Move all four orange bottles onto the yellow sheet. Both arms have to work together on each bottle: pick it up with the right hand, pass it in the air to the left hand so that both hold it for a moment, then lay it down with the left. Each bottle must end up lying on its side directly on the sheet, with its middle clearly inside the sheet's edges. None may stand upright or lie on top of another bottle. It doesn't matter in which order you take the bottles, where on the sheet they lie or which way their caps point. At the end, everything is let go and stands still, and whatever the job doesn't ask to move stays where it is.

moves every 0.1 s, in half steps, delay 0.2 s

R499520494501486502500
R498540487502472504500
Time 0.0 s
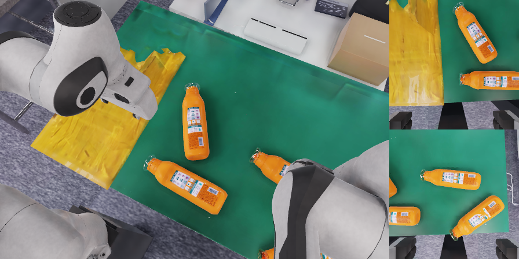C566 R566649278501600502588499453079e511566174 L454653333500600497589499453079e401565234

R500560482503458505500
R499578476502450508500
R499582476502446508500
R499582476500444509500
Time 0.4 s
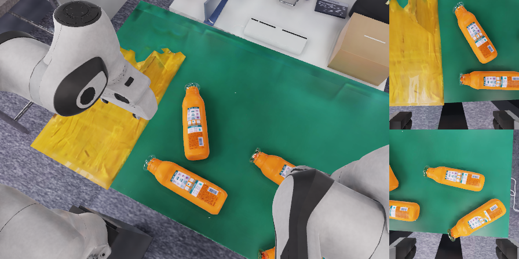C566 R566652276500600502594501465079e512566174 L454653333500600497589499453079e401565234

R499578480499444507500
R500574482499444507500
R501570484498442505500
R503566483498442505500
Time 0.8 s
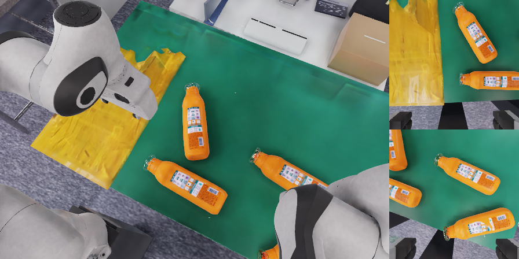C566 R566662273494600503599506491079e517565174 L454653333500600497589499453079e401565234

R503564483498442505500
R503562483496444506500
R503562483496444504500
R503562483496442504500
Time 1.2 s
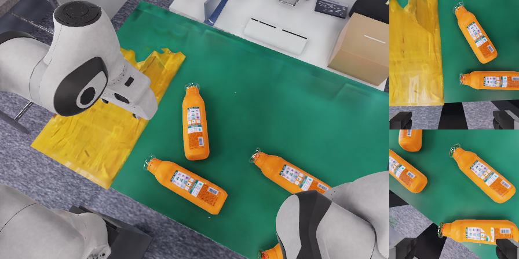C566 R565669271490599500598510518079e522563177 L454653333500600497589499453079e401565234

R501562484496442504500
R501560484494442505500
R503560483494442505500
R503560483493442504500
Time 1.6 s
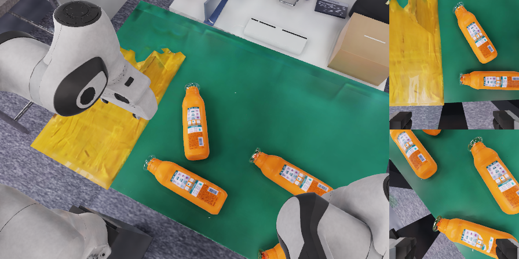C566 R565676269487599496589513544079e526562181 L454653333500600497589499453079e401565234

R504560482493444504500
R504560482493444504500
R502560481493442504500
R504562480492442502500
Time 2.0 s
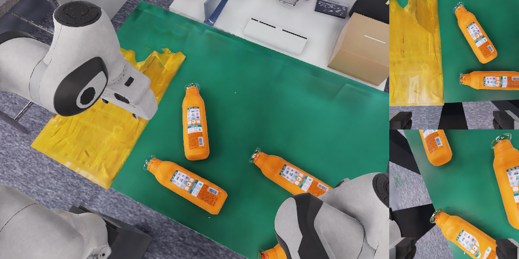C566 R565682267486598490573517566079e530561186 L454653333500600497589499453079e401565234

R504562480492442502500
R503564479490442503500
R502566477490442503500
R502568477489442501500
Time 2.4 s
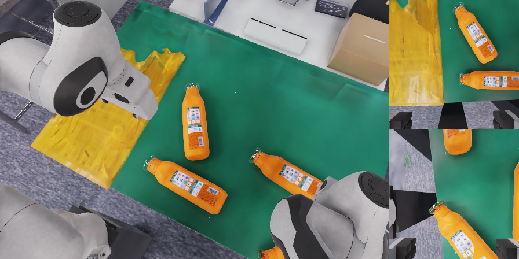C566 R565688265488598483551520583079e533560193 L454653333500600497589499453079e401565234

R501572475491442500500
R500574473491442500500
R499578471489442501500
R498578470489444501500
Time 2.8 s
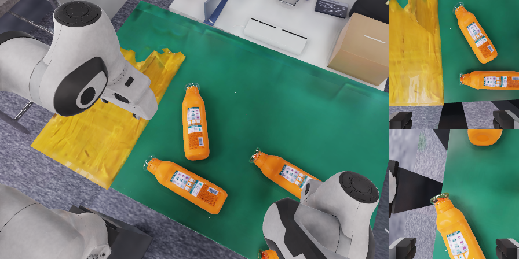C566 R565696263493597477526524593079e535559203 L454653333500600497589499453079e401565234

R499562476491458500500
R497558477493464499500
R498550479494468501500
R496546479496470500500
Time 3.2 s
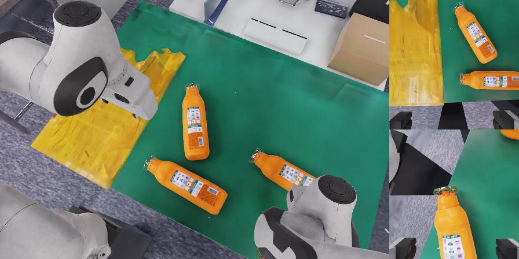C566 R565705260499596472504528596079e537560213 L454653333500600497589499453079e401565234

R495542480496474500500
R496534484496480500500
R495532485498484501500
R496530487498488501500
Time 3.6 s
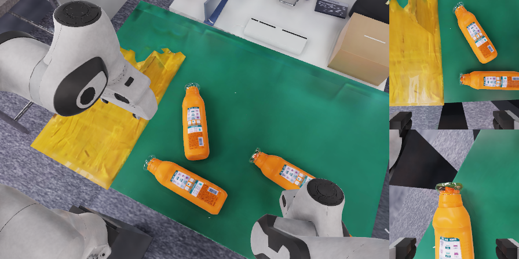C566 R565710258503595470492530595079e538561220 L454653333500600497589499453079e401565234

R495530485498490501500
R494530483498490501500
R495528485498492501500
R496522487498492501500
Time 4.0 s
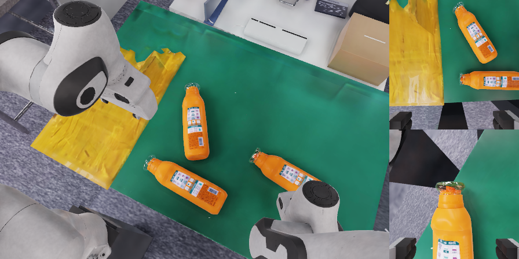C566 R565712258504595470489530595079e539562224 L454653333500600497589499453079e401565234

R496518488498494501500
R495514489
R496512491
R496512493
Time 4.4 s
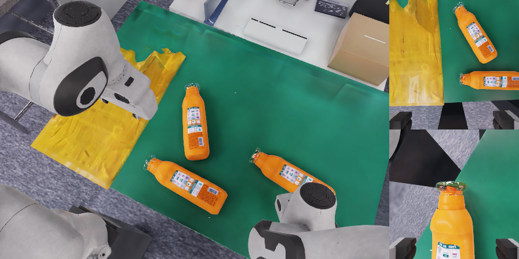C566 R564714257505595469487531594079e539563226 L454653333500600497589499453079e401565234

R496510493
R496510491
R496508493
R497504495
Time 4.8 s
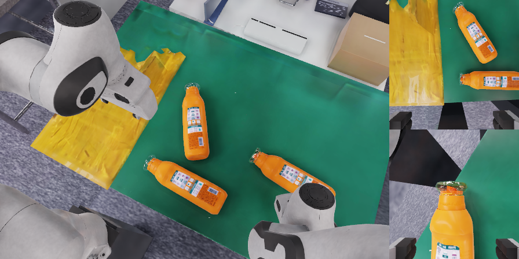C566 R564715256505595469486531594079e539563227 L454653333500600497589499453079e401565234

hold
hold
hold
hold
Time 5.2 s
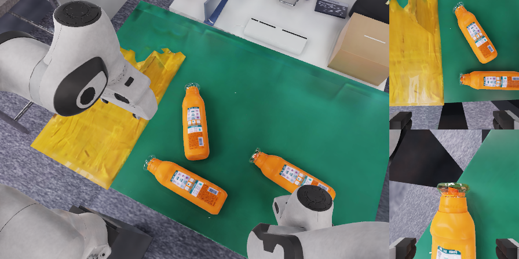C566 R564716255505595469485532594079e539564228 L454653333500600497589499453079e401565234

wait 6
R487508493
R473518487
R459536476
R452554466
R459572462
R470584462496502497500
R488590466495504498500
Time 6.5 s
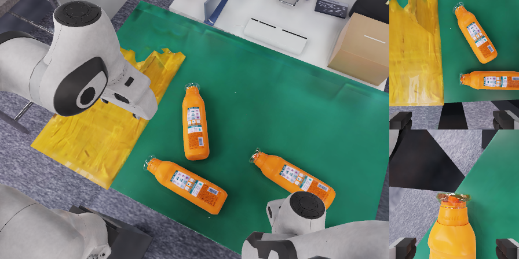C566 R559719253505596471483529594079e539565232 L454653333500600497589499453079e401565234

R499590467494504496500
R507582474494504496500
R512572483494504496500
R511554495496504496500
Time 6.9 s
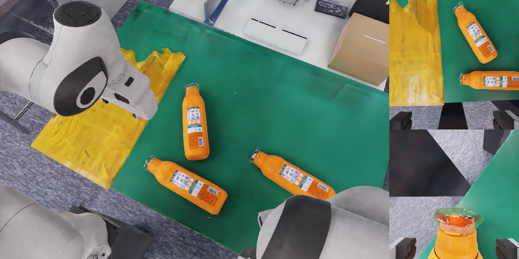C566 R555727248504596472482528594079e540571245 L454653333500600497589499453079e401565234

R510538502496504496500
R505524506497504495500
R504516507497504495500
R502512508498504496500
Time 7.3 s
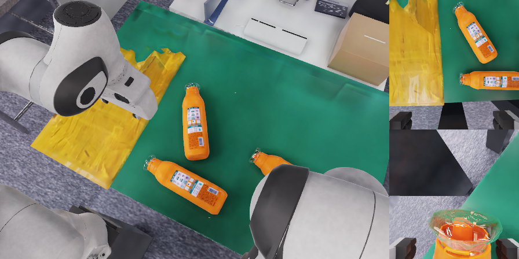C566 R556735245504595470482530594079e541580256 L454653333500600497589499453079e401565234

R503512505498506496500
R504512504498504496460
R503512501497502499460
R500510500497502499460
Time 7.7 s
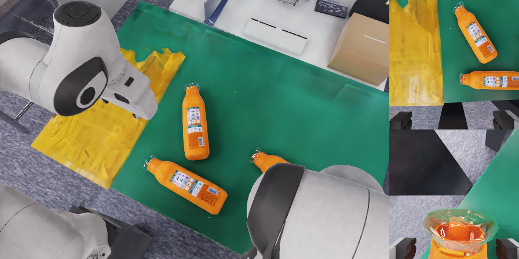C566 R556735246505595471483530594071e540580257 L454653333500600497589499453079e401565234

R500506500498500501460
R500506500498500501460
R500506500498500501460
R500506500
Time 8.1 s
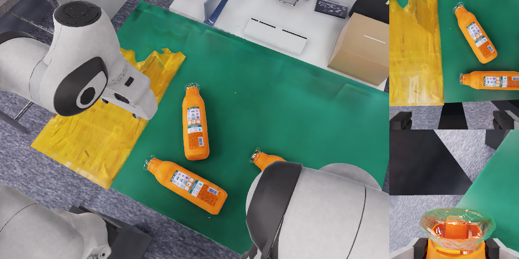C566 R557736246505595470484530594050e540581258 L454653333500600497589499453079e401565234

R500506500
R502484508
R504464518
R506436530
R509410540
R507398541
R507384541504504503490
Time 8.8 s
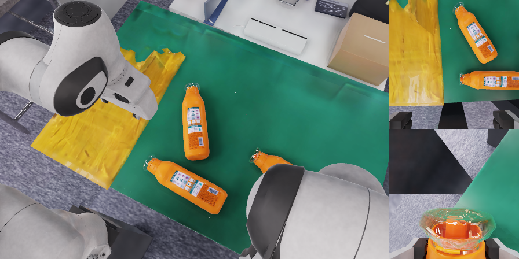C566 R557735247506595468484532593050e540580257 L454653333500600497589499453079e401565234

R503378537502506504490
R499386530502506504490
R492388533496510506490
R487390536492516506490
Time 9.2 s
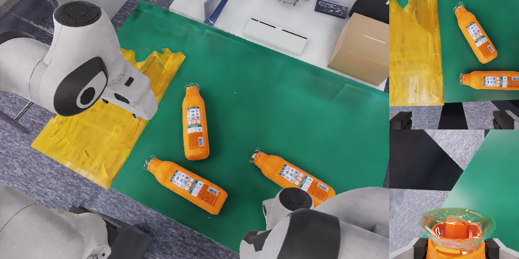C566 R559723255508594467486534593050e540568240 L454653333500600497589499453079e401565234

R486410529492514506490
R480414537490514507490
R471418541488518508490
R461420551485522510490
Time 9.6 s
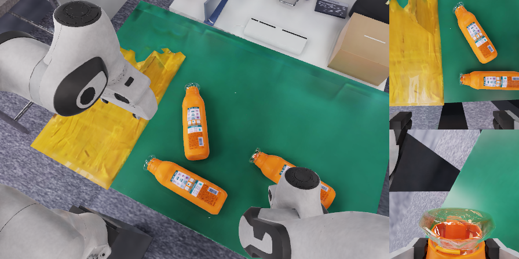C566 R560712261507592463493538592050e537563227 L454653333500600497589499453079e401565234

R454420561484524508490
R446428567484526508490
R440434568482528509490
R434448569479530511490
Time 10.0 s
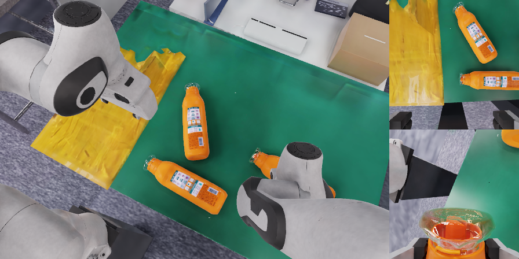C566 R557702270503589454502545589050e534562224 L454653333500600497589499453079e401565234

R432462570477532512490
R429478573473534513490
R427488574471534514490
R426494575470536517490
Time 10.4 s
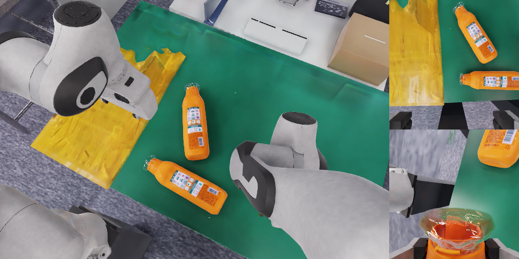C566 R549694280496585447514553584050e532563228 L454653333500600497589499453079e401565234

R425494578470538517490
R423492579470538520490
R424488580470540521490
R422484581471540523490e520552577
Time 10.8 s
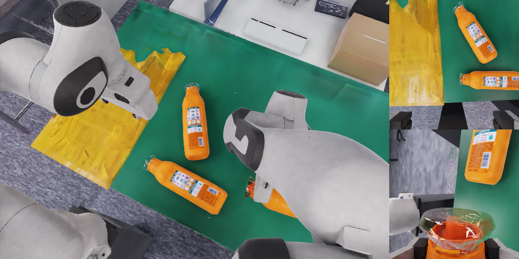C566 R540695291484577438526564572050e532568241 L454653333500600497589499453079e401565234

R423480583472542525490e524554571
R423476583472544529490
R426474584473544531490
R428472585477544534490
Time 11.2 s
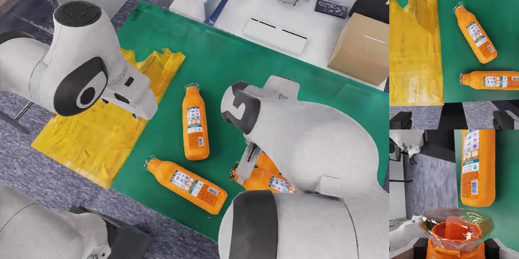C566 R531696302468567433536574556050e533576254 L454653333500600497589499453079e401565234

R427470588477544534490
R427468588478544536490
R427464590480544537490
R429462591481542538490 L509510504499494498500
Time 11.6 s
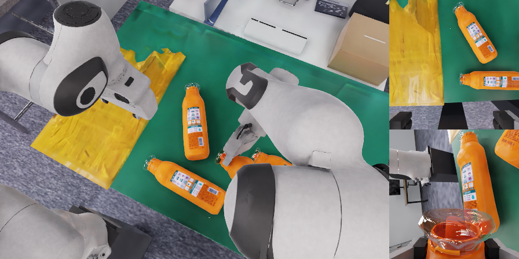C566 R523697311451556433539583541050e535584262 L454653333500600497589499453079e401565234

R429458591484542539490 L520518508498490496500
R430456593486540538490 L531532513497482490500
R433454594488540539490 L542546517494476487500
R433452594490538538490 L549556518493470486500
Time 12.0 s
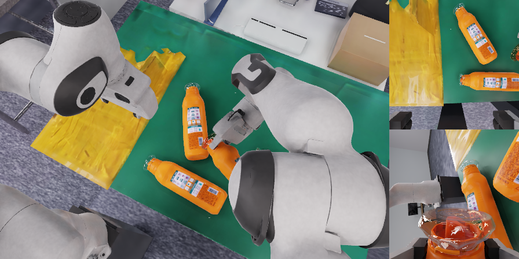C566 R512698324430541441536591521050e538594270 L455654334501600497589498455079e402565234

R435448595491536540490 L551560517493466486500
R435446595493536539490 L550558515493464486500
R436446597495534538490 L549554513495464485500
R439446597496534538490 L546552513495464485500
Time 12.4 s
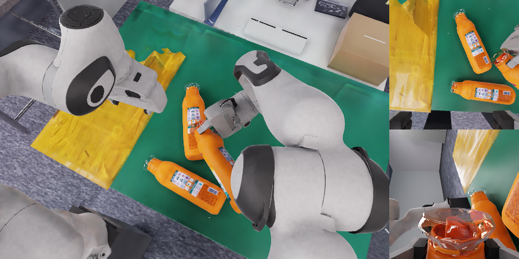C566 R502699335417529452528596508050e540602274 L460659337509600496594490468079e404563240

R440446599498532537490 L544550512496464484500
R443446600500532536490 L544550512496464484500
R442446603502532535490 L544550512498464483500
R446446603504530534490 L544552512497466486500
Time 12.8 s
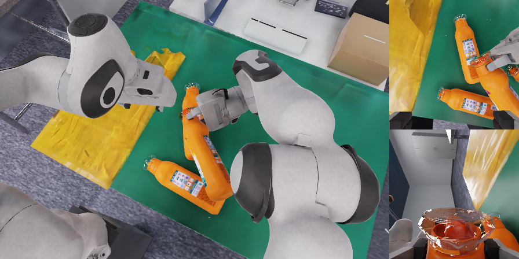C566 R492698346408516463517598499050e540609278 L466665340518598497597482485079e408561247

R451446598504528531490 L541550511498470487500
R463446583506524526490 L535544507497476490500
R470446575507522523490 L528538506498480492500
R478444567506520521490e513516503 L522532504499484494500
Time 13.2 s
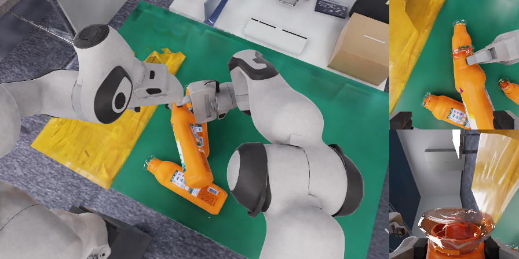C566 R484699355404507473509600496050e540616280 L471669342525597500597475498079e410559252

R479440562508518521490e512512501 L520528504500486496500
R482438558508516521490 L517524503498488496500
R490438552508514521490 L514522502499490498500
R493440548507514519490 L513520500499492498500
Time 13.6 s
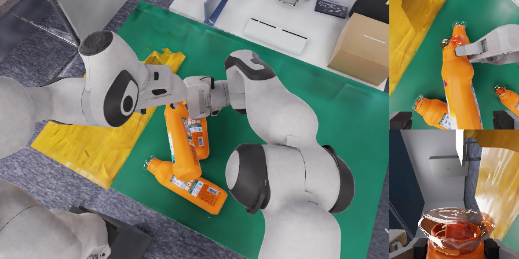C566 R479699362402503479504600494050e539621282 L474673343529596503596471506079e413559257

R494442546507514519490 L514520502499492498500
R494440546507514519490 L516520501498492496500
R491440545509514518490 L517520503498492496500
R493440544508514516490 L514520502499492498500
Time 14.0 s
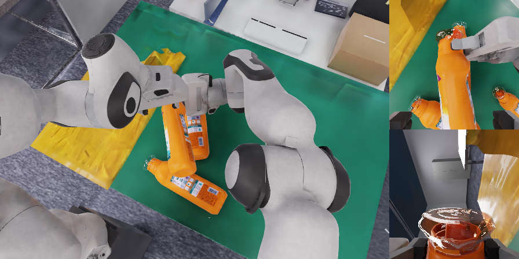C566 R477699365402500482501600494050e539623282 L475674343529595504595470508079e414559259

R496440538508512516490 L511518504499494498500
R499440534507510514490 L508514503
R502440530509510513490 L508512503
R502438530509510513490 L507510501
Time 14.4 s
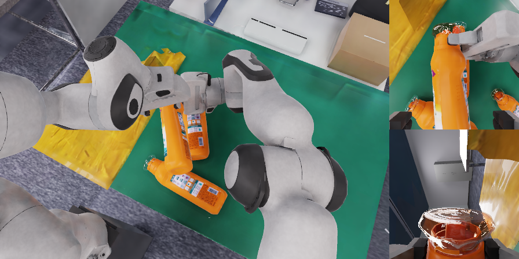C566 R476699367401499484500600494050e539625283 L476675344530595504595469510079e415559260

R501438529509510513490 L507510501
R501438529509508513490 L507510501
R502446521508506512490 L505508502
R505460511506504508490 L504506503
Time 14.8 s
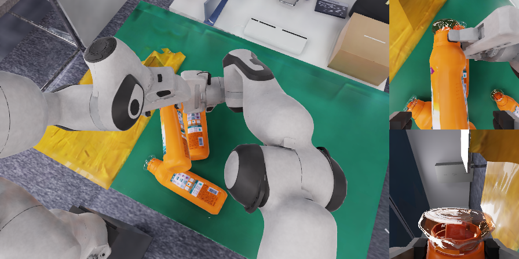C566 R476698368401498485498600494050e539625283 L477676344531595504594469511079e415559260

R506474499504502504490
R505486493
R502494490 L501496502
R498500487
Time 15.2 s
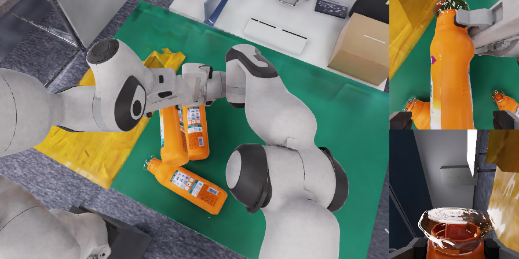C566 R476692372401493488494600497050e540624283 L477677344531595504594469512079e416559262

R498504487
R499504489
R501502493
hold
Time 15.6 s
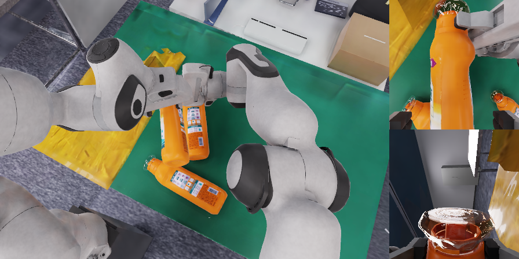C566 R476692371401493488493600498050e540624282 L477677344531595504594469512079e416559262

hold
hold
hold
hold
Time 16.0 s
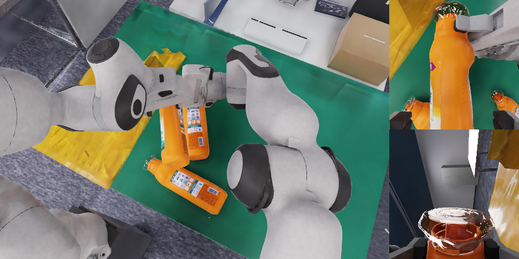C566 R476692370401493488493600498050e540623282 L477677344531595504594469512079e416559262

R496502502
R496502502
R496502502
R496502502
R496502502
R496502502 L505518502
R496502502 L512534505
R496502502 L513536507
R496502502 L514546511
R499502503 L513550513504504503500
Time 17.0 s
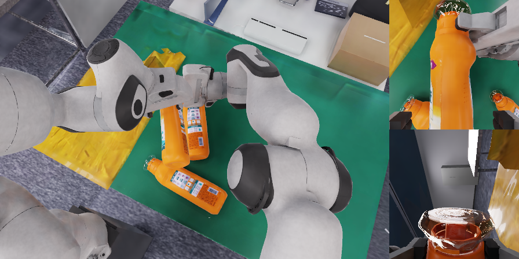C566 R476691370401493488493600498050e540622282 L478678343531595504594468513079e417559263

L514548515504506503500
L513546516504506503500
L511536517503506501500
L509530518
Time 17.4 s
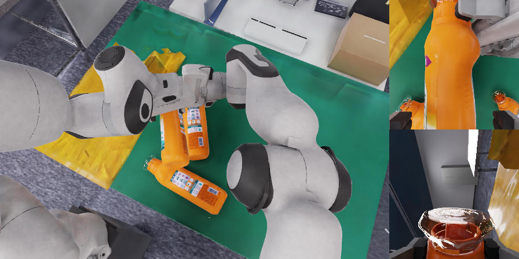C566 R476691370401493488494600498050e540622282 L480683343531595503594469513079e420559267

L508528516
L508528516
L509530513505504502500
L507528514505504502500
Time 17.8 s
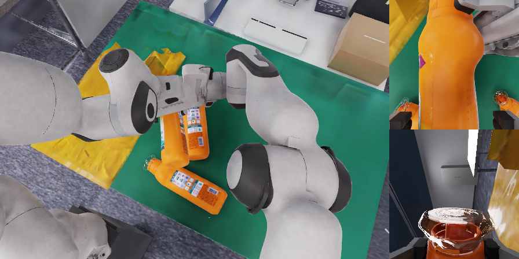C566 R476692370401493488494600498050e540622282 L481686343532595502594468513079e423560271

L504524513504502503500
L504518513
L503514514
L502512513505502502500
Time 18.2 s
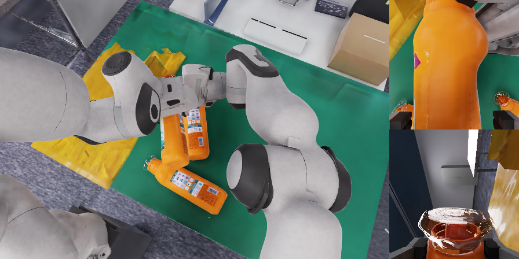C566 R476692370401493488494600498050e540622282 L481688344531595502594469513079e425560273

L502510513505502502500
L501510511
L501508506
L500506504
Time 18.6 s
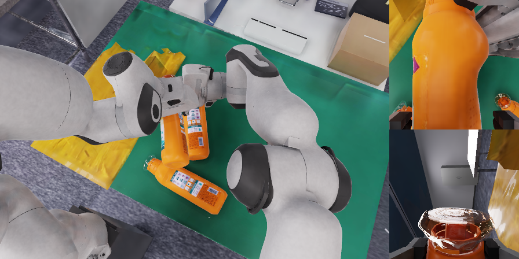C566 R476692370401494488494600498050e540622282 L482689344531595504594469512079e426560274

hold
hold
hold
L501496497
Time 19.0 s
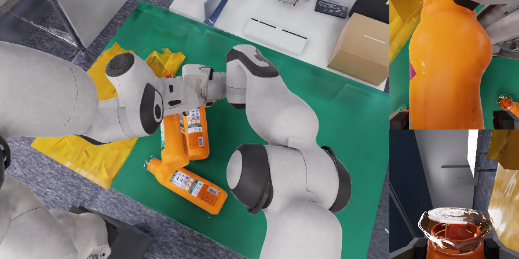C566 R476692370401494488494600498050e540622282 L482690345530595504595469511079e428561275

L501496497
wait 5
L499496498500500500460
L499496498500500500460
L500496500500500500460
L499496498500500500460
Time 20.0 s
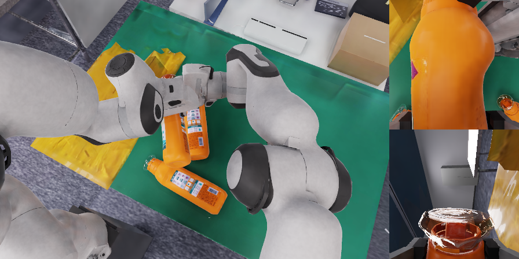C566 R476691371401493488494600498050e540623282 L482690345530595504595469511063e428561275

L499496498500500500460
L499496498500500500460
hold
hold
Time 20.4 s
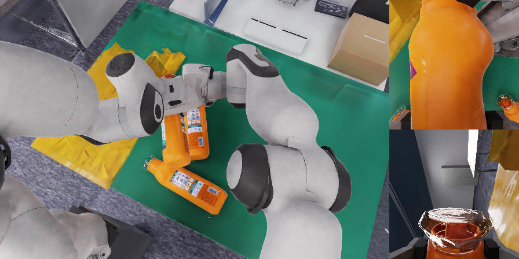C566 R476691371401493488494600498050e540623282 L482690345530595504595469511061e428561275

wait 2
R499504498500498500529
R500504500500498500529
R516504501500498500528
R532502502500498500509
R553500503 L477504507
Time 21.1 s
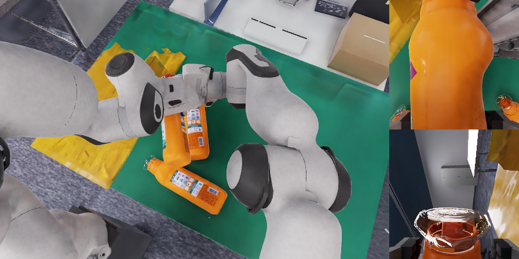C566 R476692371401493488494600498070e540623282 L482690345531595504594469511061e427561275

R569496504 L457506517
R580500500502496495500 L433504531497494504490
R582502495501492488500 L416500542497490504490
R581504487503486479500 L409498546497486504490
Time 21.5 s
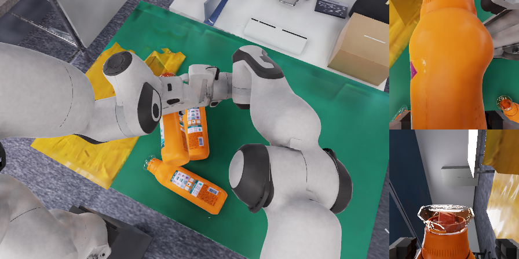C566 R482693372401493489493600498078e541625282 L480689347530595505594469512061e426560275

R577504480502482472500 L410496547497484504490
R571506471505480469500 L414498547496480504490
R567504464505478466500 L419498547496480504490
R565504456506478463500 L423500552496478506490
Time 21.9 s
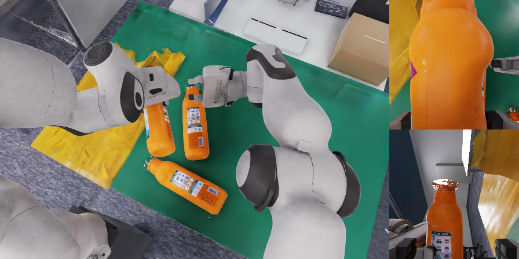C566 R494696371401501485501600500078e545625282 L467689354528596507594472519061e423560275

R563500451509478460500 L424500558495476507490
R561498447511478459500 L427500565495474507490
R556496446513476458500 L428500571494474505490
R551496441515476459500 L432504579492472506490
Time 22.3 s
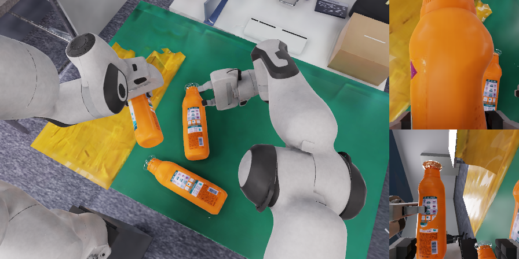C566 R502699367404515477515599502078e546624281 L456688359524597509593475528061e421560276

R550498439517476458500 L432510583493472508490
R550500439518478460500 L433518589492470511490
R550500439520478459500 L435524593490468512490
R548500440521478461500 L435526595488468513490
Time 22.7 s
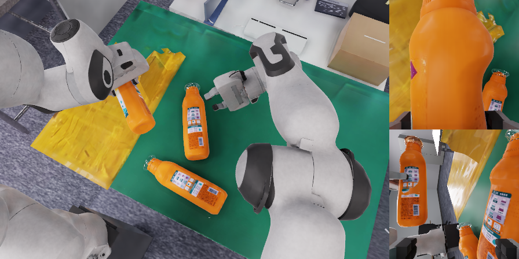C566 R510702362413536467534593510078e543618280 L444685369520597512587477543061e419560278

R548498440522478460500 L437528598487468511490
R548498440523478462500 L438526600487468511490
R548496440523478462500 L438526600489468510490
R549496437524476463500 L436526601487468511490
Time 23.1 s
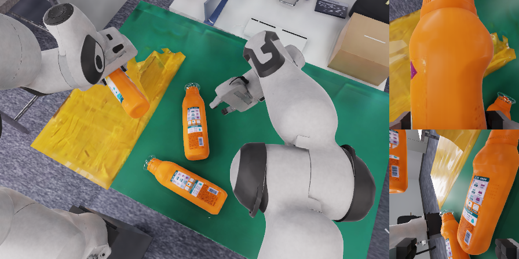C566 R517705357424553462549585521078e540611279 L435685379514598512579482558061e420562284

R549496437524476463500 L435528599487468511490
R551494437527476464500 L435528599487470511490
R551494437527476464500e480406447 L435530599489472510490
R552492434528476466500e483406444 L435536599489474510490
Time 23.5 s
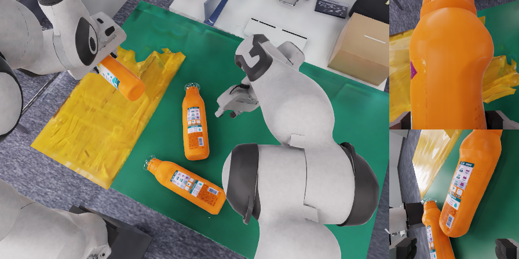C566 R522707354437567461558574533078e537605276 L428685389510599510570486570061e422564291

R551492432527476469500 L435542599489474510490
R550492430527476469500 L438554596489476510490
R550492430527474469500 L442566594488478508490
R552492429529474468500 L449584586488478508490
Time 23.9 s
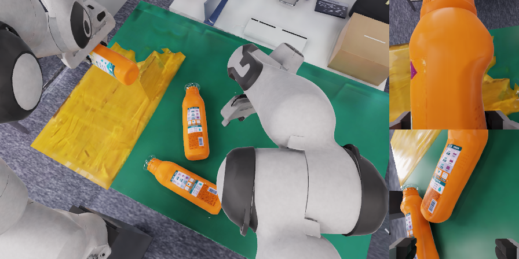C566 R529710350452581465566559546078e534597273 L419686400506600508559491580061e424568300

R554492429530474470500 L454596579489480505490
R556492425530474470500 L466610566490480503490
R557492422530472471500 L477618556492480502490
R561492420530472471500 L487624545493484499490
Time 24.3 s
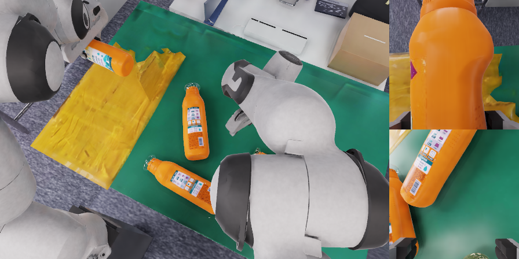C566 R537713344470591473568540561078e531590268 L410693411500600504548497588061e426577312

R560492419530472474500 L494626537495488498490
R556490420528474475500 L497624530497494499490
R551488423525476479500 L497616526
R539484434521480483500 L498598523
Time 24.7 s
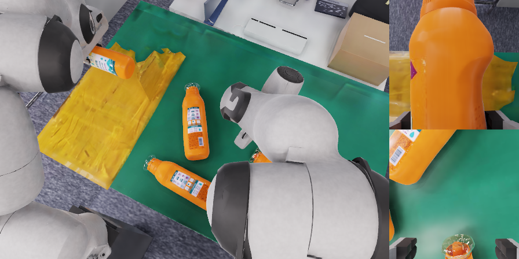C566 R544715339484597482566524571078e530585264 L408705414499600500542501591061e427585321

R529482441516482487500 L500586522
R522480449513484489500 L499576521
R518478455512486492500 L499568521
R516478456512486492500 L496564520
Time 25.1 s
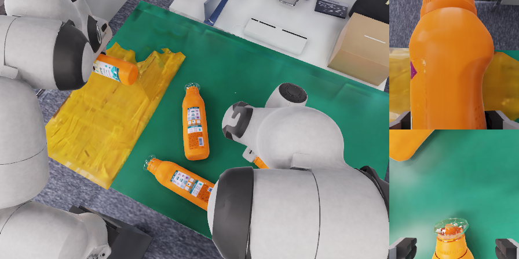C566 R552718333494599492563510577078e530582261 L408718415498600499541502591061e428592327

R512478461510488493500 L496558518
R512478461508488494500 L496554518
R510478462508488494500 L497554517
R513476462508488494500 L499554516
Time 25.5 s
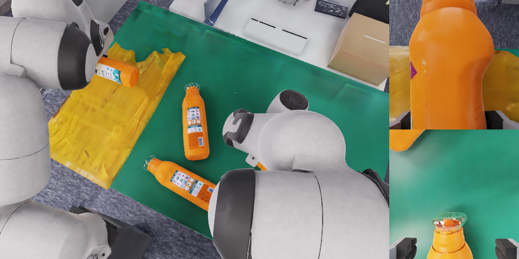C566 R554718331497600495561506579078e530582260 L408722415498600499540502592061e428595329

R513478462508488494500 L498554514
R511476463506490495500 L498552514
R507476465505490497500 L496548515
R505474469505490497500 L496542515
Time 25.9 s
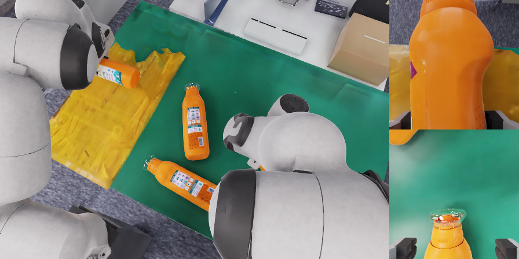C566 R555719330498600497560503580078e530581260 L408724415498600499540502592061e428597330

R503474470505490497500 L496538515
R503474470504492498500 L496536515
R503474470504492498500 L497534513
R501476470502494499500 L496534511
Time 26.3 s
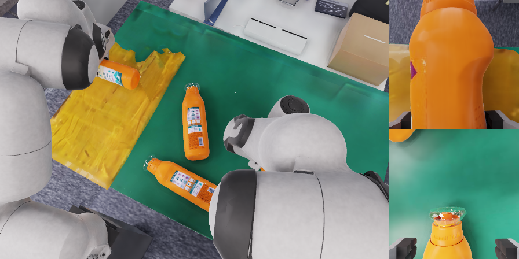C566 R556719329499600499559502581078e530581259 L408726416498600499540502592061e428598331

R500482473 L497526508
R499490480 L498514505
R498498487 L500502504
R500504496
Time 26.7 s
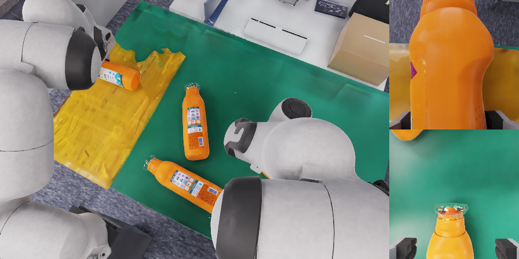C566 R556715327500600500557500582078e531578256 L408730417499600500540501592061e428601332

R501508502
R501508506
R501508506
R501508506
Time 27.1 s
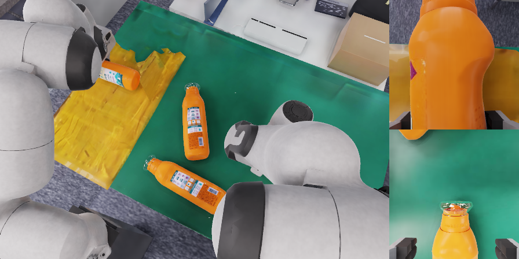C566 R556715325500600500556500583078e531577255 L408730417499600500540500591061e428602333

R501508506
R501508506
R501508506
R501508506
R502506508
R502506508
R502502508
R501502506
hold
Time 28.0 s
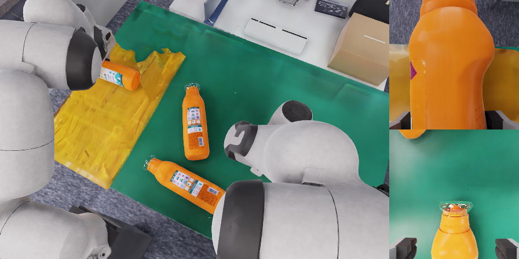C566 R556715325500600500556500583078e531577255 L408730417499600500541500591061e428602333

hold
hold
hold
hold
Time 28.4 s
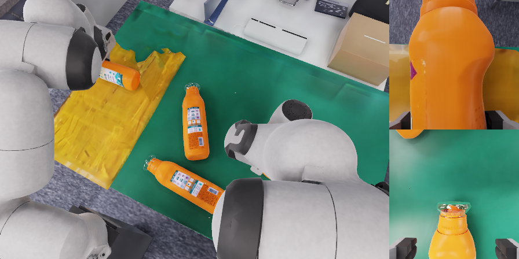C566 R556716326500600500556500583078e531578256 L408730417499600500541500591061e428602333

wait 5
R496518497 L499500498500500500518
R496538496 L499498498500500500518
R496564496 L499498498500500500518
R496584497
R500594500 L502482499
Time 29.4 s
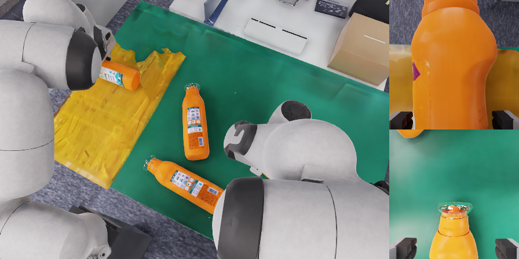C566 R556717325500600499556501583078e531579257 L408730417499600500541500591078e428602333

R500594504 L502466499
R504580507 L501440497
R505566511 L500414496
R505542511 L503394487497502499500
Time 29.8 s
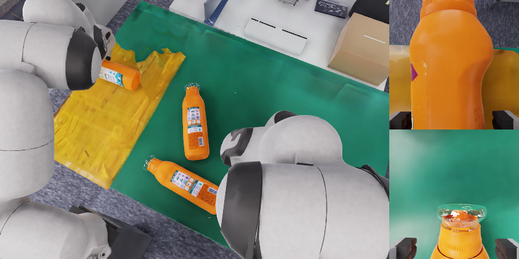C566 R555728324500600498557501582078e533585263 L408730418499600500541500591078e428601333

R505522511 L504382478496504500500
R503508510 L505404470495506503500
R502500508 L509406460495510503500
R501500506 L512408452495514503500
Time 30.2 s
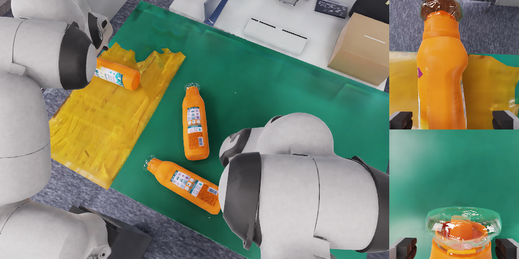C566 R555736324500600498557502582078e534591268 L408719421501600502541498591078e428596329

R502500504 L510426453493512504500
L513422446493514504500
L518418442494516505500
R500502500500500500460 L524418437496518504500
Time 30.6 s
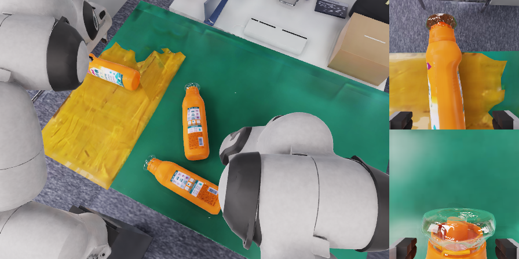C566 R555736325500600499557501582078e534591268 L410707420501600502545497589078e428588324

R500502500500500500460 L530420429496518504500
R500502500500500500460 L534428425495518503500
R500502500500500500460 L534436420495518503500
R500480500500500500460 L535444418495518503500
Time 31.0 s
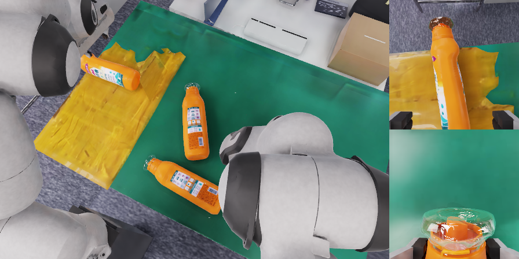C566 R556736325500600500557500582051e534591268 L414696416501600502552498585078e428581316

R500458500500500500460 L535448418496520504500
R500428500 L533456419496520504500
R499400498 L532462421496518504500
R497390495 L524470428495516503500
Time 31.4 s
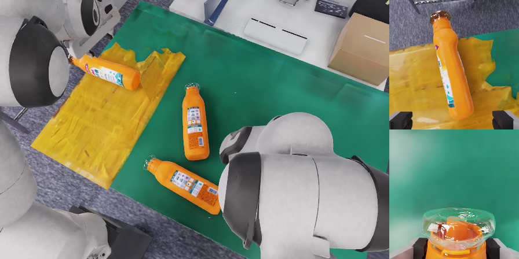C566 R556735326500600500557500582051e534590268 L421689409501600502559498580078e428574308

R489378487495500503490 L523474430496516502500
R483374479490502503490 L522476431497516504500
R480380474488504504490 L522478433497516504500
R472382476481510507490e494428416 L529478432497516504500
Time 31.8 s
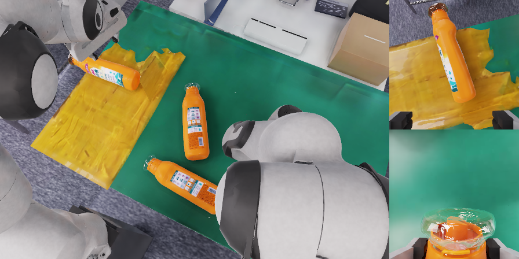C566 R556724329499600501556499583051e532584263 L426685403501600501565498576078e427570302

R464384478475516512490 L532478430497518504500
R468400480474516511490 L528480435499516503500
R463406494473518513490 L532480430499520503500
R457414504470518515490 L535480427499522503500
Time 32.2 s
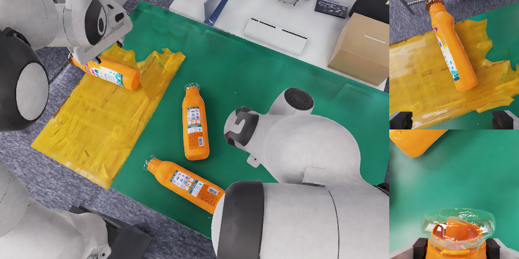C566 R552710329492600495559509580051e531577255 L431683397501600500570499571078e426568298

R444426512465522520490 L539478422500524504500
R435432521464524522490 L544476418500524504500
R428446527463528525490 L544476418501526502500
R430460530462528528490 L543476416501524502500
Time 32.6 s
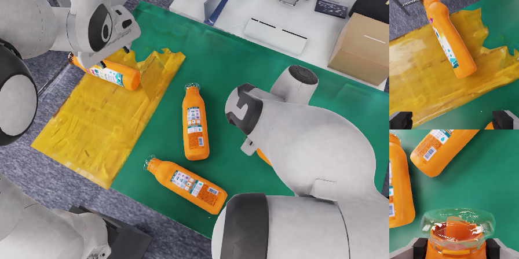C566 R546701331483597484562523575051e531574251 L436682392501600500576500565078e426566293

R434478533462530530490 L541476417501526502500
R437490536460530531490 L541478417502526504500
R440496537460530531490 L541478417502526504500
R440498537461528533490 L541478417502524504500
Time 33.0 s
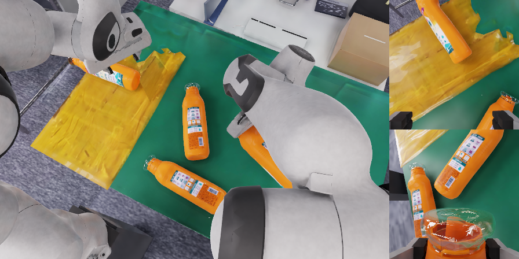C566 R531693336463589472564546561051e531577255 L445679383501600500584499555078e424563286

R441494534461528535490 L539478418501524502500
R441492534461528535490 L538478419501524502500
R443488533462526537490 L536478420502522504500
R443486533462526537490 L536478420500522504500
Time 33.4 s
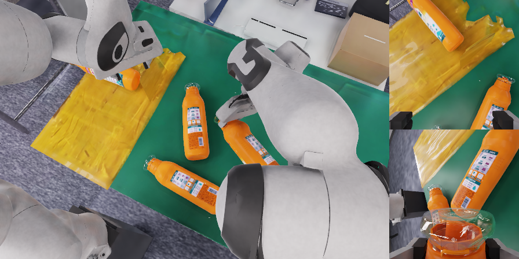C566 R521694342443575466560566545051e533585263 L453676374501600500589499545078e422561280

R441486534465524538490 L535480418500522504500
R438486533465524538490 L537480417500520504500
R436484534466522539490 L535480418500520504500
R434484533467522541490 L533480419500518504500
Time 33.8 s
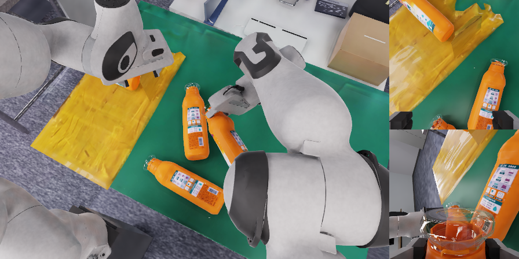C566 R510694347424556466548583529051e536594270 L461674367502600500594498535078e420560274

R431482537469522540490 L533482419501518506500
R429484537471520541490 L532484421501516506500
R428482536473518540490 L532488421501516506500
R427482537473516540490 L532492421503514505500
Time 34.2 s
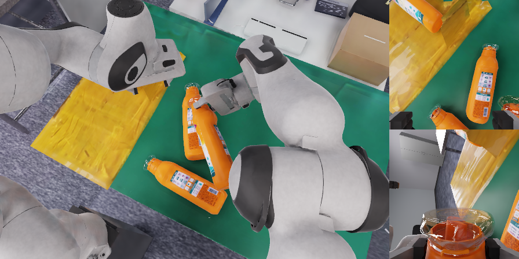C566 R500694353412537471533593517051e539601274 L467672359502600500596498527078e418559270

R428482536476512537490 L531496422503512505500
R436482532478508533490 L526500427503508505500
R451482522481504525490e512542514 L516502438503506505500
R460482518481502521490 L508506449502504504500
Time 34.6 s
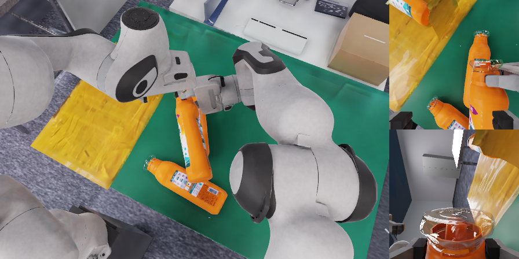C566 R488693360403516481515599508051e540609278 L475671351502600500598498518078e417559267

R470482515484502517490 L502508459
R476484514485502514490 L500510464502502504500
R477486512486500512490 L499510467
R481488507486498507490 L499508471
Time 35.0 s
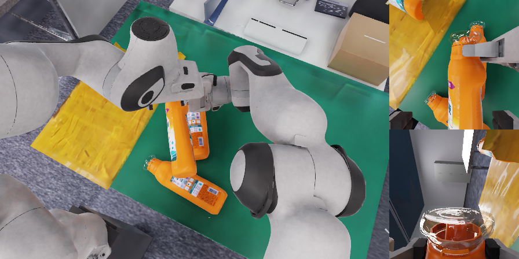C566 R480693364401502486501600504051e540615280 L479672345501600499599499514078e417559265

R483488506487498506490 L498510474
R483488506487498504490 L497514477
R482488504487498504490 L496516478504498500500
R480488505487498504490 L496520478503500501500
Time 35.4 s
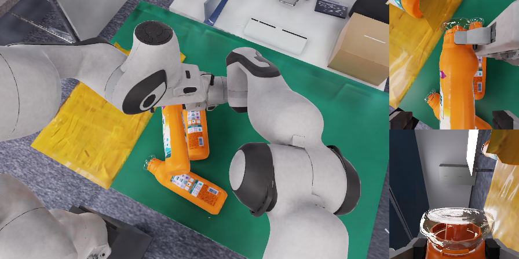C566 R477693366401497488496600504051e540618281 L480673343500600499599500512078e417559265

R483490502487496504490 L495518480
R488490499487496502490 L496514482
R492492497487494502490 L496512484
R496490497488494499490 L497510486
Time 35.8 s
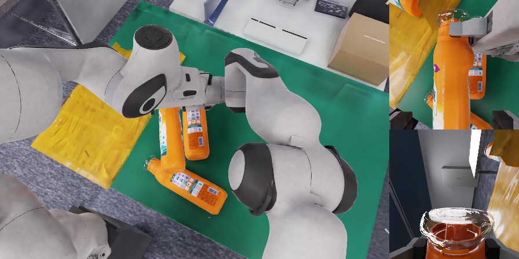C566 R475692367401494490493600503051e540619281 L480674342501600499599499512078e417559265

R496490496488494499490 L496510487
R496488496488494499490 L496510487
R496490496490494498490 L496506491
R496492493493494499490 L496500496
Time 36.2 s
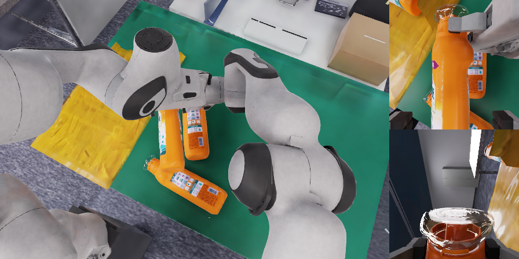C566 R475692367401493490493600502051e540620281 L480675341501600499599499512078e417559265

R500496491496494500490 L497496499
R502498490 L496494502
R503500492 L498494501
R502502495 L498494501
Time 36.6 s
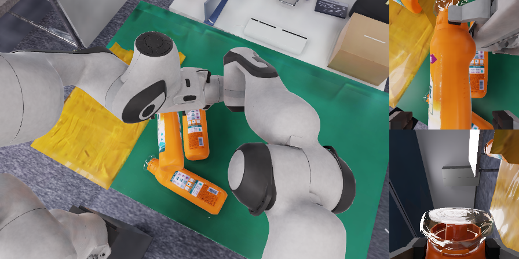C566 R474691368401492489492600498051e540620281 L480676340500600499599500512078e417559265

R502504495 L498494501
R503504496 L498496501
R504502498
hold
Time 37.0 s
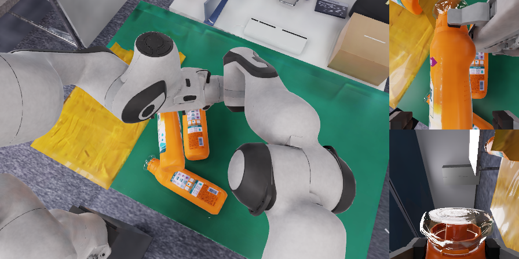C566 R474691367401492488492600497051e540620281 L480676340500600500599500512078e417559265

hold
hold
hold
hold
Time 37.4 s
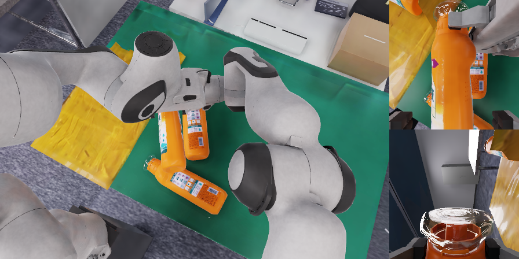C566 R474691367401493487493600498051e540620281 L480676340500600500599500512078e417559265

L500520504
L503536510501502502500
L504538512
L505548511500504500500
L506552513
L506554513
L506550513498504501500
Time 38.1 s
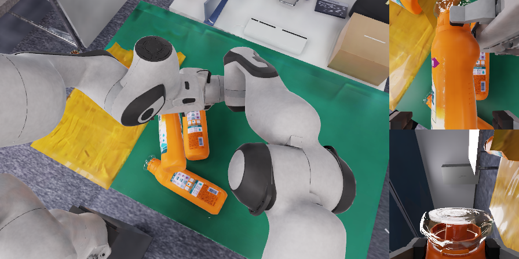C566 R474691367401493487493600498051e540620281 L480679340500600501599500512078e418559266

L505540511
L507536510
L507532510
L507534510
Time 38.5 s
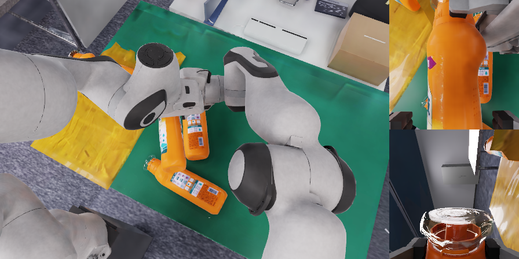C566 R474691367401493487493600498051e540620281 L479684340500600501599500512078e421559269

L507536510
L507534510
L507528510
L506524508
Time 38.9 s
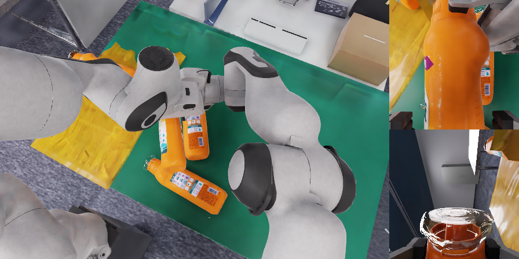C566 R474691367401493487493600498051e540620281 L479686341499600501599500512078e423559271

L506518508
L507516510
L507516510
L507516510
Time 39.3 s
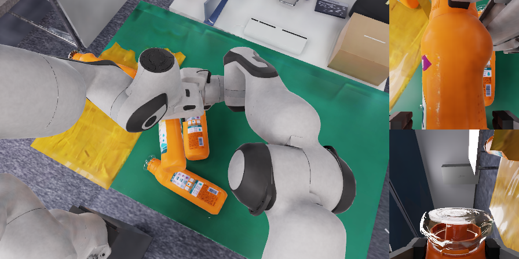C566 R474691367401493487493600498051e540620281 L479687341499600501599501512078e424560272

L506516508
L506512508
L505506506
L507500505
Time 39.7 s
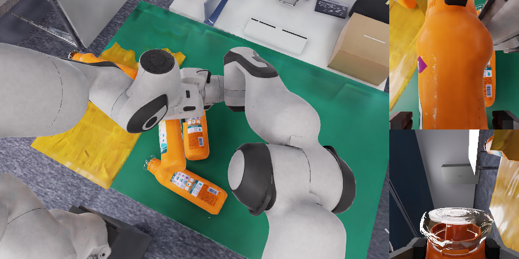C566 R474691367401493487493600498051e540620281 L480689341499600501599501510078e425560273

L504496504
L503496501
L501496497
L498498496
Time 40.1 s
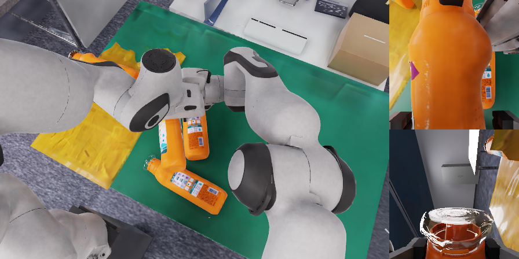C566 R474691367401493487493600498051e540620281 L480690342500600500600500510078e426560275

L498498496
L498498496
L498498496
L498498496
L498498496
L498498496
L498498496
L498498496498500501460
L499498498498500501460
L500496500500500500460
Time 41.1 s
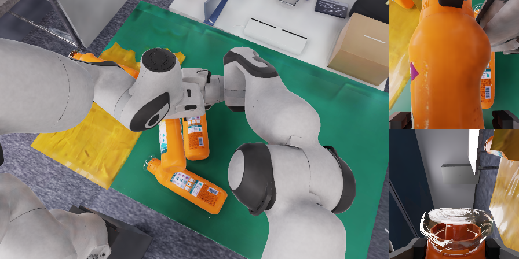C566 R474691367401493487493600498051e540620281 L480690342500600500599500510070e426560275

L500496500500500500460
L500496500500500500460
L500496500500500500460
hold
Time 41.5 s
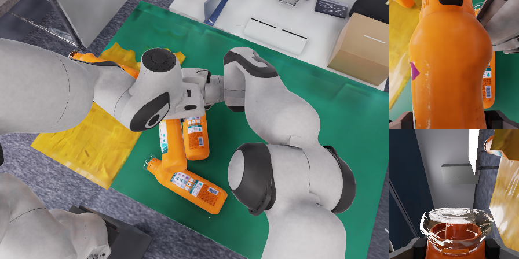C566 R474691367401493487493600497051e540620281 L480690342500600500599501510061e426560275

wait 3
R500500500500500500528
R500500500500500500528
R523502502500500500528
R544504503500500500509
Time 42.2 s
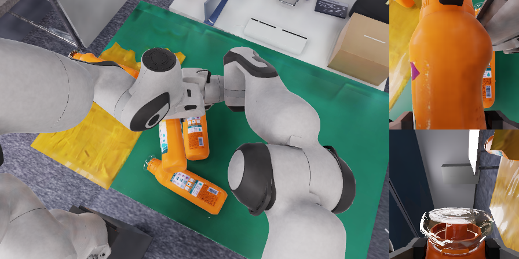C566 R474691367401492487493600497060e540620281 L480690342499600499599501510061e426560275

R571506503501500497500 L482504513
R589508500500498496500 L463508525
R595514488503488483500 L439512539500490500490
R591518477505480470500 L423514552500482500490
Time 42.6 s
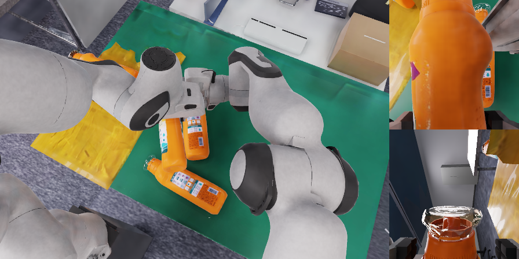C566 R480692367401494488494600498078e541620281 L480689342500600500600500510061e425560274

R563522460507476461500 L414516556500474500490
R536522446507474456500 L414520556501472502490
R504518436511472454500 L416522555501468502490
R480516429513472454500 L418526554501464502490
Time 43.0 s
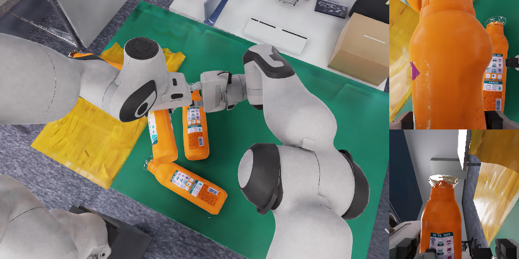C566 R493696364402508480508600501078e544619280 L470689349500600499598500519061e424560275

R467516429516472452500 L419528558501460502490
R464516428521474452500 L423530561501454502490
R469514428523474453500 L425532564503450501490
R474512430526474454500 L425532569504448503490
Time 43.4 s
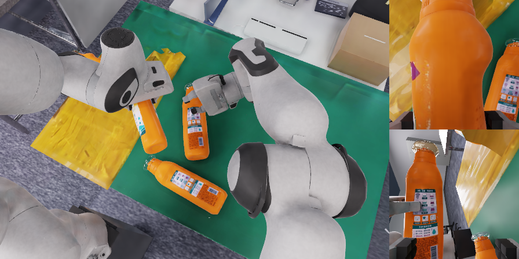C566 R491700358410529467528596508078e538613279 L457689356500600499594500535061e422560277

R479512430527472455500 L423534570504446503490
R481512431530472456500 L424534571502446504490
R482512433530472458500 L424536571502446504490
R482512433530472458500 L422538572502448504490
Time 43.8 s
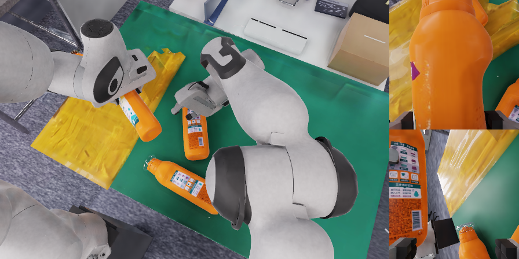C566 R486703351425552459547585522078e529604276 L445690363501600499583500556061e421561281

R484510432531470460500 L421544571503450505490
R485510434532470462500 L420548569503452505490
R487510433535470462500 L422558568503456505490
R487510433536470464500 L426568566503458505490
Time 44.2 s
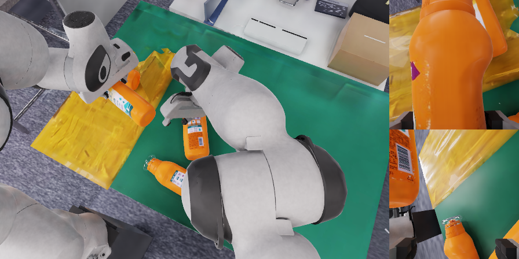C566 R481706345444571459560570540078e521596272 L434692371502600499566500575061e422563287

R488510430536470464500 L431580563503462505490
R487508428537468466500 L436592559501464506490
R483508426537468466500 L444604553501472506490
R482508424538470468500 L452612546501478506490
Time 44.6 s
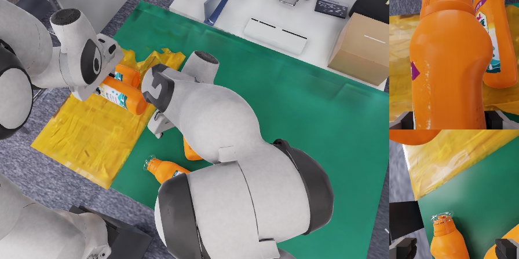C566 R476709339464586465564551558078e513590266 L424698378503600499551499586061e424566295

R480508423538472470500e470446435 L463616538501488506490
R482506424535476471500 L470612530503494505490
R489502434529482477500 L477596525503498505490
R492500439525484483500 L483584520
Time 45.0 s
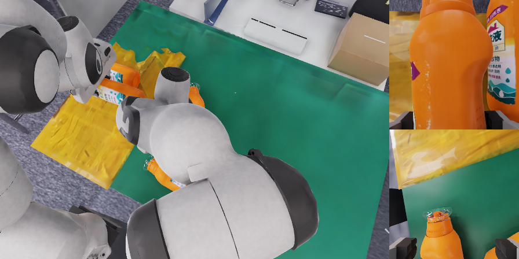C566 R471712332482596478559528575078e506585259 L418710383502600499541500591061e427573307

R496498448522488487500 L486572516
R499498453521490488500 L489564514
R501496457517490489500 L488558513
R503494461513492491500 L487550511
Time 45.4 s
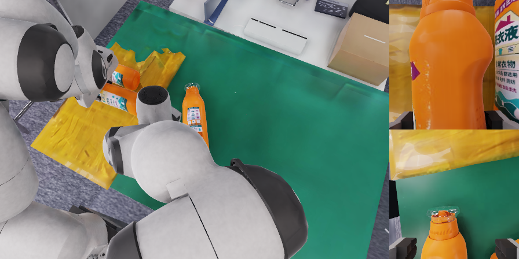C566 R467715326492599488555514583078e502582255 L417719384501600499540501591061e428579314

R503492465512494492500 L487546511
R504492467512496492500 L488544508
R504492467513496494500 L488546508
R503494465513494494500 L490546507
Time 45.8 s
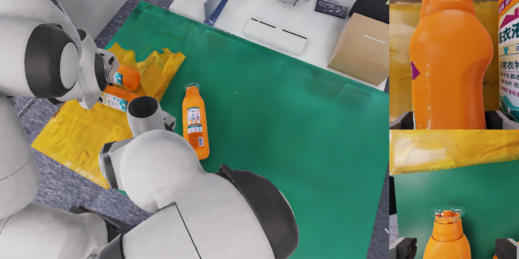C566 R465716323497600494551507585078e499581253 L417723385501600498540501591061e428582317

R504494467511496495500 L488546508
R507492470507498496500 L488540508
R510488475505498497500 L488534508
R513486480 L490530507
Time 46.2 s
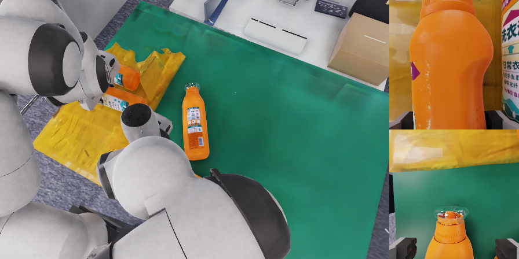C566 R464716322499600497550503587078e498581251 L417725385501600499540501591061e428583319

R513486482 L490526507
R513486480 L491524504
R510490479 L493518504
R507492483 L496510502
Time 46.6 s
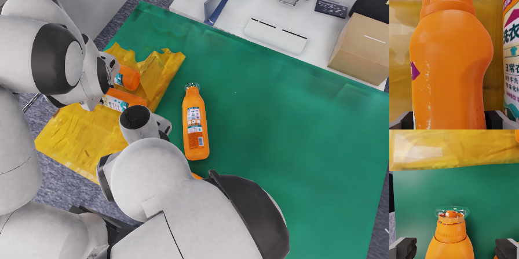C566 R464716321500600499549501587078e497581251 L416728386500600500540500591061e428585320

R504496489
hold
hold
R498504505
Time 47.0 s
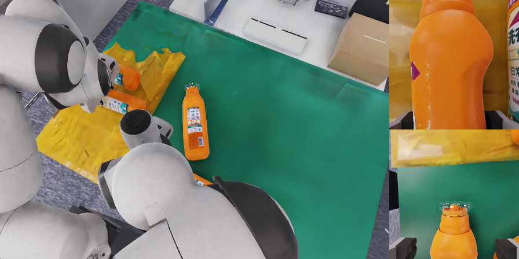C566 R465715318500600500549500587078e498579249 L416730386500600500540500592061e428586322

R498504505
R498504505
R498504505
R498504505
R498504505
R498504505
R498504505
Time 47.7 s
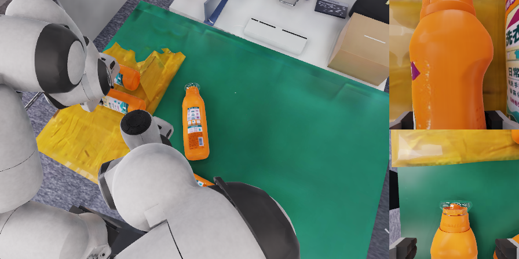C566 R466714318500600500549500587078e499578248 L416729386499600500541500591061e428586322

R496526504 L501500497500500500518
R496546504 L501500497500500500518
R496572504500502500500 L501498497500500500518
R493594504
R491602504
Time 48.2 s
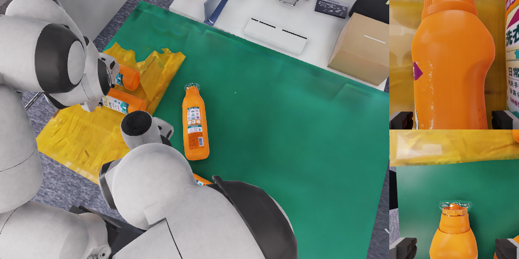C566 R466716318500600500549500587078e498580249 L416729386500600500540500591078e428586322

R489602505
R488588508
R489572510497504504500
R489546510498506505500
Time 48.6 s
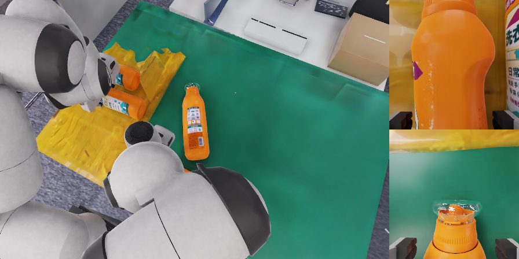C566 R466729317502600501548498588078e494587255 L416729386500600500540500591078e428586322

R491526509498506505500
R490512507498506505500
R492506506498504505500
R491506504498504505500
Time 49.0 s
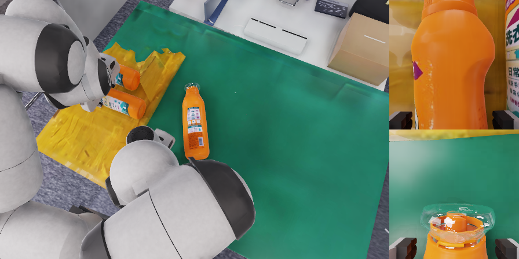C566 R466735318503600501548498588078e491592259 L416729386500600500540500591078e428586322

R493506504498504505500
R495506503498504505460
R496506502497502504460
R498506501499500503460
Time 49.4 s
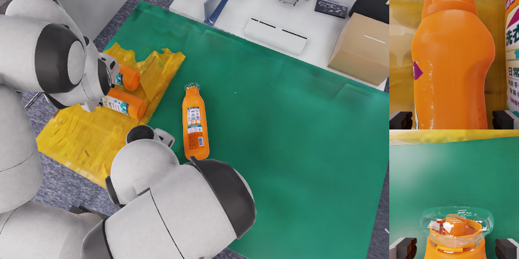C566 R465735318501600501550499587070e492592259 L416730386500600500540500591078e428586322

R500506500498498501460
R500506500500498500460
R500506500500498500460
R500506500
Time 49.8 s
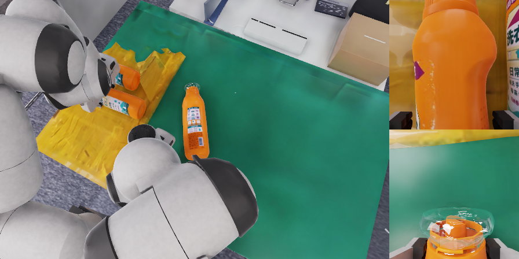C566 R465736318500600500551500586052e492592260 L416730386499600500540500591078e428586322

R500504500
R500484500
R500462500
R500432500
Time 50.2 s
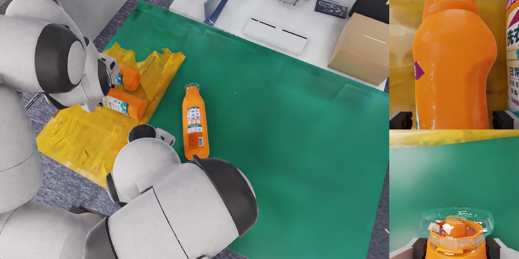C566 R465736318500600500551500586052e492592260 L416730386499600500540500591078e428586322

R500402500
R503390496
R506366495494502501490 L500478500
R513352491489504501490 L500456500
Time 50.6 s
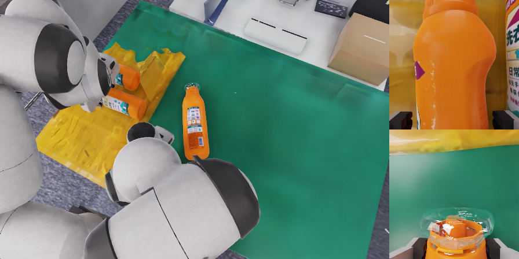C566 R464732320499600501550500586052e493590258 L416729386500600500540500591078e428586321

R519356493479512508490 L500418500
R522366496471518514490 L498388496
R525388501467520519490 L499376494496506500500
R521408507468520521490 L499376489496510500500
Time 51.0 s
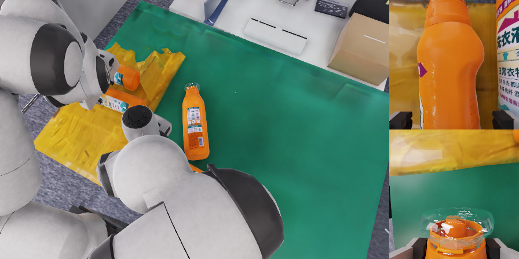C566 R463717322496600496553506585052e498583253 L416724387500600502541498591078e428582318

R517426507471518519490 L497392486494512501500
R513438507473518518490 L500400482495514503500
R510442506473518518490 L504406480495514503500
R508444507475516517490 L505410479496514504500
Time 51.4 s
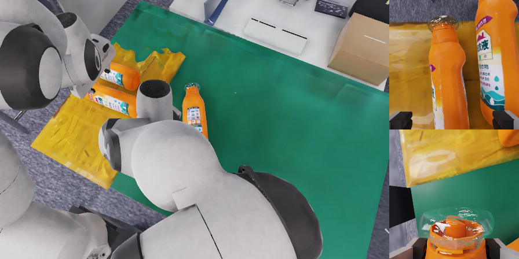C566 R465707325484597482560524577052e505579252 L416706387501600502546498589078e426573306

R509446513474516520490e538496510 L513410473496516504500
R511452517472518521490e539502516 L518410469496518504500
R510460515474516520490 L518422469497516504500
R512464521471518523490 L523426462497518504500
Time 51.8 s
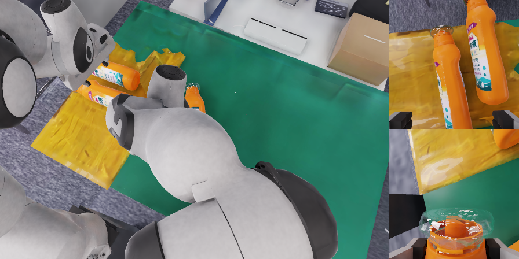C566 R466701328473592473563538568052e509579254 L419693385501600502555498584078e423566296

R510466524469520527490 L527428455497518504500
R510466529467522532490 L537434448496522504500
R510468533467524532490 L543438443498522505500
R512470537468524534490 L550446439498524505500
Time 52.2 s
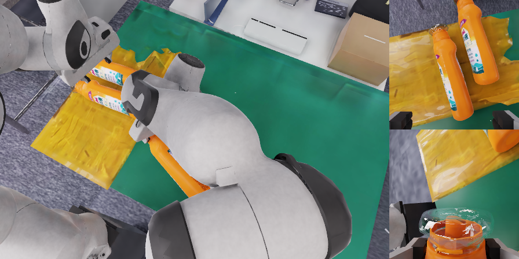C566 R467698332457584465563555555052e514582259 L424682381502600501564498577078e419562285

R511470535469524536490 L553454436498526505500
R511472535470522538490 L555462435498526505500
R510472533470522538490 L555468435498528505500
R511474535472520538490 L555474435499528507500
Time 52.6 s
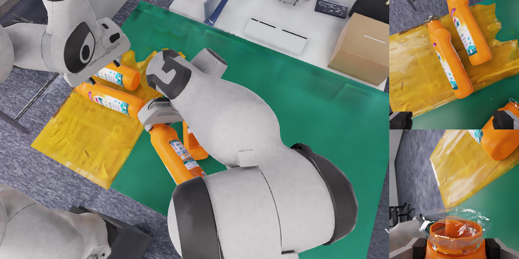C566 R468696338438569462557573538052e519587265 L433675373502600501574498567078e415560274

R509474536473520540490 L555476435499530507500
R510476538476520541490 L553478436501530506500
R510476538476520541490 L553478436501530506500
R511476539477520543490 L551478437501530506500
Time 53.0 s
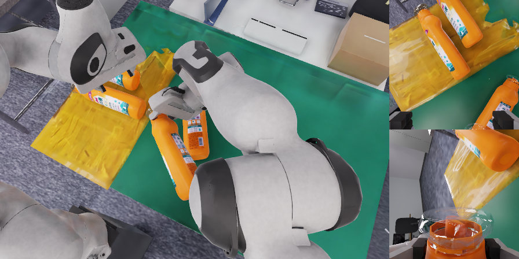C566 R469695345420549465544587522052e525594271 L444672363502600500583498556078e412559266

R510476542477518543490 L551478437501530506500
R510476547479518544490 L552478438501528506500
R512476550482518545490 L553478440501528506500
R512476555484516544490 L556478441501526506500
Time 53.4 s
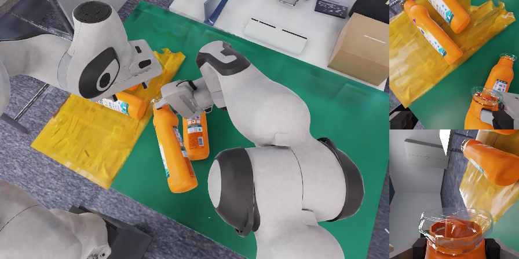C566 R471694353408528474526596509052e532603276 L455670353502600500590498543078e410559260

R512476556487514545490 L556480441500526504500
R511476548488510539490 L559484444500524504500
R510476542490508534490 L562488445500520504500
R504476522491500522490 L566498454499518503500
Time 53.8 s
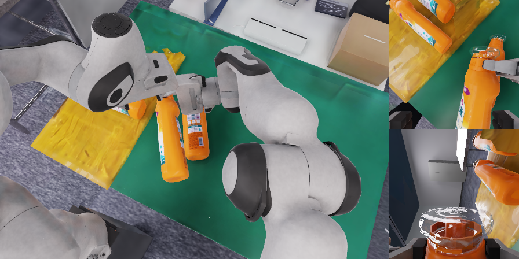C566 R473694363401506486505600502052e537613280 L465668344501600501595498530078e408559256

R498474505493494513490 L563506464497514504500
R493472495494492505490 L551510477497510504500
R490470489495490503490 L537520497497506504500
R491470487494490501490 L527530513497504504500
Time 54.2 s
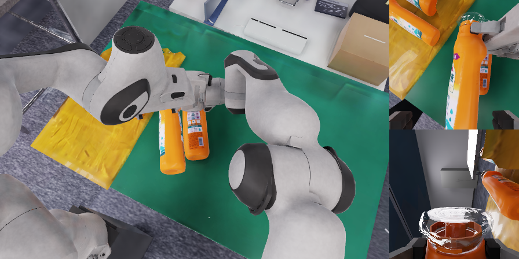C566 R475695368401494492494600501052e540621282 L475667336501600501598499518078e408560255

R492472484494490501490 L521536525
R495476485493490499490 L521536530499502503500
R496482488492492497490 L519530529
R499488489496494496490 L517524530498504501500
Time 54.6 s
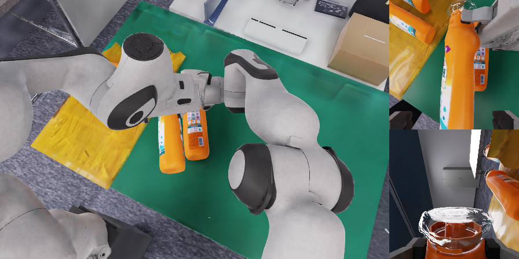C566 R475693368401492490492600501052e540621282 L477669335501600501599499516078e409559256

R500494491497496495490 L516520532
R500498491499496494490 L514518533
R500504491500498496490 L512518537499502503500
R502506490 L511518535
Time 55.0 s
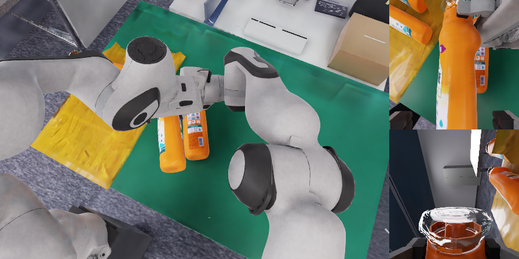C566 R474690368401491489491600498052e540621282 L478673336501600501599499513078e412559259

R503508492 L509514531
R503506492 L508512530
R502504495 L507508528
L507506528
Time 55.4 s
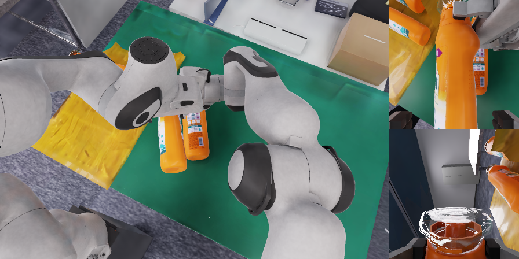C566 R474691367401492488493600497052e540620281 L479675337501600501599499513078e414559261

L506506526
L506506526
L505506524
L504506518
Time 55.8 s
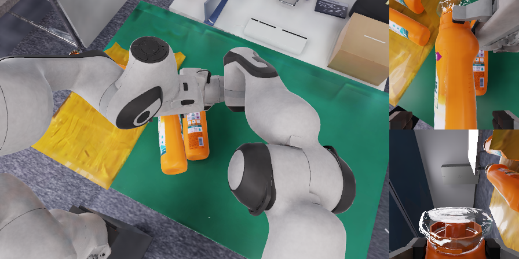C566 R474691367401493487493600497052e540619281 L479675338501600501599499513078e415559262

L501504511
hold
hold
L496496496
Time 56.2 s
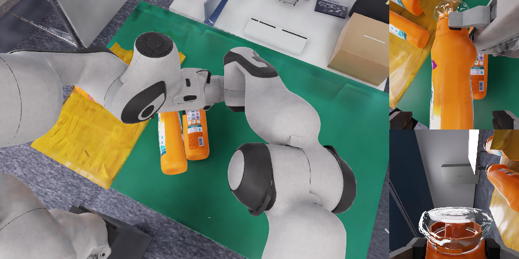C566 R474691366401493487493600497052e540619281 L480676341500600500599500513078e417559265

L496494496
L496494496
L496494496
L496494496
L496494496
L496496496
L496496496
L496498496
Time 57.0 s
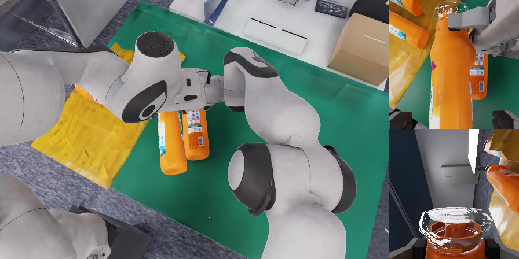C566 R474691367401493488493600498052e540619281 L480676341500600501599500513078e417559265

L495500494
L496500496
L498502496
L499500498
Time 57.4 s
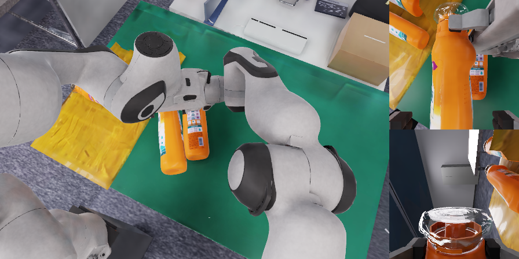C566 R474691367401493488493600498052e540619281 L480675341500600501599500513078e417559265

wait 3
L502520504498502501500
L504540507498504501500
L504542507
L505552511
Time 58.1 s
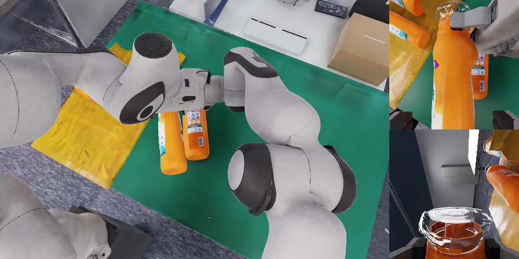C566 R474691367401493488493600498052e540619281 L480676340500600501599500513078e416559264

L509556513499504498500
L509556513
L509552513499504498500
L509544513
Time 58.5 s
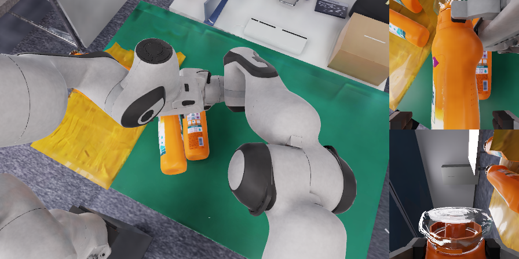C566 R474691367401493488493600498052e540619281 L479680340499600500599501511078e419559267

L509538513
L509536513
L508536512
L508538512
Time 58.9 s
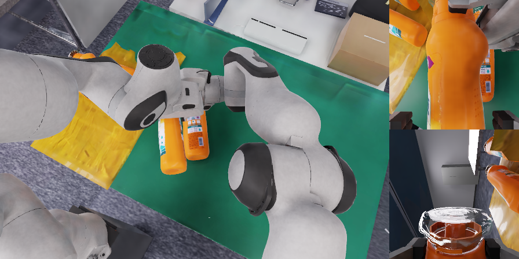C566 R474691367401493488493600498052e540619281 L479684340498600500600502509078e422559270

L508536512
L508530512
L508526512
L508520512
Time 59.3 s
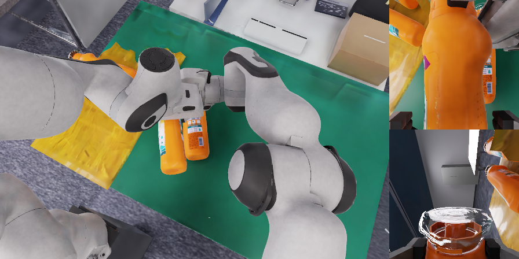C566 R474691367401493488493600498052e540619281 L479687340498600500600502509078e423560271

L508518512
L508518512
L508518512
L507518510
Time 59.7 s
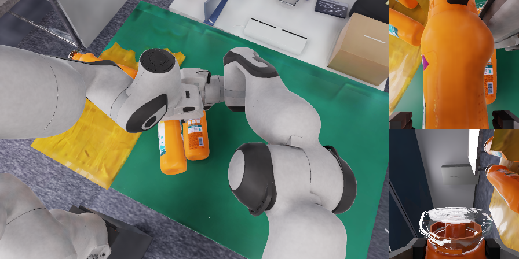C566 R474691367401493488493600498052e540619281 L479688340498600500600502509078e424560272

L506514508
L505508506
L506500504
L506494504
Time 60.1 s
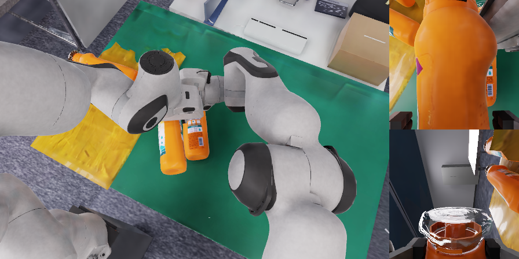C566 R474691367401493488493600498052e540619281 L479690341500600500600500509078e425560274

L505494502
L502494499
L500498496
L499498494
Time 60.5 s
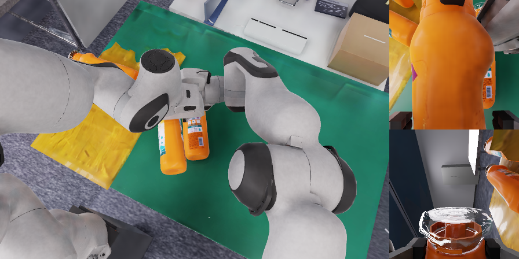C566 R474691367401493488493600498052e540619281 L480690342500600500600500510078e426560275

L499498494
L499498494
L499498494
L498498496
L498498496
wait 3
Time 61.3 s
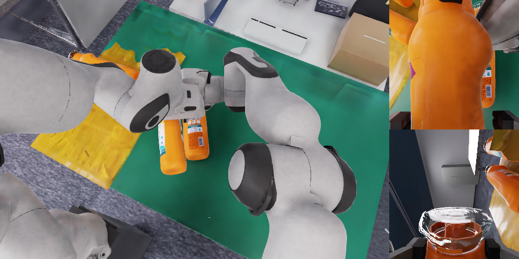C566 R474691367401493488493600498052e540619281 L480690341500600500600500509078e426560275

L499496498502500499460
L499496498502500499460
L500496500502500499460
L500496500502500499460
L500496500502500499460
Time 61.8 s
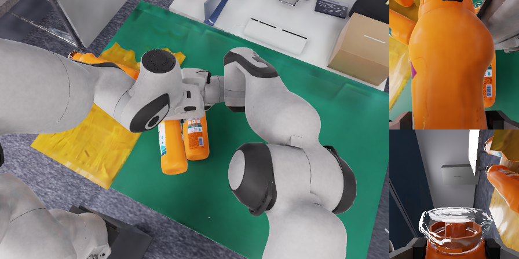C566 R474691367401493488493600498052e540619281 L480690341500600499600500509063e426560275

L500496500502500499460
hold
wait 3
R500500500499500498528
R500500500499500498528
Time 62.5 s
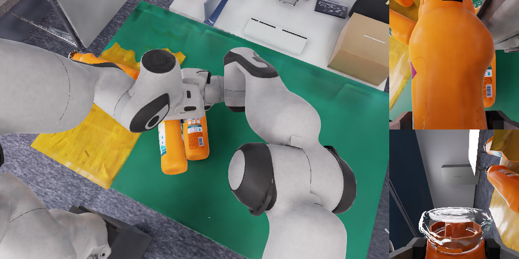C566 R474691367401493488493600498052e540619281 L480690341500600499600500509063e426560275

R517502503499500498527
R536502505499500498508
R558506509 L475510504
R575508512 L453514510
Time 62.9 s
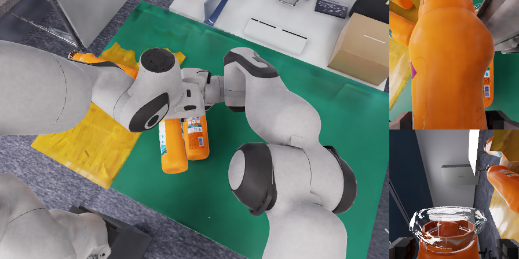C566 R475691367401493488493600498080e541619281 L480689342501600501600499509063e425560274

R571512512501496488500 L429516520499490503490
R562516512502494477500 L411516529501484502490
R544522512502490463500 L402514533501476502490
R532522511504490453500 L400512532501474502490
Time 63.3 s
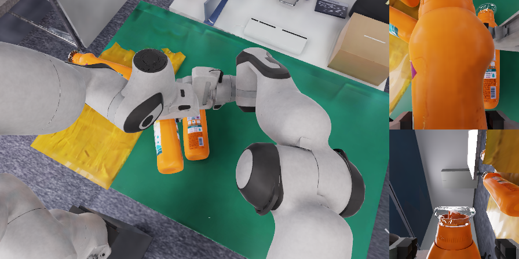C566 R485692369400495492495600499077e543620281 L475690342500600500599500513063e424560273

R521522514503492447500 L402510531501470502490
R516518514504492445500 L403510530501466502490
R511514513505492442500 L403510530501462502490
R510514511504492440500 L405512529501458502490
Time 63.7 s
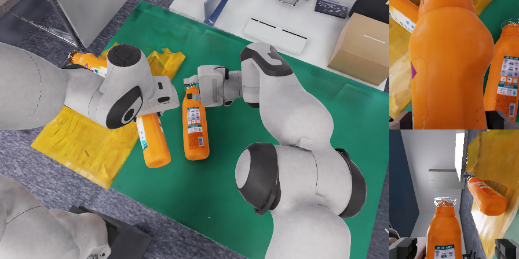C566 R490696373401511492511599500077e543619281 L461692346501600500596499527063e421560273

R510514511504494440500 L405512529502454504490
R511514508503494443500 L405512529502452504490
R510514506503496443500 L403512530502450504490
R512514505503496443500 L404514532500450504490
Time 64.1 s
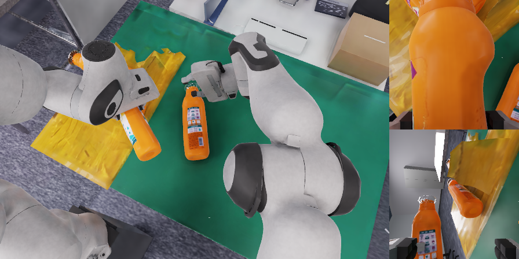C566 R491700376407535493535594503077e537615280 L447693350501600500588499547063e418560274

R511514504503496443500 L402516533500450504490
R513512503501496444500 L402520533500452504490
R512510501501496444500 L403528535500454504490
R513508503501498444500 L403536535498456505490
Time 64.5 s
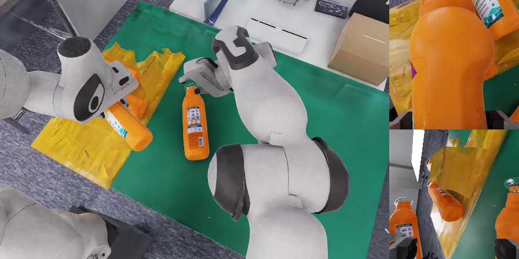C566 R492703379418556494556583505077e531612280 L434693354502600500573499568063e416560274

R513508504503498443500 L406552536498458505490
R513506504503498443500 L410562538496460504490
R513506504503498443500 L417576539496464504490
R514506506504498445500 L422588541494468505490
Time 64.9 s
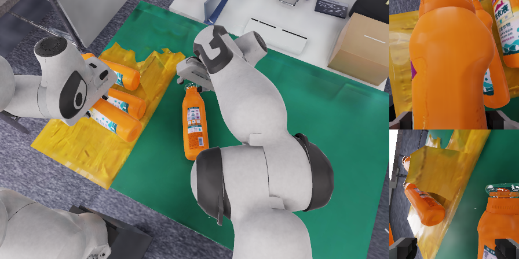C566 R493707382433574495574567506077e524610279 L421695356502600502557497582063e415560277

R513506509504498445500 L430600539495478507490
R515506513504500445500 L438610537495486507490
R515508517504500445500 L453616532495494507490
R514510520504500449500 L465614529496498504490
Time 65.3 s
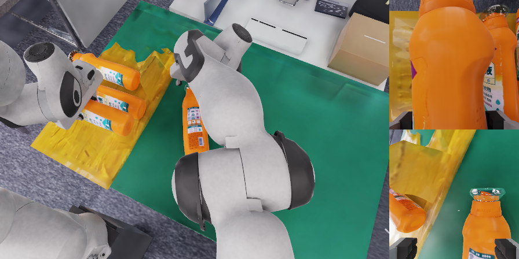C566 R493709383453588496588547507077e516610278 L411703359502600502542497591063e418563288

R512510521504498458500 L477598525496500504490
R512514525504498462500 L482586522
R513516527505498464500 L487576520
R514514529505500464500 L491566518
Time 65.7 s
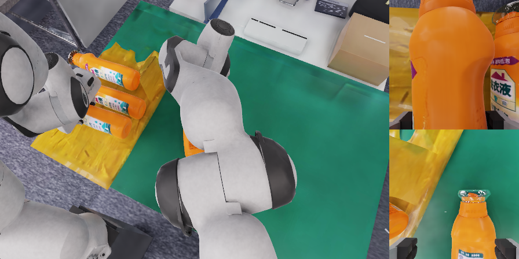C566 R494711384471596497596529506077e510611278 L407715360500600502540499592063e420569302

R511512526505498469500 L493562517
R507506523505498473500 L492554515
R507504523503498474500 L494550514
R508504525505498473500 L494550514
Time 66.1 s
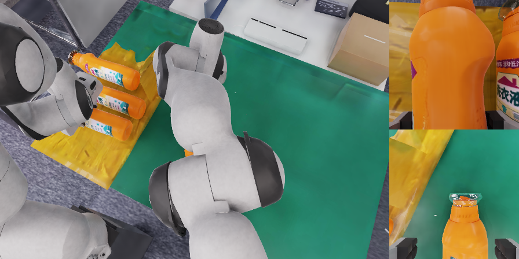C566 R495713386482598498598518506077e507614278 L406721361499600501540499592063e420573308

R509504527504498471500 L496550513
R508506525504498471500 L495552512
R506504521503498474500 L495548512
R506502517501498479500 L495544512
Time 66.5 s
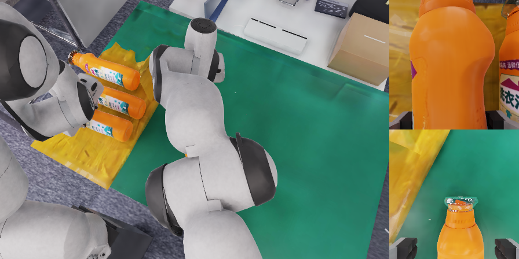C566 R495715388490599499599510506077e505617278 L406724361499600501540499592063e420575311

R506496513501498484500 L496538511
R507492510500498487500 L496534511
R509490509500500487500 L496532511
R506488508500500487500 L496530511
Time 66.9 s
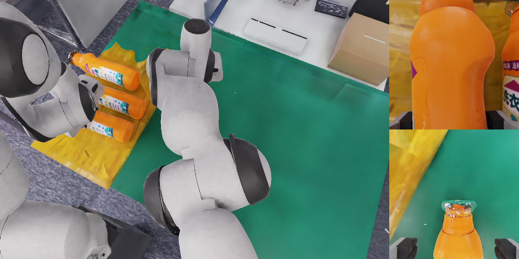C566 R495717389494600500600506507077e503620279 L406725361499600501540499592063e419577313

R504492507499500489500 L497530508
R500496504499498494500 L497526504
L498518501
L500508500
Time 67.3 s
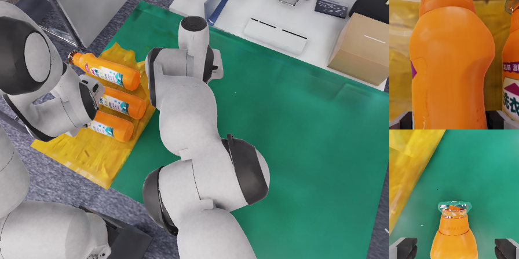C566 R496715390499600500600501506077e503620279 L406727363499600501540499592063e419578315

R504502498
hold
hold
hold
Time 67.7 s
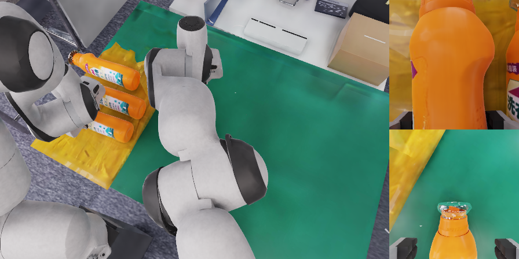C566 R496716390500600499600500507077e503621279 L405730363499600500540500592063e419580317

hold
R499518498 L502498499500500500516
R497538499 L501498497500500500516
R498566501 L501496497500500500516
R496586502
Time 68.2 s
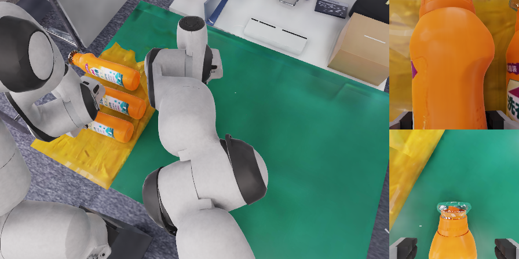C566 R496716390500600499600500507077e503621279 L405730363499600500540500592063e419580317

R495594507 L502482499
R495594512506500504500 L502468499
R495580516506500504500 L502444499
R495564516507502505500 L501422497
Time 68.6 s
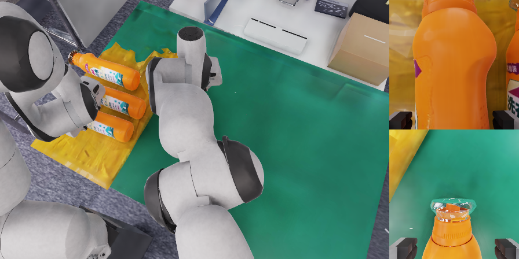C566 R496727388502600497600498508077e502628280 L405730363499600500540500591078e419580316

R495538516505502506500 L507398492
R495520516505502506500 L513382485498502496500
R495506516505502506500 L513402478
R494500514505502506500 L520402468496506496500
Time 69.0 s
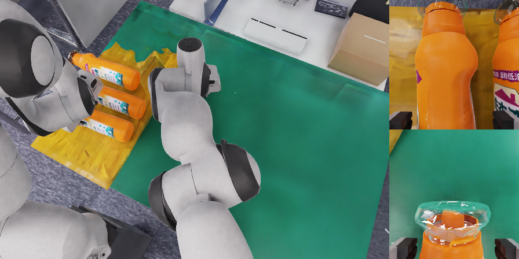C566 R496736388503600497600497508077e503635281 L404724365498600501541500591078e421577313

R495502512504502507500 L524402463496512496500
R496504509504502507500 L520424463495510498500
R497504508503502505500 L529418463496512497500
R498506505 L536416460496514497500
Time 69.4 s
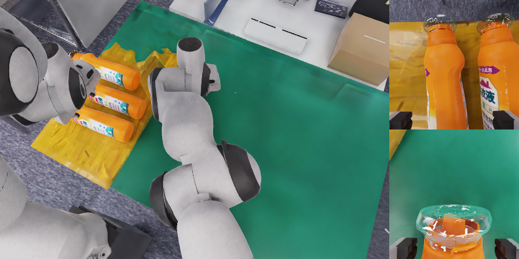C566 R496736390502600498600498508077e503636281 L405710366498600502546499589078e421569300

R497504504502500504460 L543414456496516497500
R496504502501500502460 L549412455496518497500
R496502500501500502460 L550418453498518496500
R497500499501500502460 L549426451498518496500
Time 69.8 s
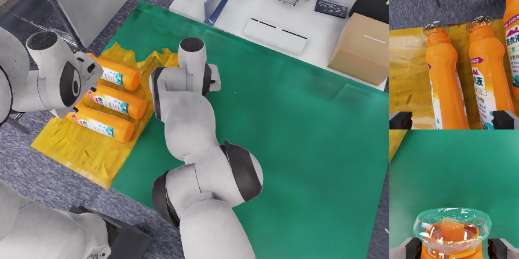C566 R496736390501600499600499507057e504636282 L410700366498600501554500584078e418564289

R497478499501500502460 L551436450496518497500
R497458499501500502460 L554442451496518497500
R497428499 L555450453497518499500
R497400495 L551456454498518501500
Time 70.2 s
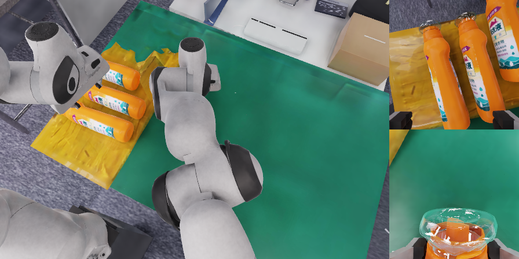C566 R496736391500600500600500507051e504637282 L416692364499600502561499579078e415561279

R499394489 L542466454496516502500
R502388477493500504490 L540468455496516502500
R502388463491498504490 L542470454496518502500
R504406458489498505490 L535474458496516502500
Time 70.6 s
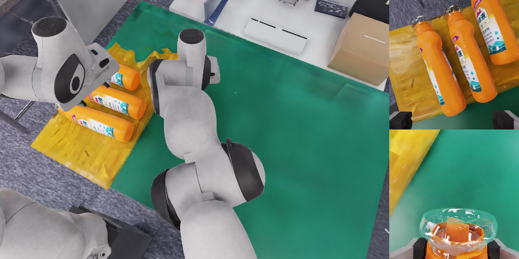C566 R495727395498600504600501507051e504632281 L424686361501600501569499572078e413559272

R500416451487496520490 L540472455498518501500
R496426446487494533490 L544472454499522503500
R492432444487494545490 L550472453499526503500
R492434444487492551490 L556470450497528504500
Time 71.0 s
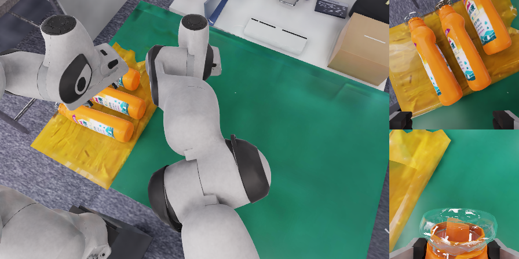C566 R494714395493600504600507506051e505623280 L431683359501600501575499566078e412559268

R491436442487492555490 L556470450497528504500
R487438442487490555490e566422485 L554472451497530504500
R481444440489490555490 L552472452499528503500
R477448440489490555490 L550472453498528501500
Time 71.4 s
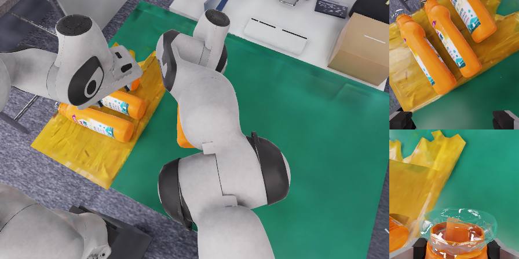C566 R492708392469595501595531506051e511616280 L441680356500600501583499556078e412559265

R476452438490490556490 L548472454498528501500
R473454437491490554490 L549472455498526501500
R473456437491490554490 L549472455498524501500
R473458437493490553490 L552472456496524502500
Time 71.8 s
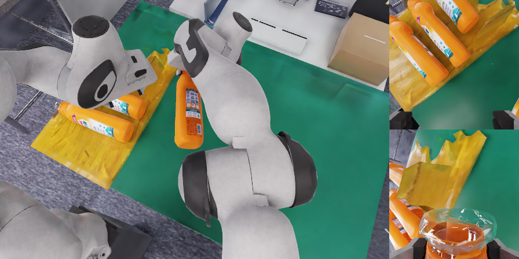C566 R490703389444583498583556505051e520613280 L450677353500600501590499544078e411559263

R471458438494490555490 L553472458496522502500
R471460436494490555490 L554472460496522502500
R471462436494490555490 L555474462496520500500
R469466437494490555490 L555476462496518500500
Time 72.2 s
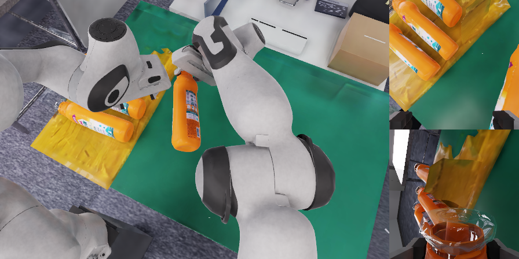C566 R488699386426568496567574504051e527612280 L458675350500600502594499535078e411559262

R467470438494490555490 L554478464496518500500
R465476439495490556490 L554482464496518502500
R463480438495490556490 L553488467496516502500
R463482440495492554490 L547496470495514503500
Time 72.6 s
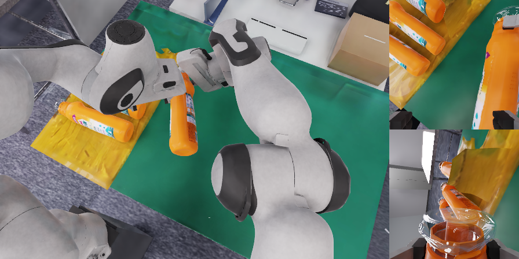C566 R484695381410543493543590502051e534613280 L469672346501600502597499524078e412559261

R470484448496492542490 L532500475495510503500
R470484448496492538490 L520508481496508504500
R470482448497492535490 L513512487496506504500
R468482449496492533490 L510514488496506504500
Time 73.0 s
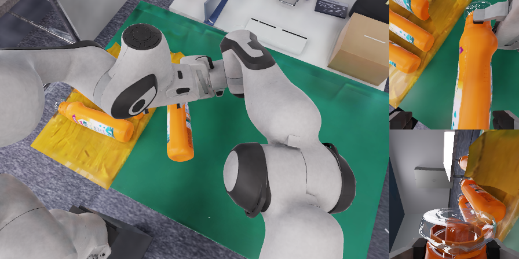C566 R481694376403521491521598500051e538617281 L477671342502600502599498517078e413559262

R471484452499494530490 L509514491495504503500
R474486453499494525490 L507514492
R477486453499494525490 L504514494496502502500
R479484453498494523490 L502516495
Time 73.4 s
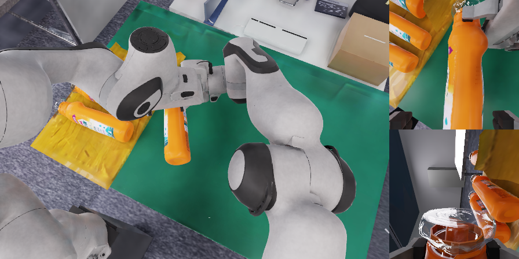C566 R478693374401507490507600499051e540620281 L479673341501600501599499514078e415559263

R479484453498494523490 L502516495498504501500
R480486456499494521490 L502514495
R483488462499494516490 L500510496
R487488464499494512490 L499506494
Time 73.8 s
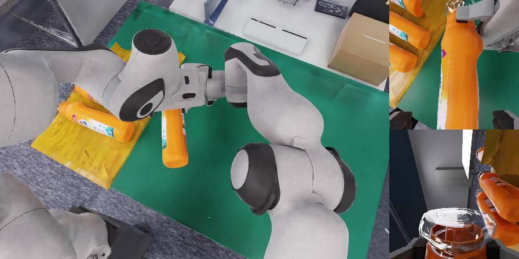C566 R476693372400500490500600498051e541621282 L480674341500600501599500514078e416559264

R488486468500494509490 L497504495
R489486470502494508490 L497502495
R489486470502494508490 L497502495
R491488473500496504490 L497502495
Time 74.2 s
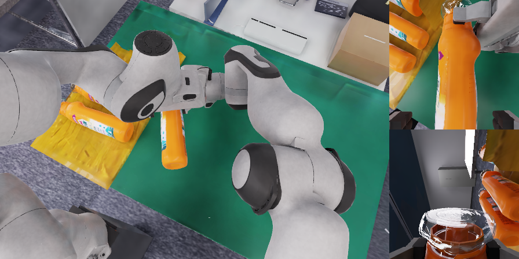C566 R475693370401496490496600498051e542622282 L480675341500600501599500513078e417559265

R494492479 L497502495
R497492486 L496502496
R500492491 L494502496
R503490496 L495502498
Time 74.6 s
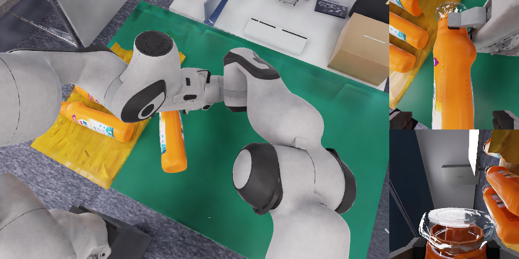C566 R474692367401492488492600498051e542622282 L480675341500600500599500512078e417559265

R502494499 L495502498
L496500497
R501504502
R501508502
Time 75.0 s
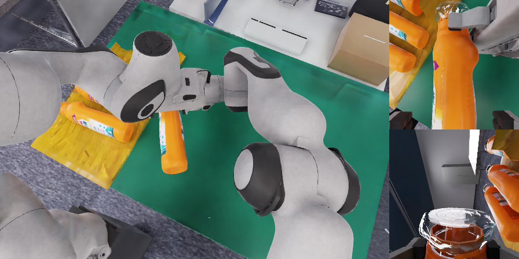C566 R474690366401492487493600498051e542620281 L480676341500600500599500513078e417559265

R499508503
R500506504
R498506505
R497504504
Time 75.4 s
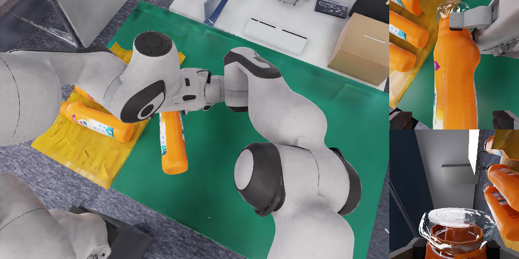C566 R474690366401493487493600498051e542619281 L480676341500600500599500512078e417559265

R497504504
R496504504
R497502504 L505518502
R497502504 L511534504500502500500
R497502504 L512536505
L513546507
L511550508
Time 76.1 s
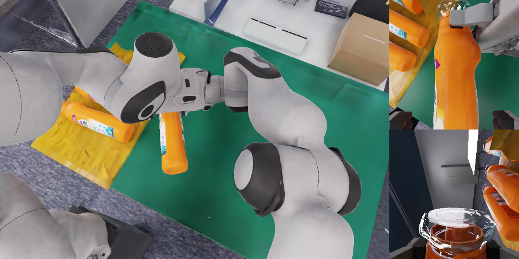C566 R474691366401493488494600498051e542619281 L480677340500600499599501512078e417559266

L508548507502502499500
L508544507
L507534505
L507528505
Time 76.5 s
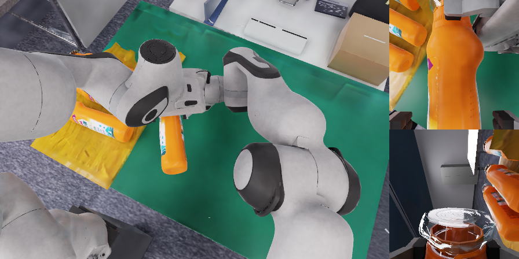C566 R474691366401494488494600497051e542619281 L480682340499600499599501511078e421559269

L507526505
L507526505
L507528505
L507526505
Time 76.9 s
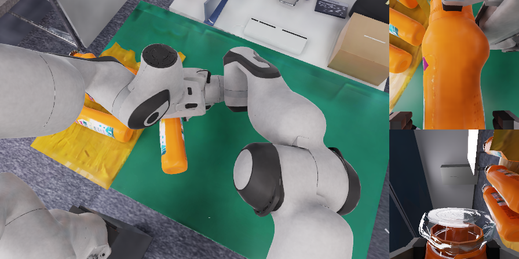C566 R474691367401494488494600498051e542619281 L480686340498600499599502511078e423560272

L507522505
L506516504
L506512504
L507508505
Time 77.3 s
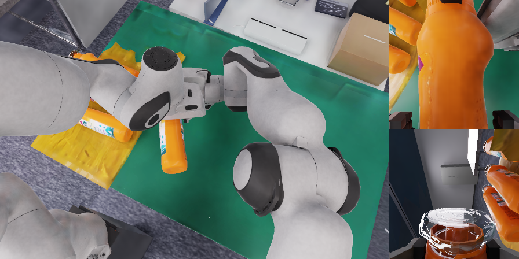C566 R474691367401494488494600498051e542619281 L480688340498600499599502511078e425560273

L507508505
L506508504
L504508500
L502506499
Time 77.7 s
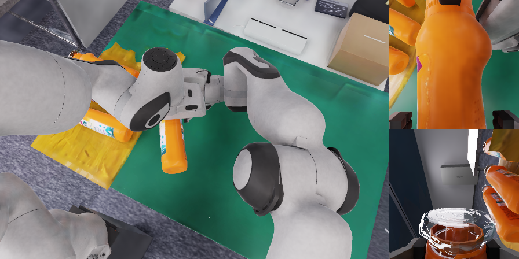C566 R474691367401494488494600498051e542620281 L481688341499600499599501511078e425560274

hold
hold
hold
hold
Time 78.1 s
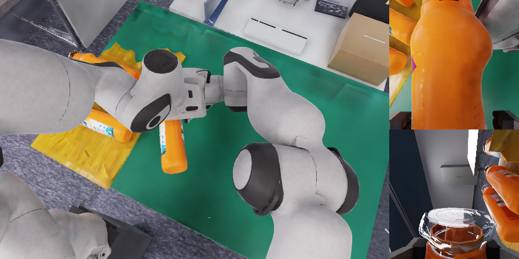C566 R474691367401494488494600498051e542620281 L481690341500600500599501511078e426560274

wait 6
L500496500502500499460
L500496500502500499460
L498496501500500500460
L498496501500500500460
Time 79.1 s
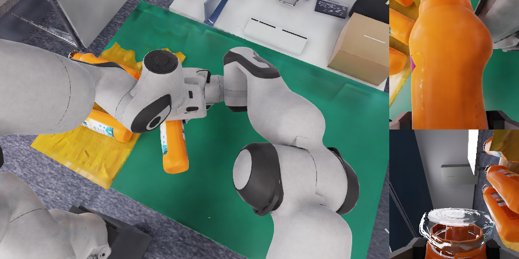C566 R474691367401493488494600498051e542620281 L481690341500600500599500510063e426560274

L498496501500500500460
L498496501500500500460
hold
hold
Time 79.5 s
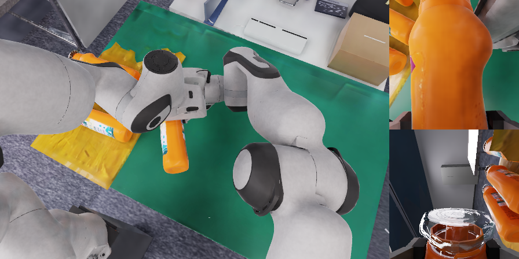C566 R474691367401493488494600498051e542620281 L481690341500600500599500510063e426560274

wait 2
R501500497500500500528
R501500497500500500528
R523502502500500500528
R545504505501500502508
R573506508 L478504496
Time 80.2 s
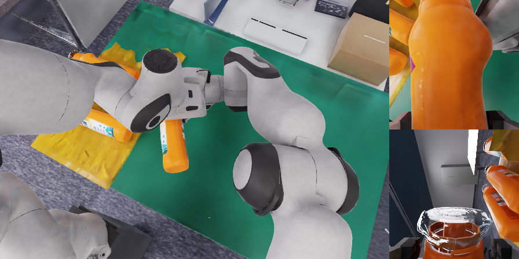C566 R474691367401493488494600497075e542620281 L481689341500600500599500511063e426560274

R595510511 L455508495
R607516514 L428510495500492500490
R606520512 L409508496500484500490
R599524511502494495500 L400508496502476499490
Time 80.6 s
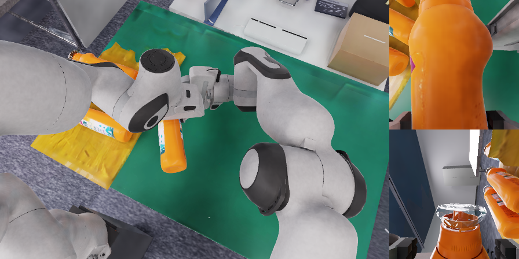C566 R481690368401491489492600497077e545620281 L480689341500600500599500510063e425560274

R589524509504494494500 L397506495504474498490
R573524508504494494500 L399506495504472500490
R559522506504494494500 L400506496504470500490
R537520502502494495500 L402508495505466502490
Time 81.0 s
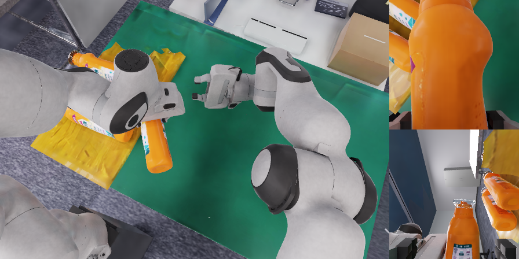C566 R498690370401491490491600497077e551624280 L465691341500600498597500522063e420559271

R520518499502494495500 L404508496505462502490
R510518497502494495500 L404508496505458502490
R504518496504494494500 L406508495505456502490
R504516496504494494500 L405508498505454502490
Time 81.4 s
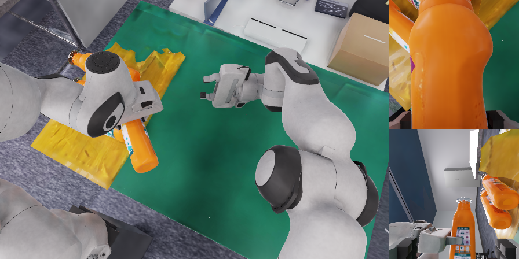C566 R503691371401490491490599497077e553626280 L450692341500600498593501538063e415559267

R504516496504494494500 L405508498505452502490
R504512498502494495500 L405508498505452502490
R502510499 L405508498505452502490
R500506500 L407508497505454502490
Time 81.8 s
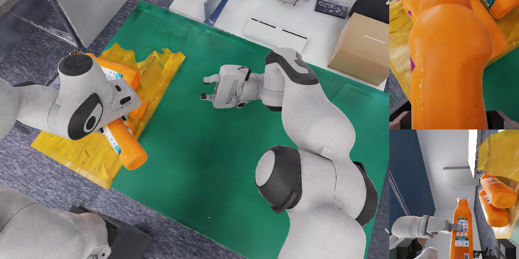C566 R504692371401492489492600497077e553627280 L437693340500600498583501555063e413559265

L407510497505456502490
L407516497505458502490
L407520497504460503490
L411532497504464503490
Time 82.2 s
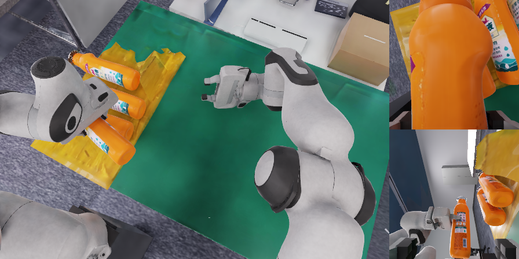C566 R504693370401493488493600498077e553628280 L423695340500600498569501573063e411559263

L415544500502466504490
L420564502500468504490
L423580503498470505490
L435596503498476505490
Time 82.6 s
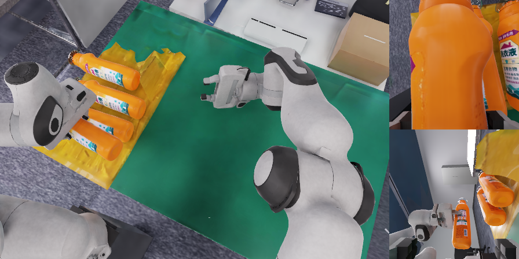C566 R504693371401493487493600497077e553628280 L409696339502600501554499584063e409559263

L440606505496484506490
L453612508496492509490
L464608513494498510490
L475596517494502510490
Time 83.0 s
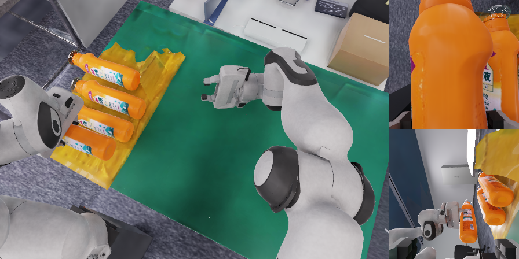C566 R504693370401493487493600497077e553628280 L399706337504600503540496591063e411561279

L479586517494502505490
L484574517
L487564515
L491556513
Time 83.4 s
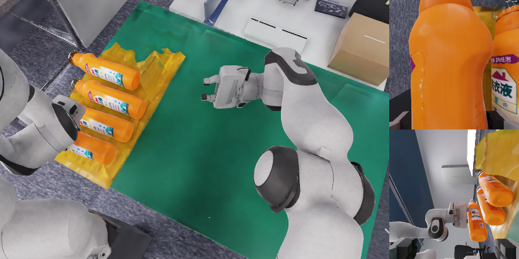C566 R504693370401493487493600497077e553628280 L397717338501600501541499591063e413567297

L495548512
L496544511e484538557
L498540510e487538554
L499542512
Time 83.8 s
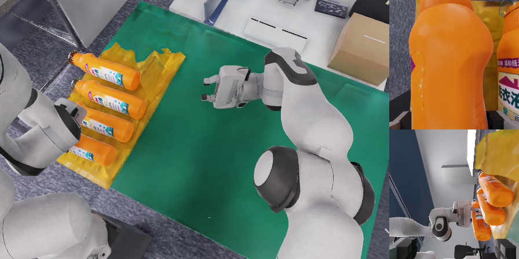C566 R504693370401493487493600497077e553628280 L395723338501600500541499591063e409571304

L499542512
L496542511
L496536509
L497530508
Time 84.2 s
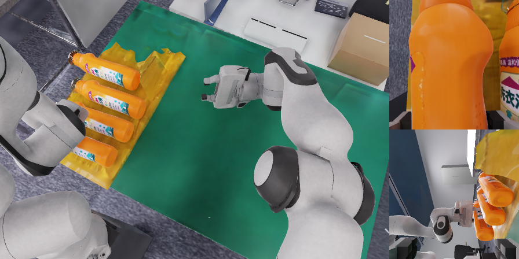C566 R504693370401493487493600497077e553628280 L396725338501600501541499591063e408573307

L497526508
L500522509
L497522508
L497522508
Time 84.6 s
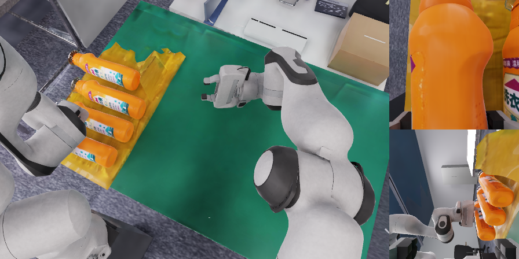C566 R504693371401493487493600497077e553628280 L395727338501600500541499591063e406575309

L498520505
L500518504
L499510503
hold
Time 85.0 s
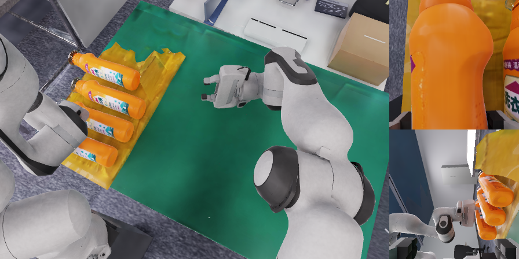C566 R504693371401493487494600497077e552628280 L395728339500600500541500591063e406576311

hold
L498496501
L498496501
L498496501
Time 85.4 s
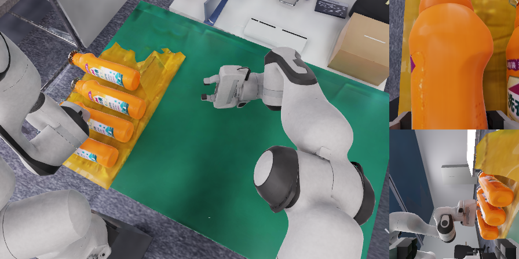C566 R504693370401493487494600497077e552628280 L395730339500600500541500591063e405578313

L498496501
L498496501
L500496500
L498496501
L500496500
L500494500500500500516
L500494500500498500516
L500494500500498500516
L500494500
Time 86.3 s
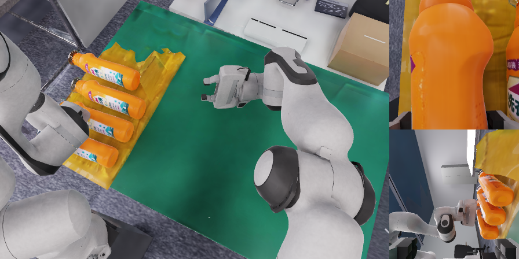C566 R504693370401493487494600497077e552628280 L395730339500600500541500591069e405578313

L503472496
L504450496
L509412496
L514378493
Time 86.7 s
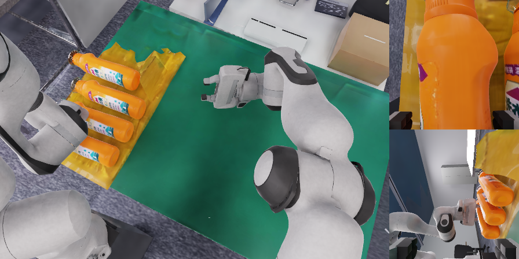C566 R504693370401493487494600497077e552628280 L394729340499600500540500592078e407576311

L522356487e515400289
L528344479e445408241
L527352469e414428237
L520358463e403448238
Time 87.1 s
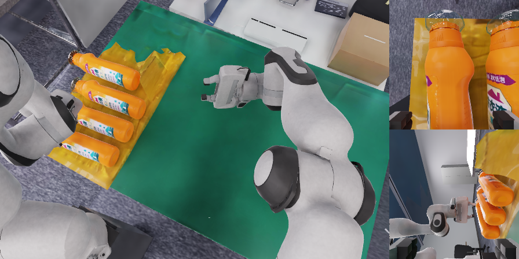C566 R504693370401493487494600497077e552628280 L392716343498600500542500591078e415568298

L517388462e415466281
L518416464e433482330
L519450471
L522482478
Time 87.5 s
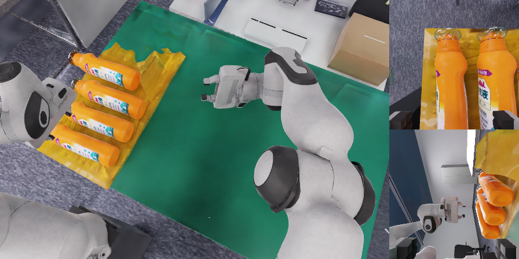C566 R504693370401493487494600497077e552628280 L393701343498600499541502591078e408561276

L518502482
L513512485
L508510489
L507508492
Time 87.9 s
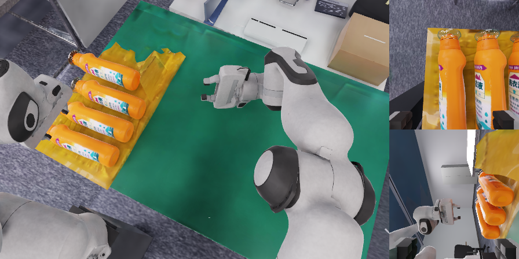C566 R504693370401493487494600497077e552628280 L394695341501600501541498591078e403560262

L502506495
L499504498
L496504500
L496502500
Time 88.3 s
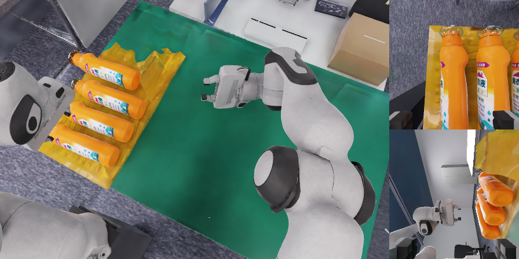C566 R504693370401493487494600497077e553628280 L396696339500600500540500592078e403560263

L496502500
hold
hold
hold
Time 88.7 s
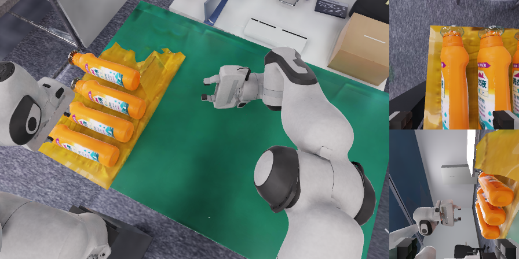C566 R504693370401493487494600497077e553628280 L395696339500600500540500592078e403560263

hold
hold
hold
hold
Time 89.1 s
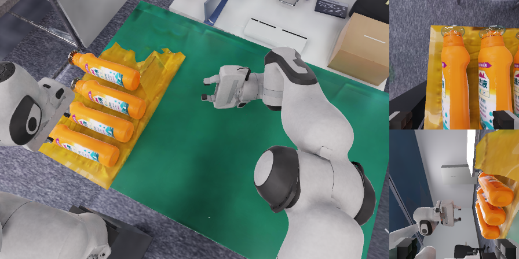C566 R504693370401493487494600497077e553628280 L395697339500600500540500592078e403560263

hold
hold
hold
hold
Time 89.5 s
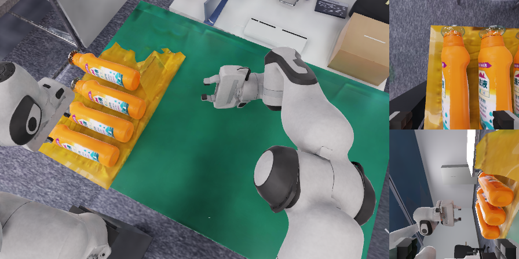C566 R504693370401493487494600497077e553628280 L395697339500600500540500592078e403560263

hold
hold
hold
hold
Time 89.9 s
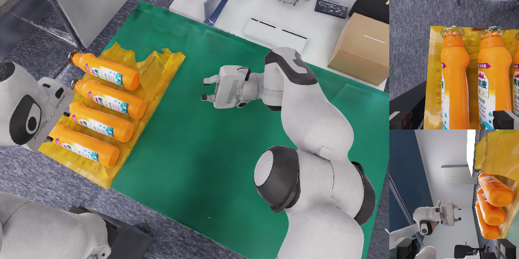C566 R504693370401493487494600497077e553628280 L395696339500600500540500592078e403560263

done
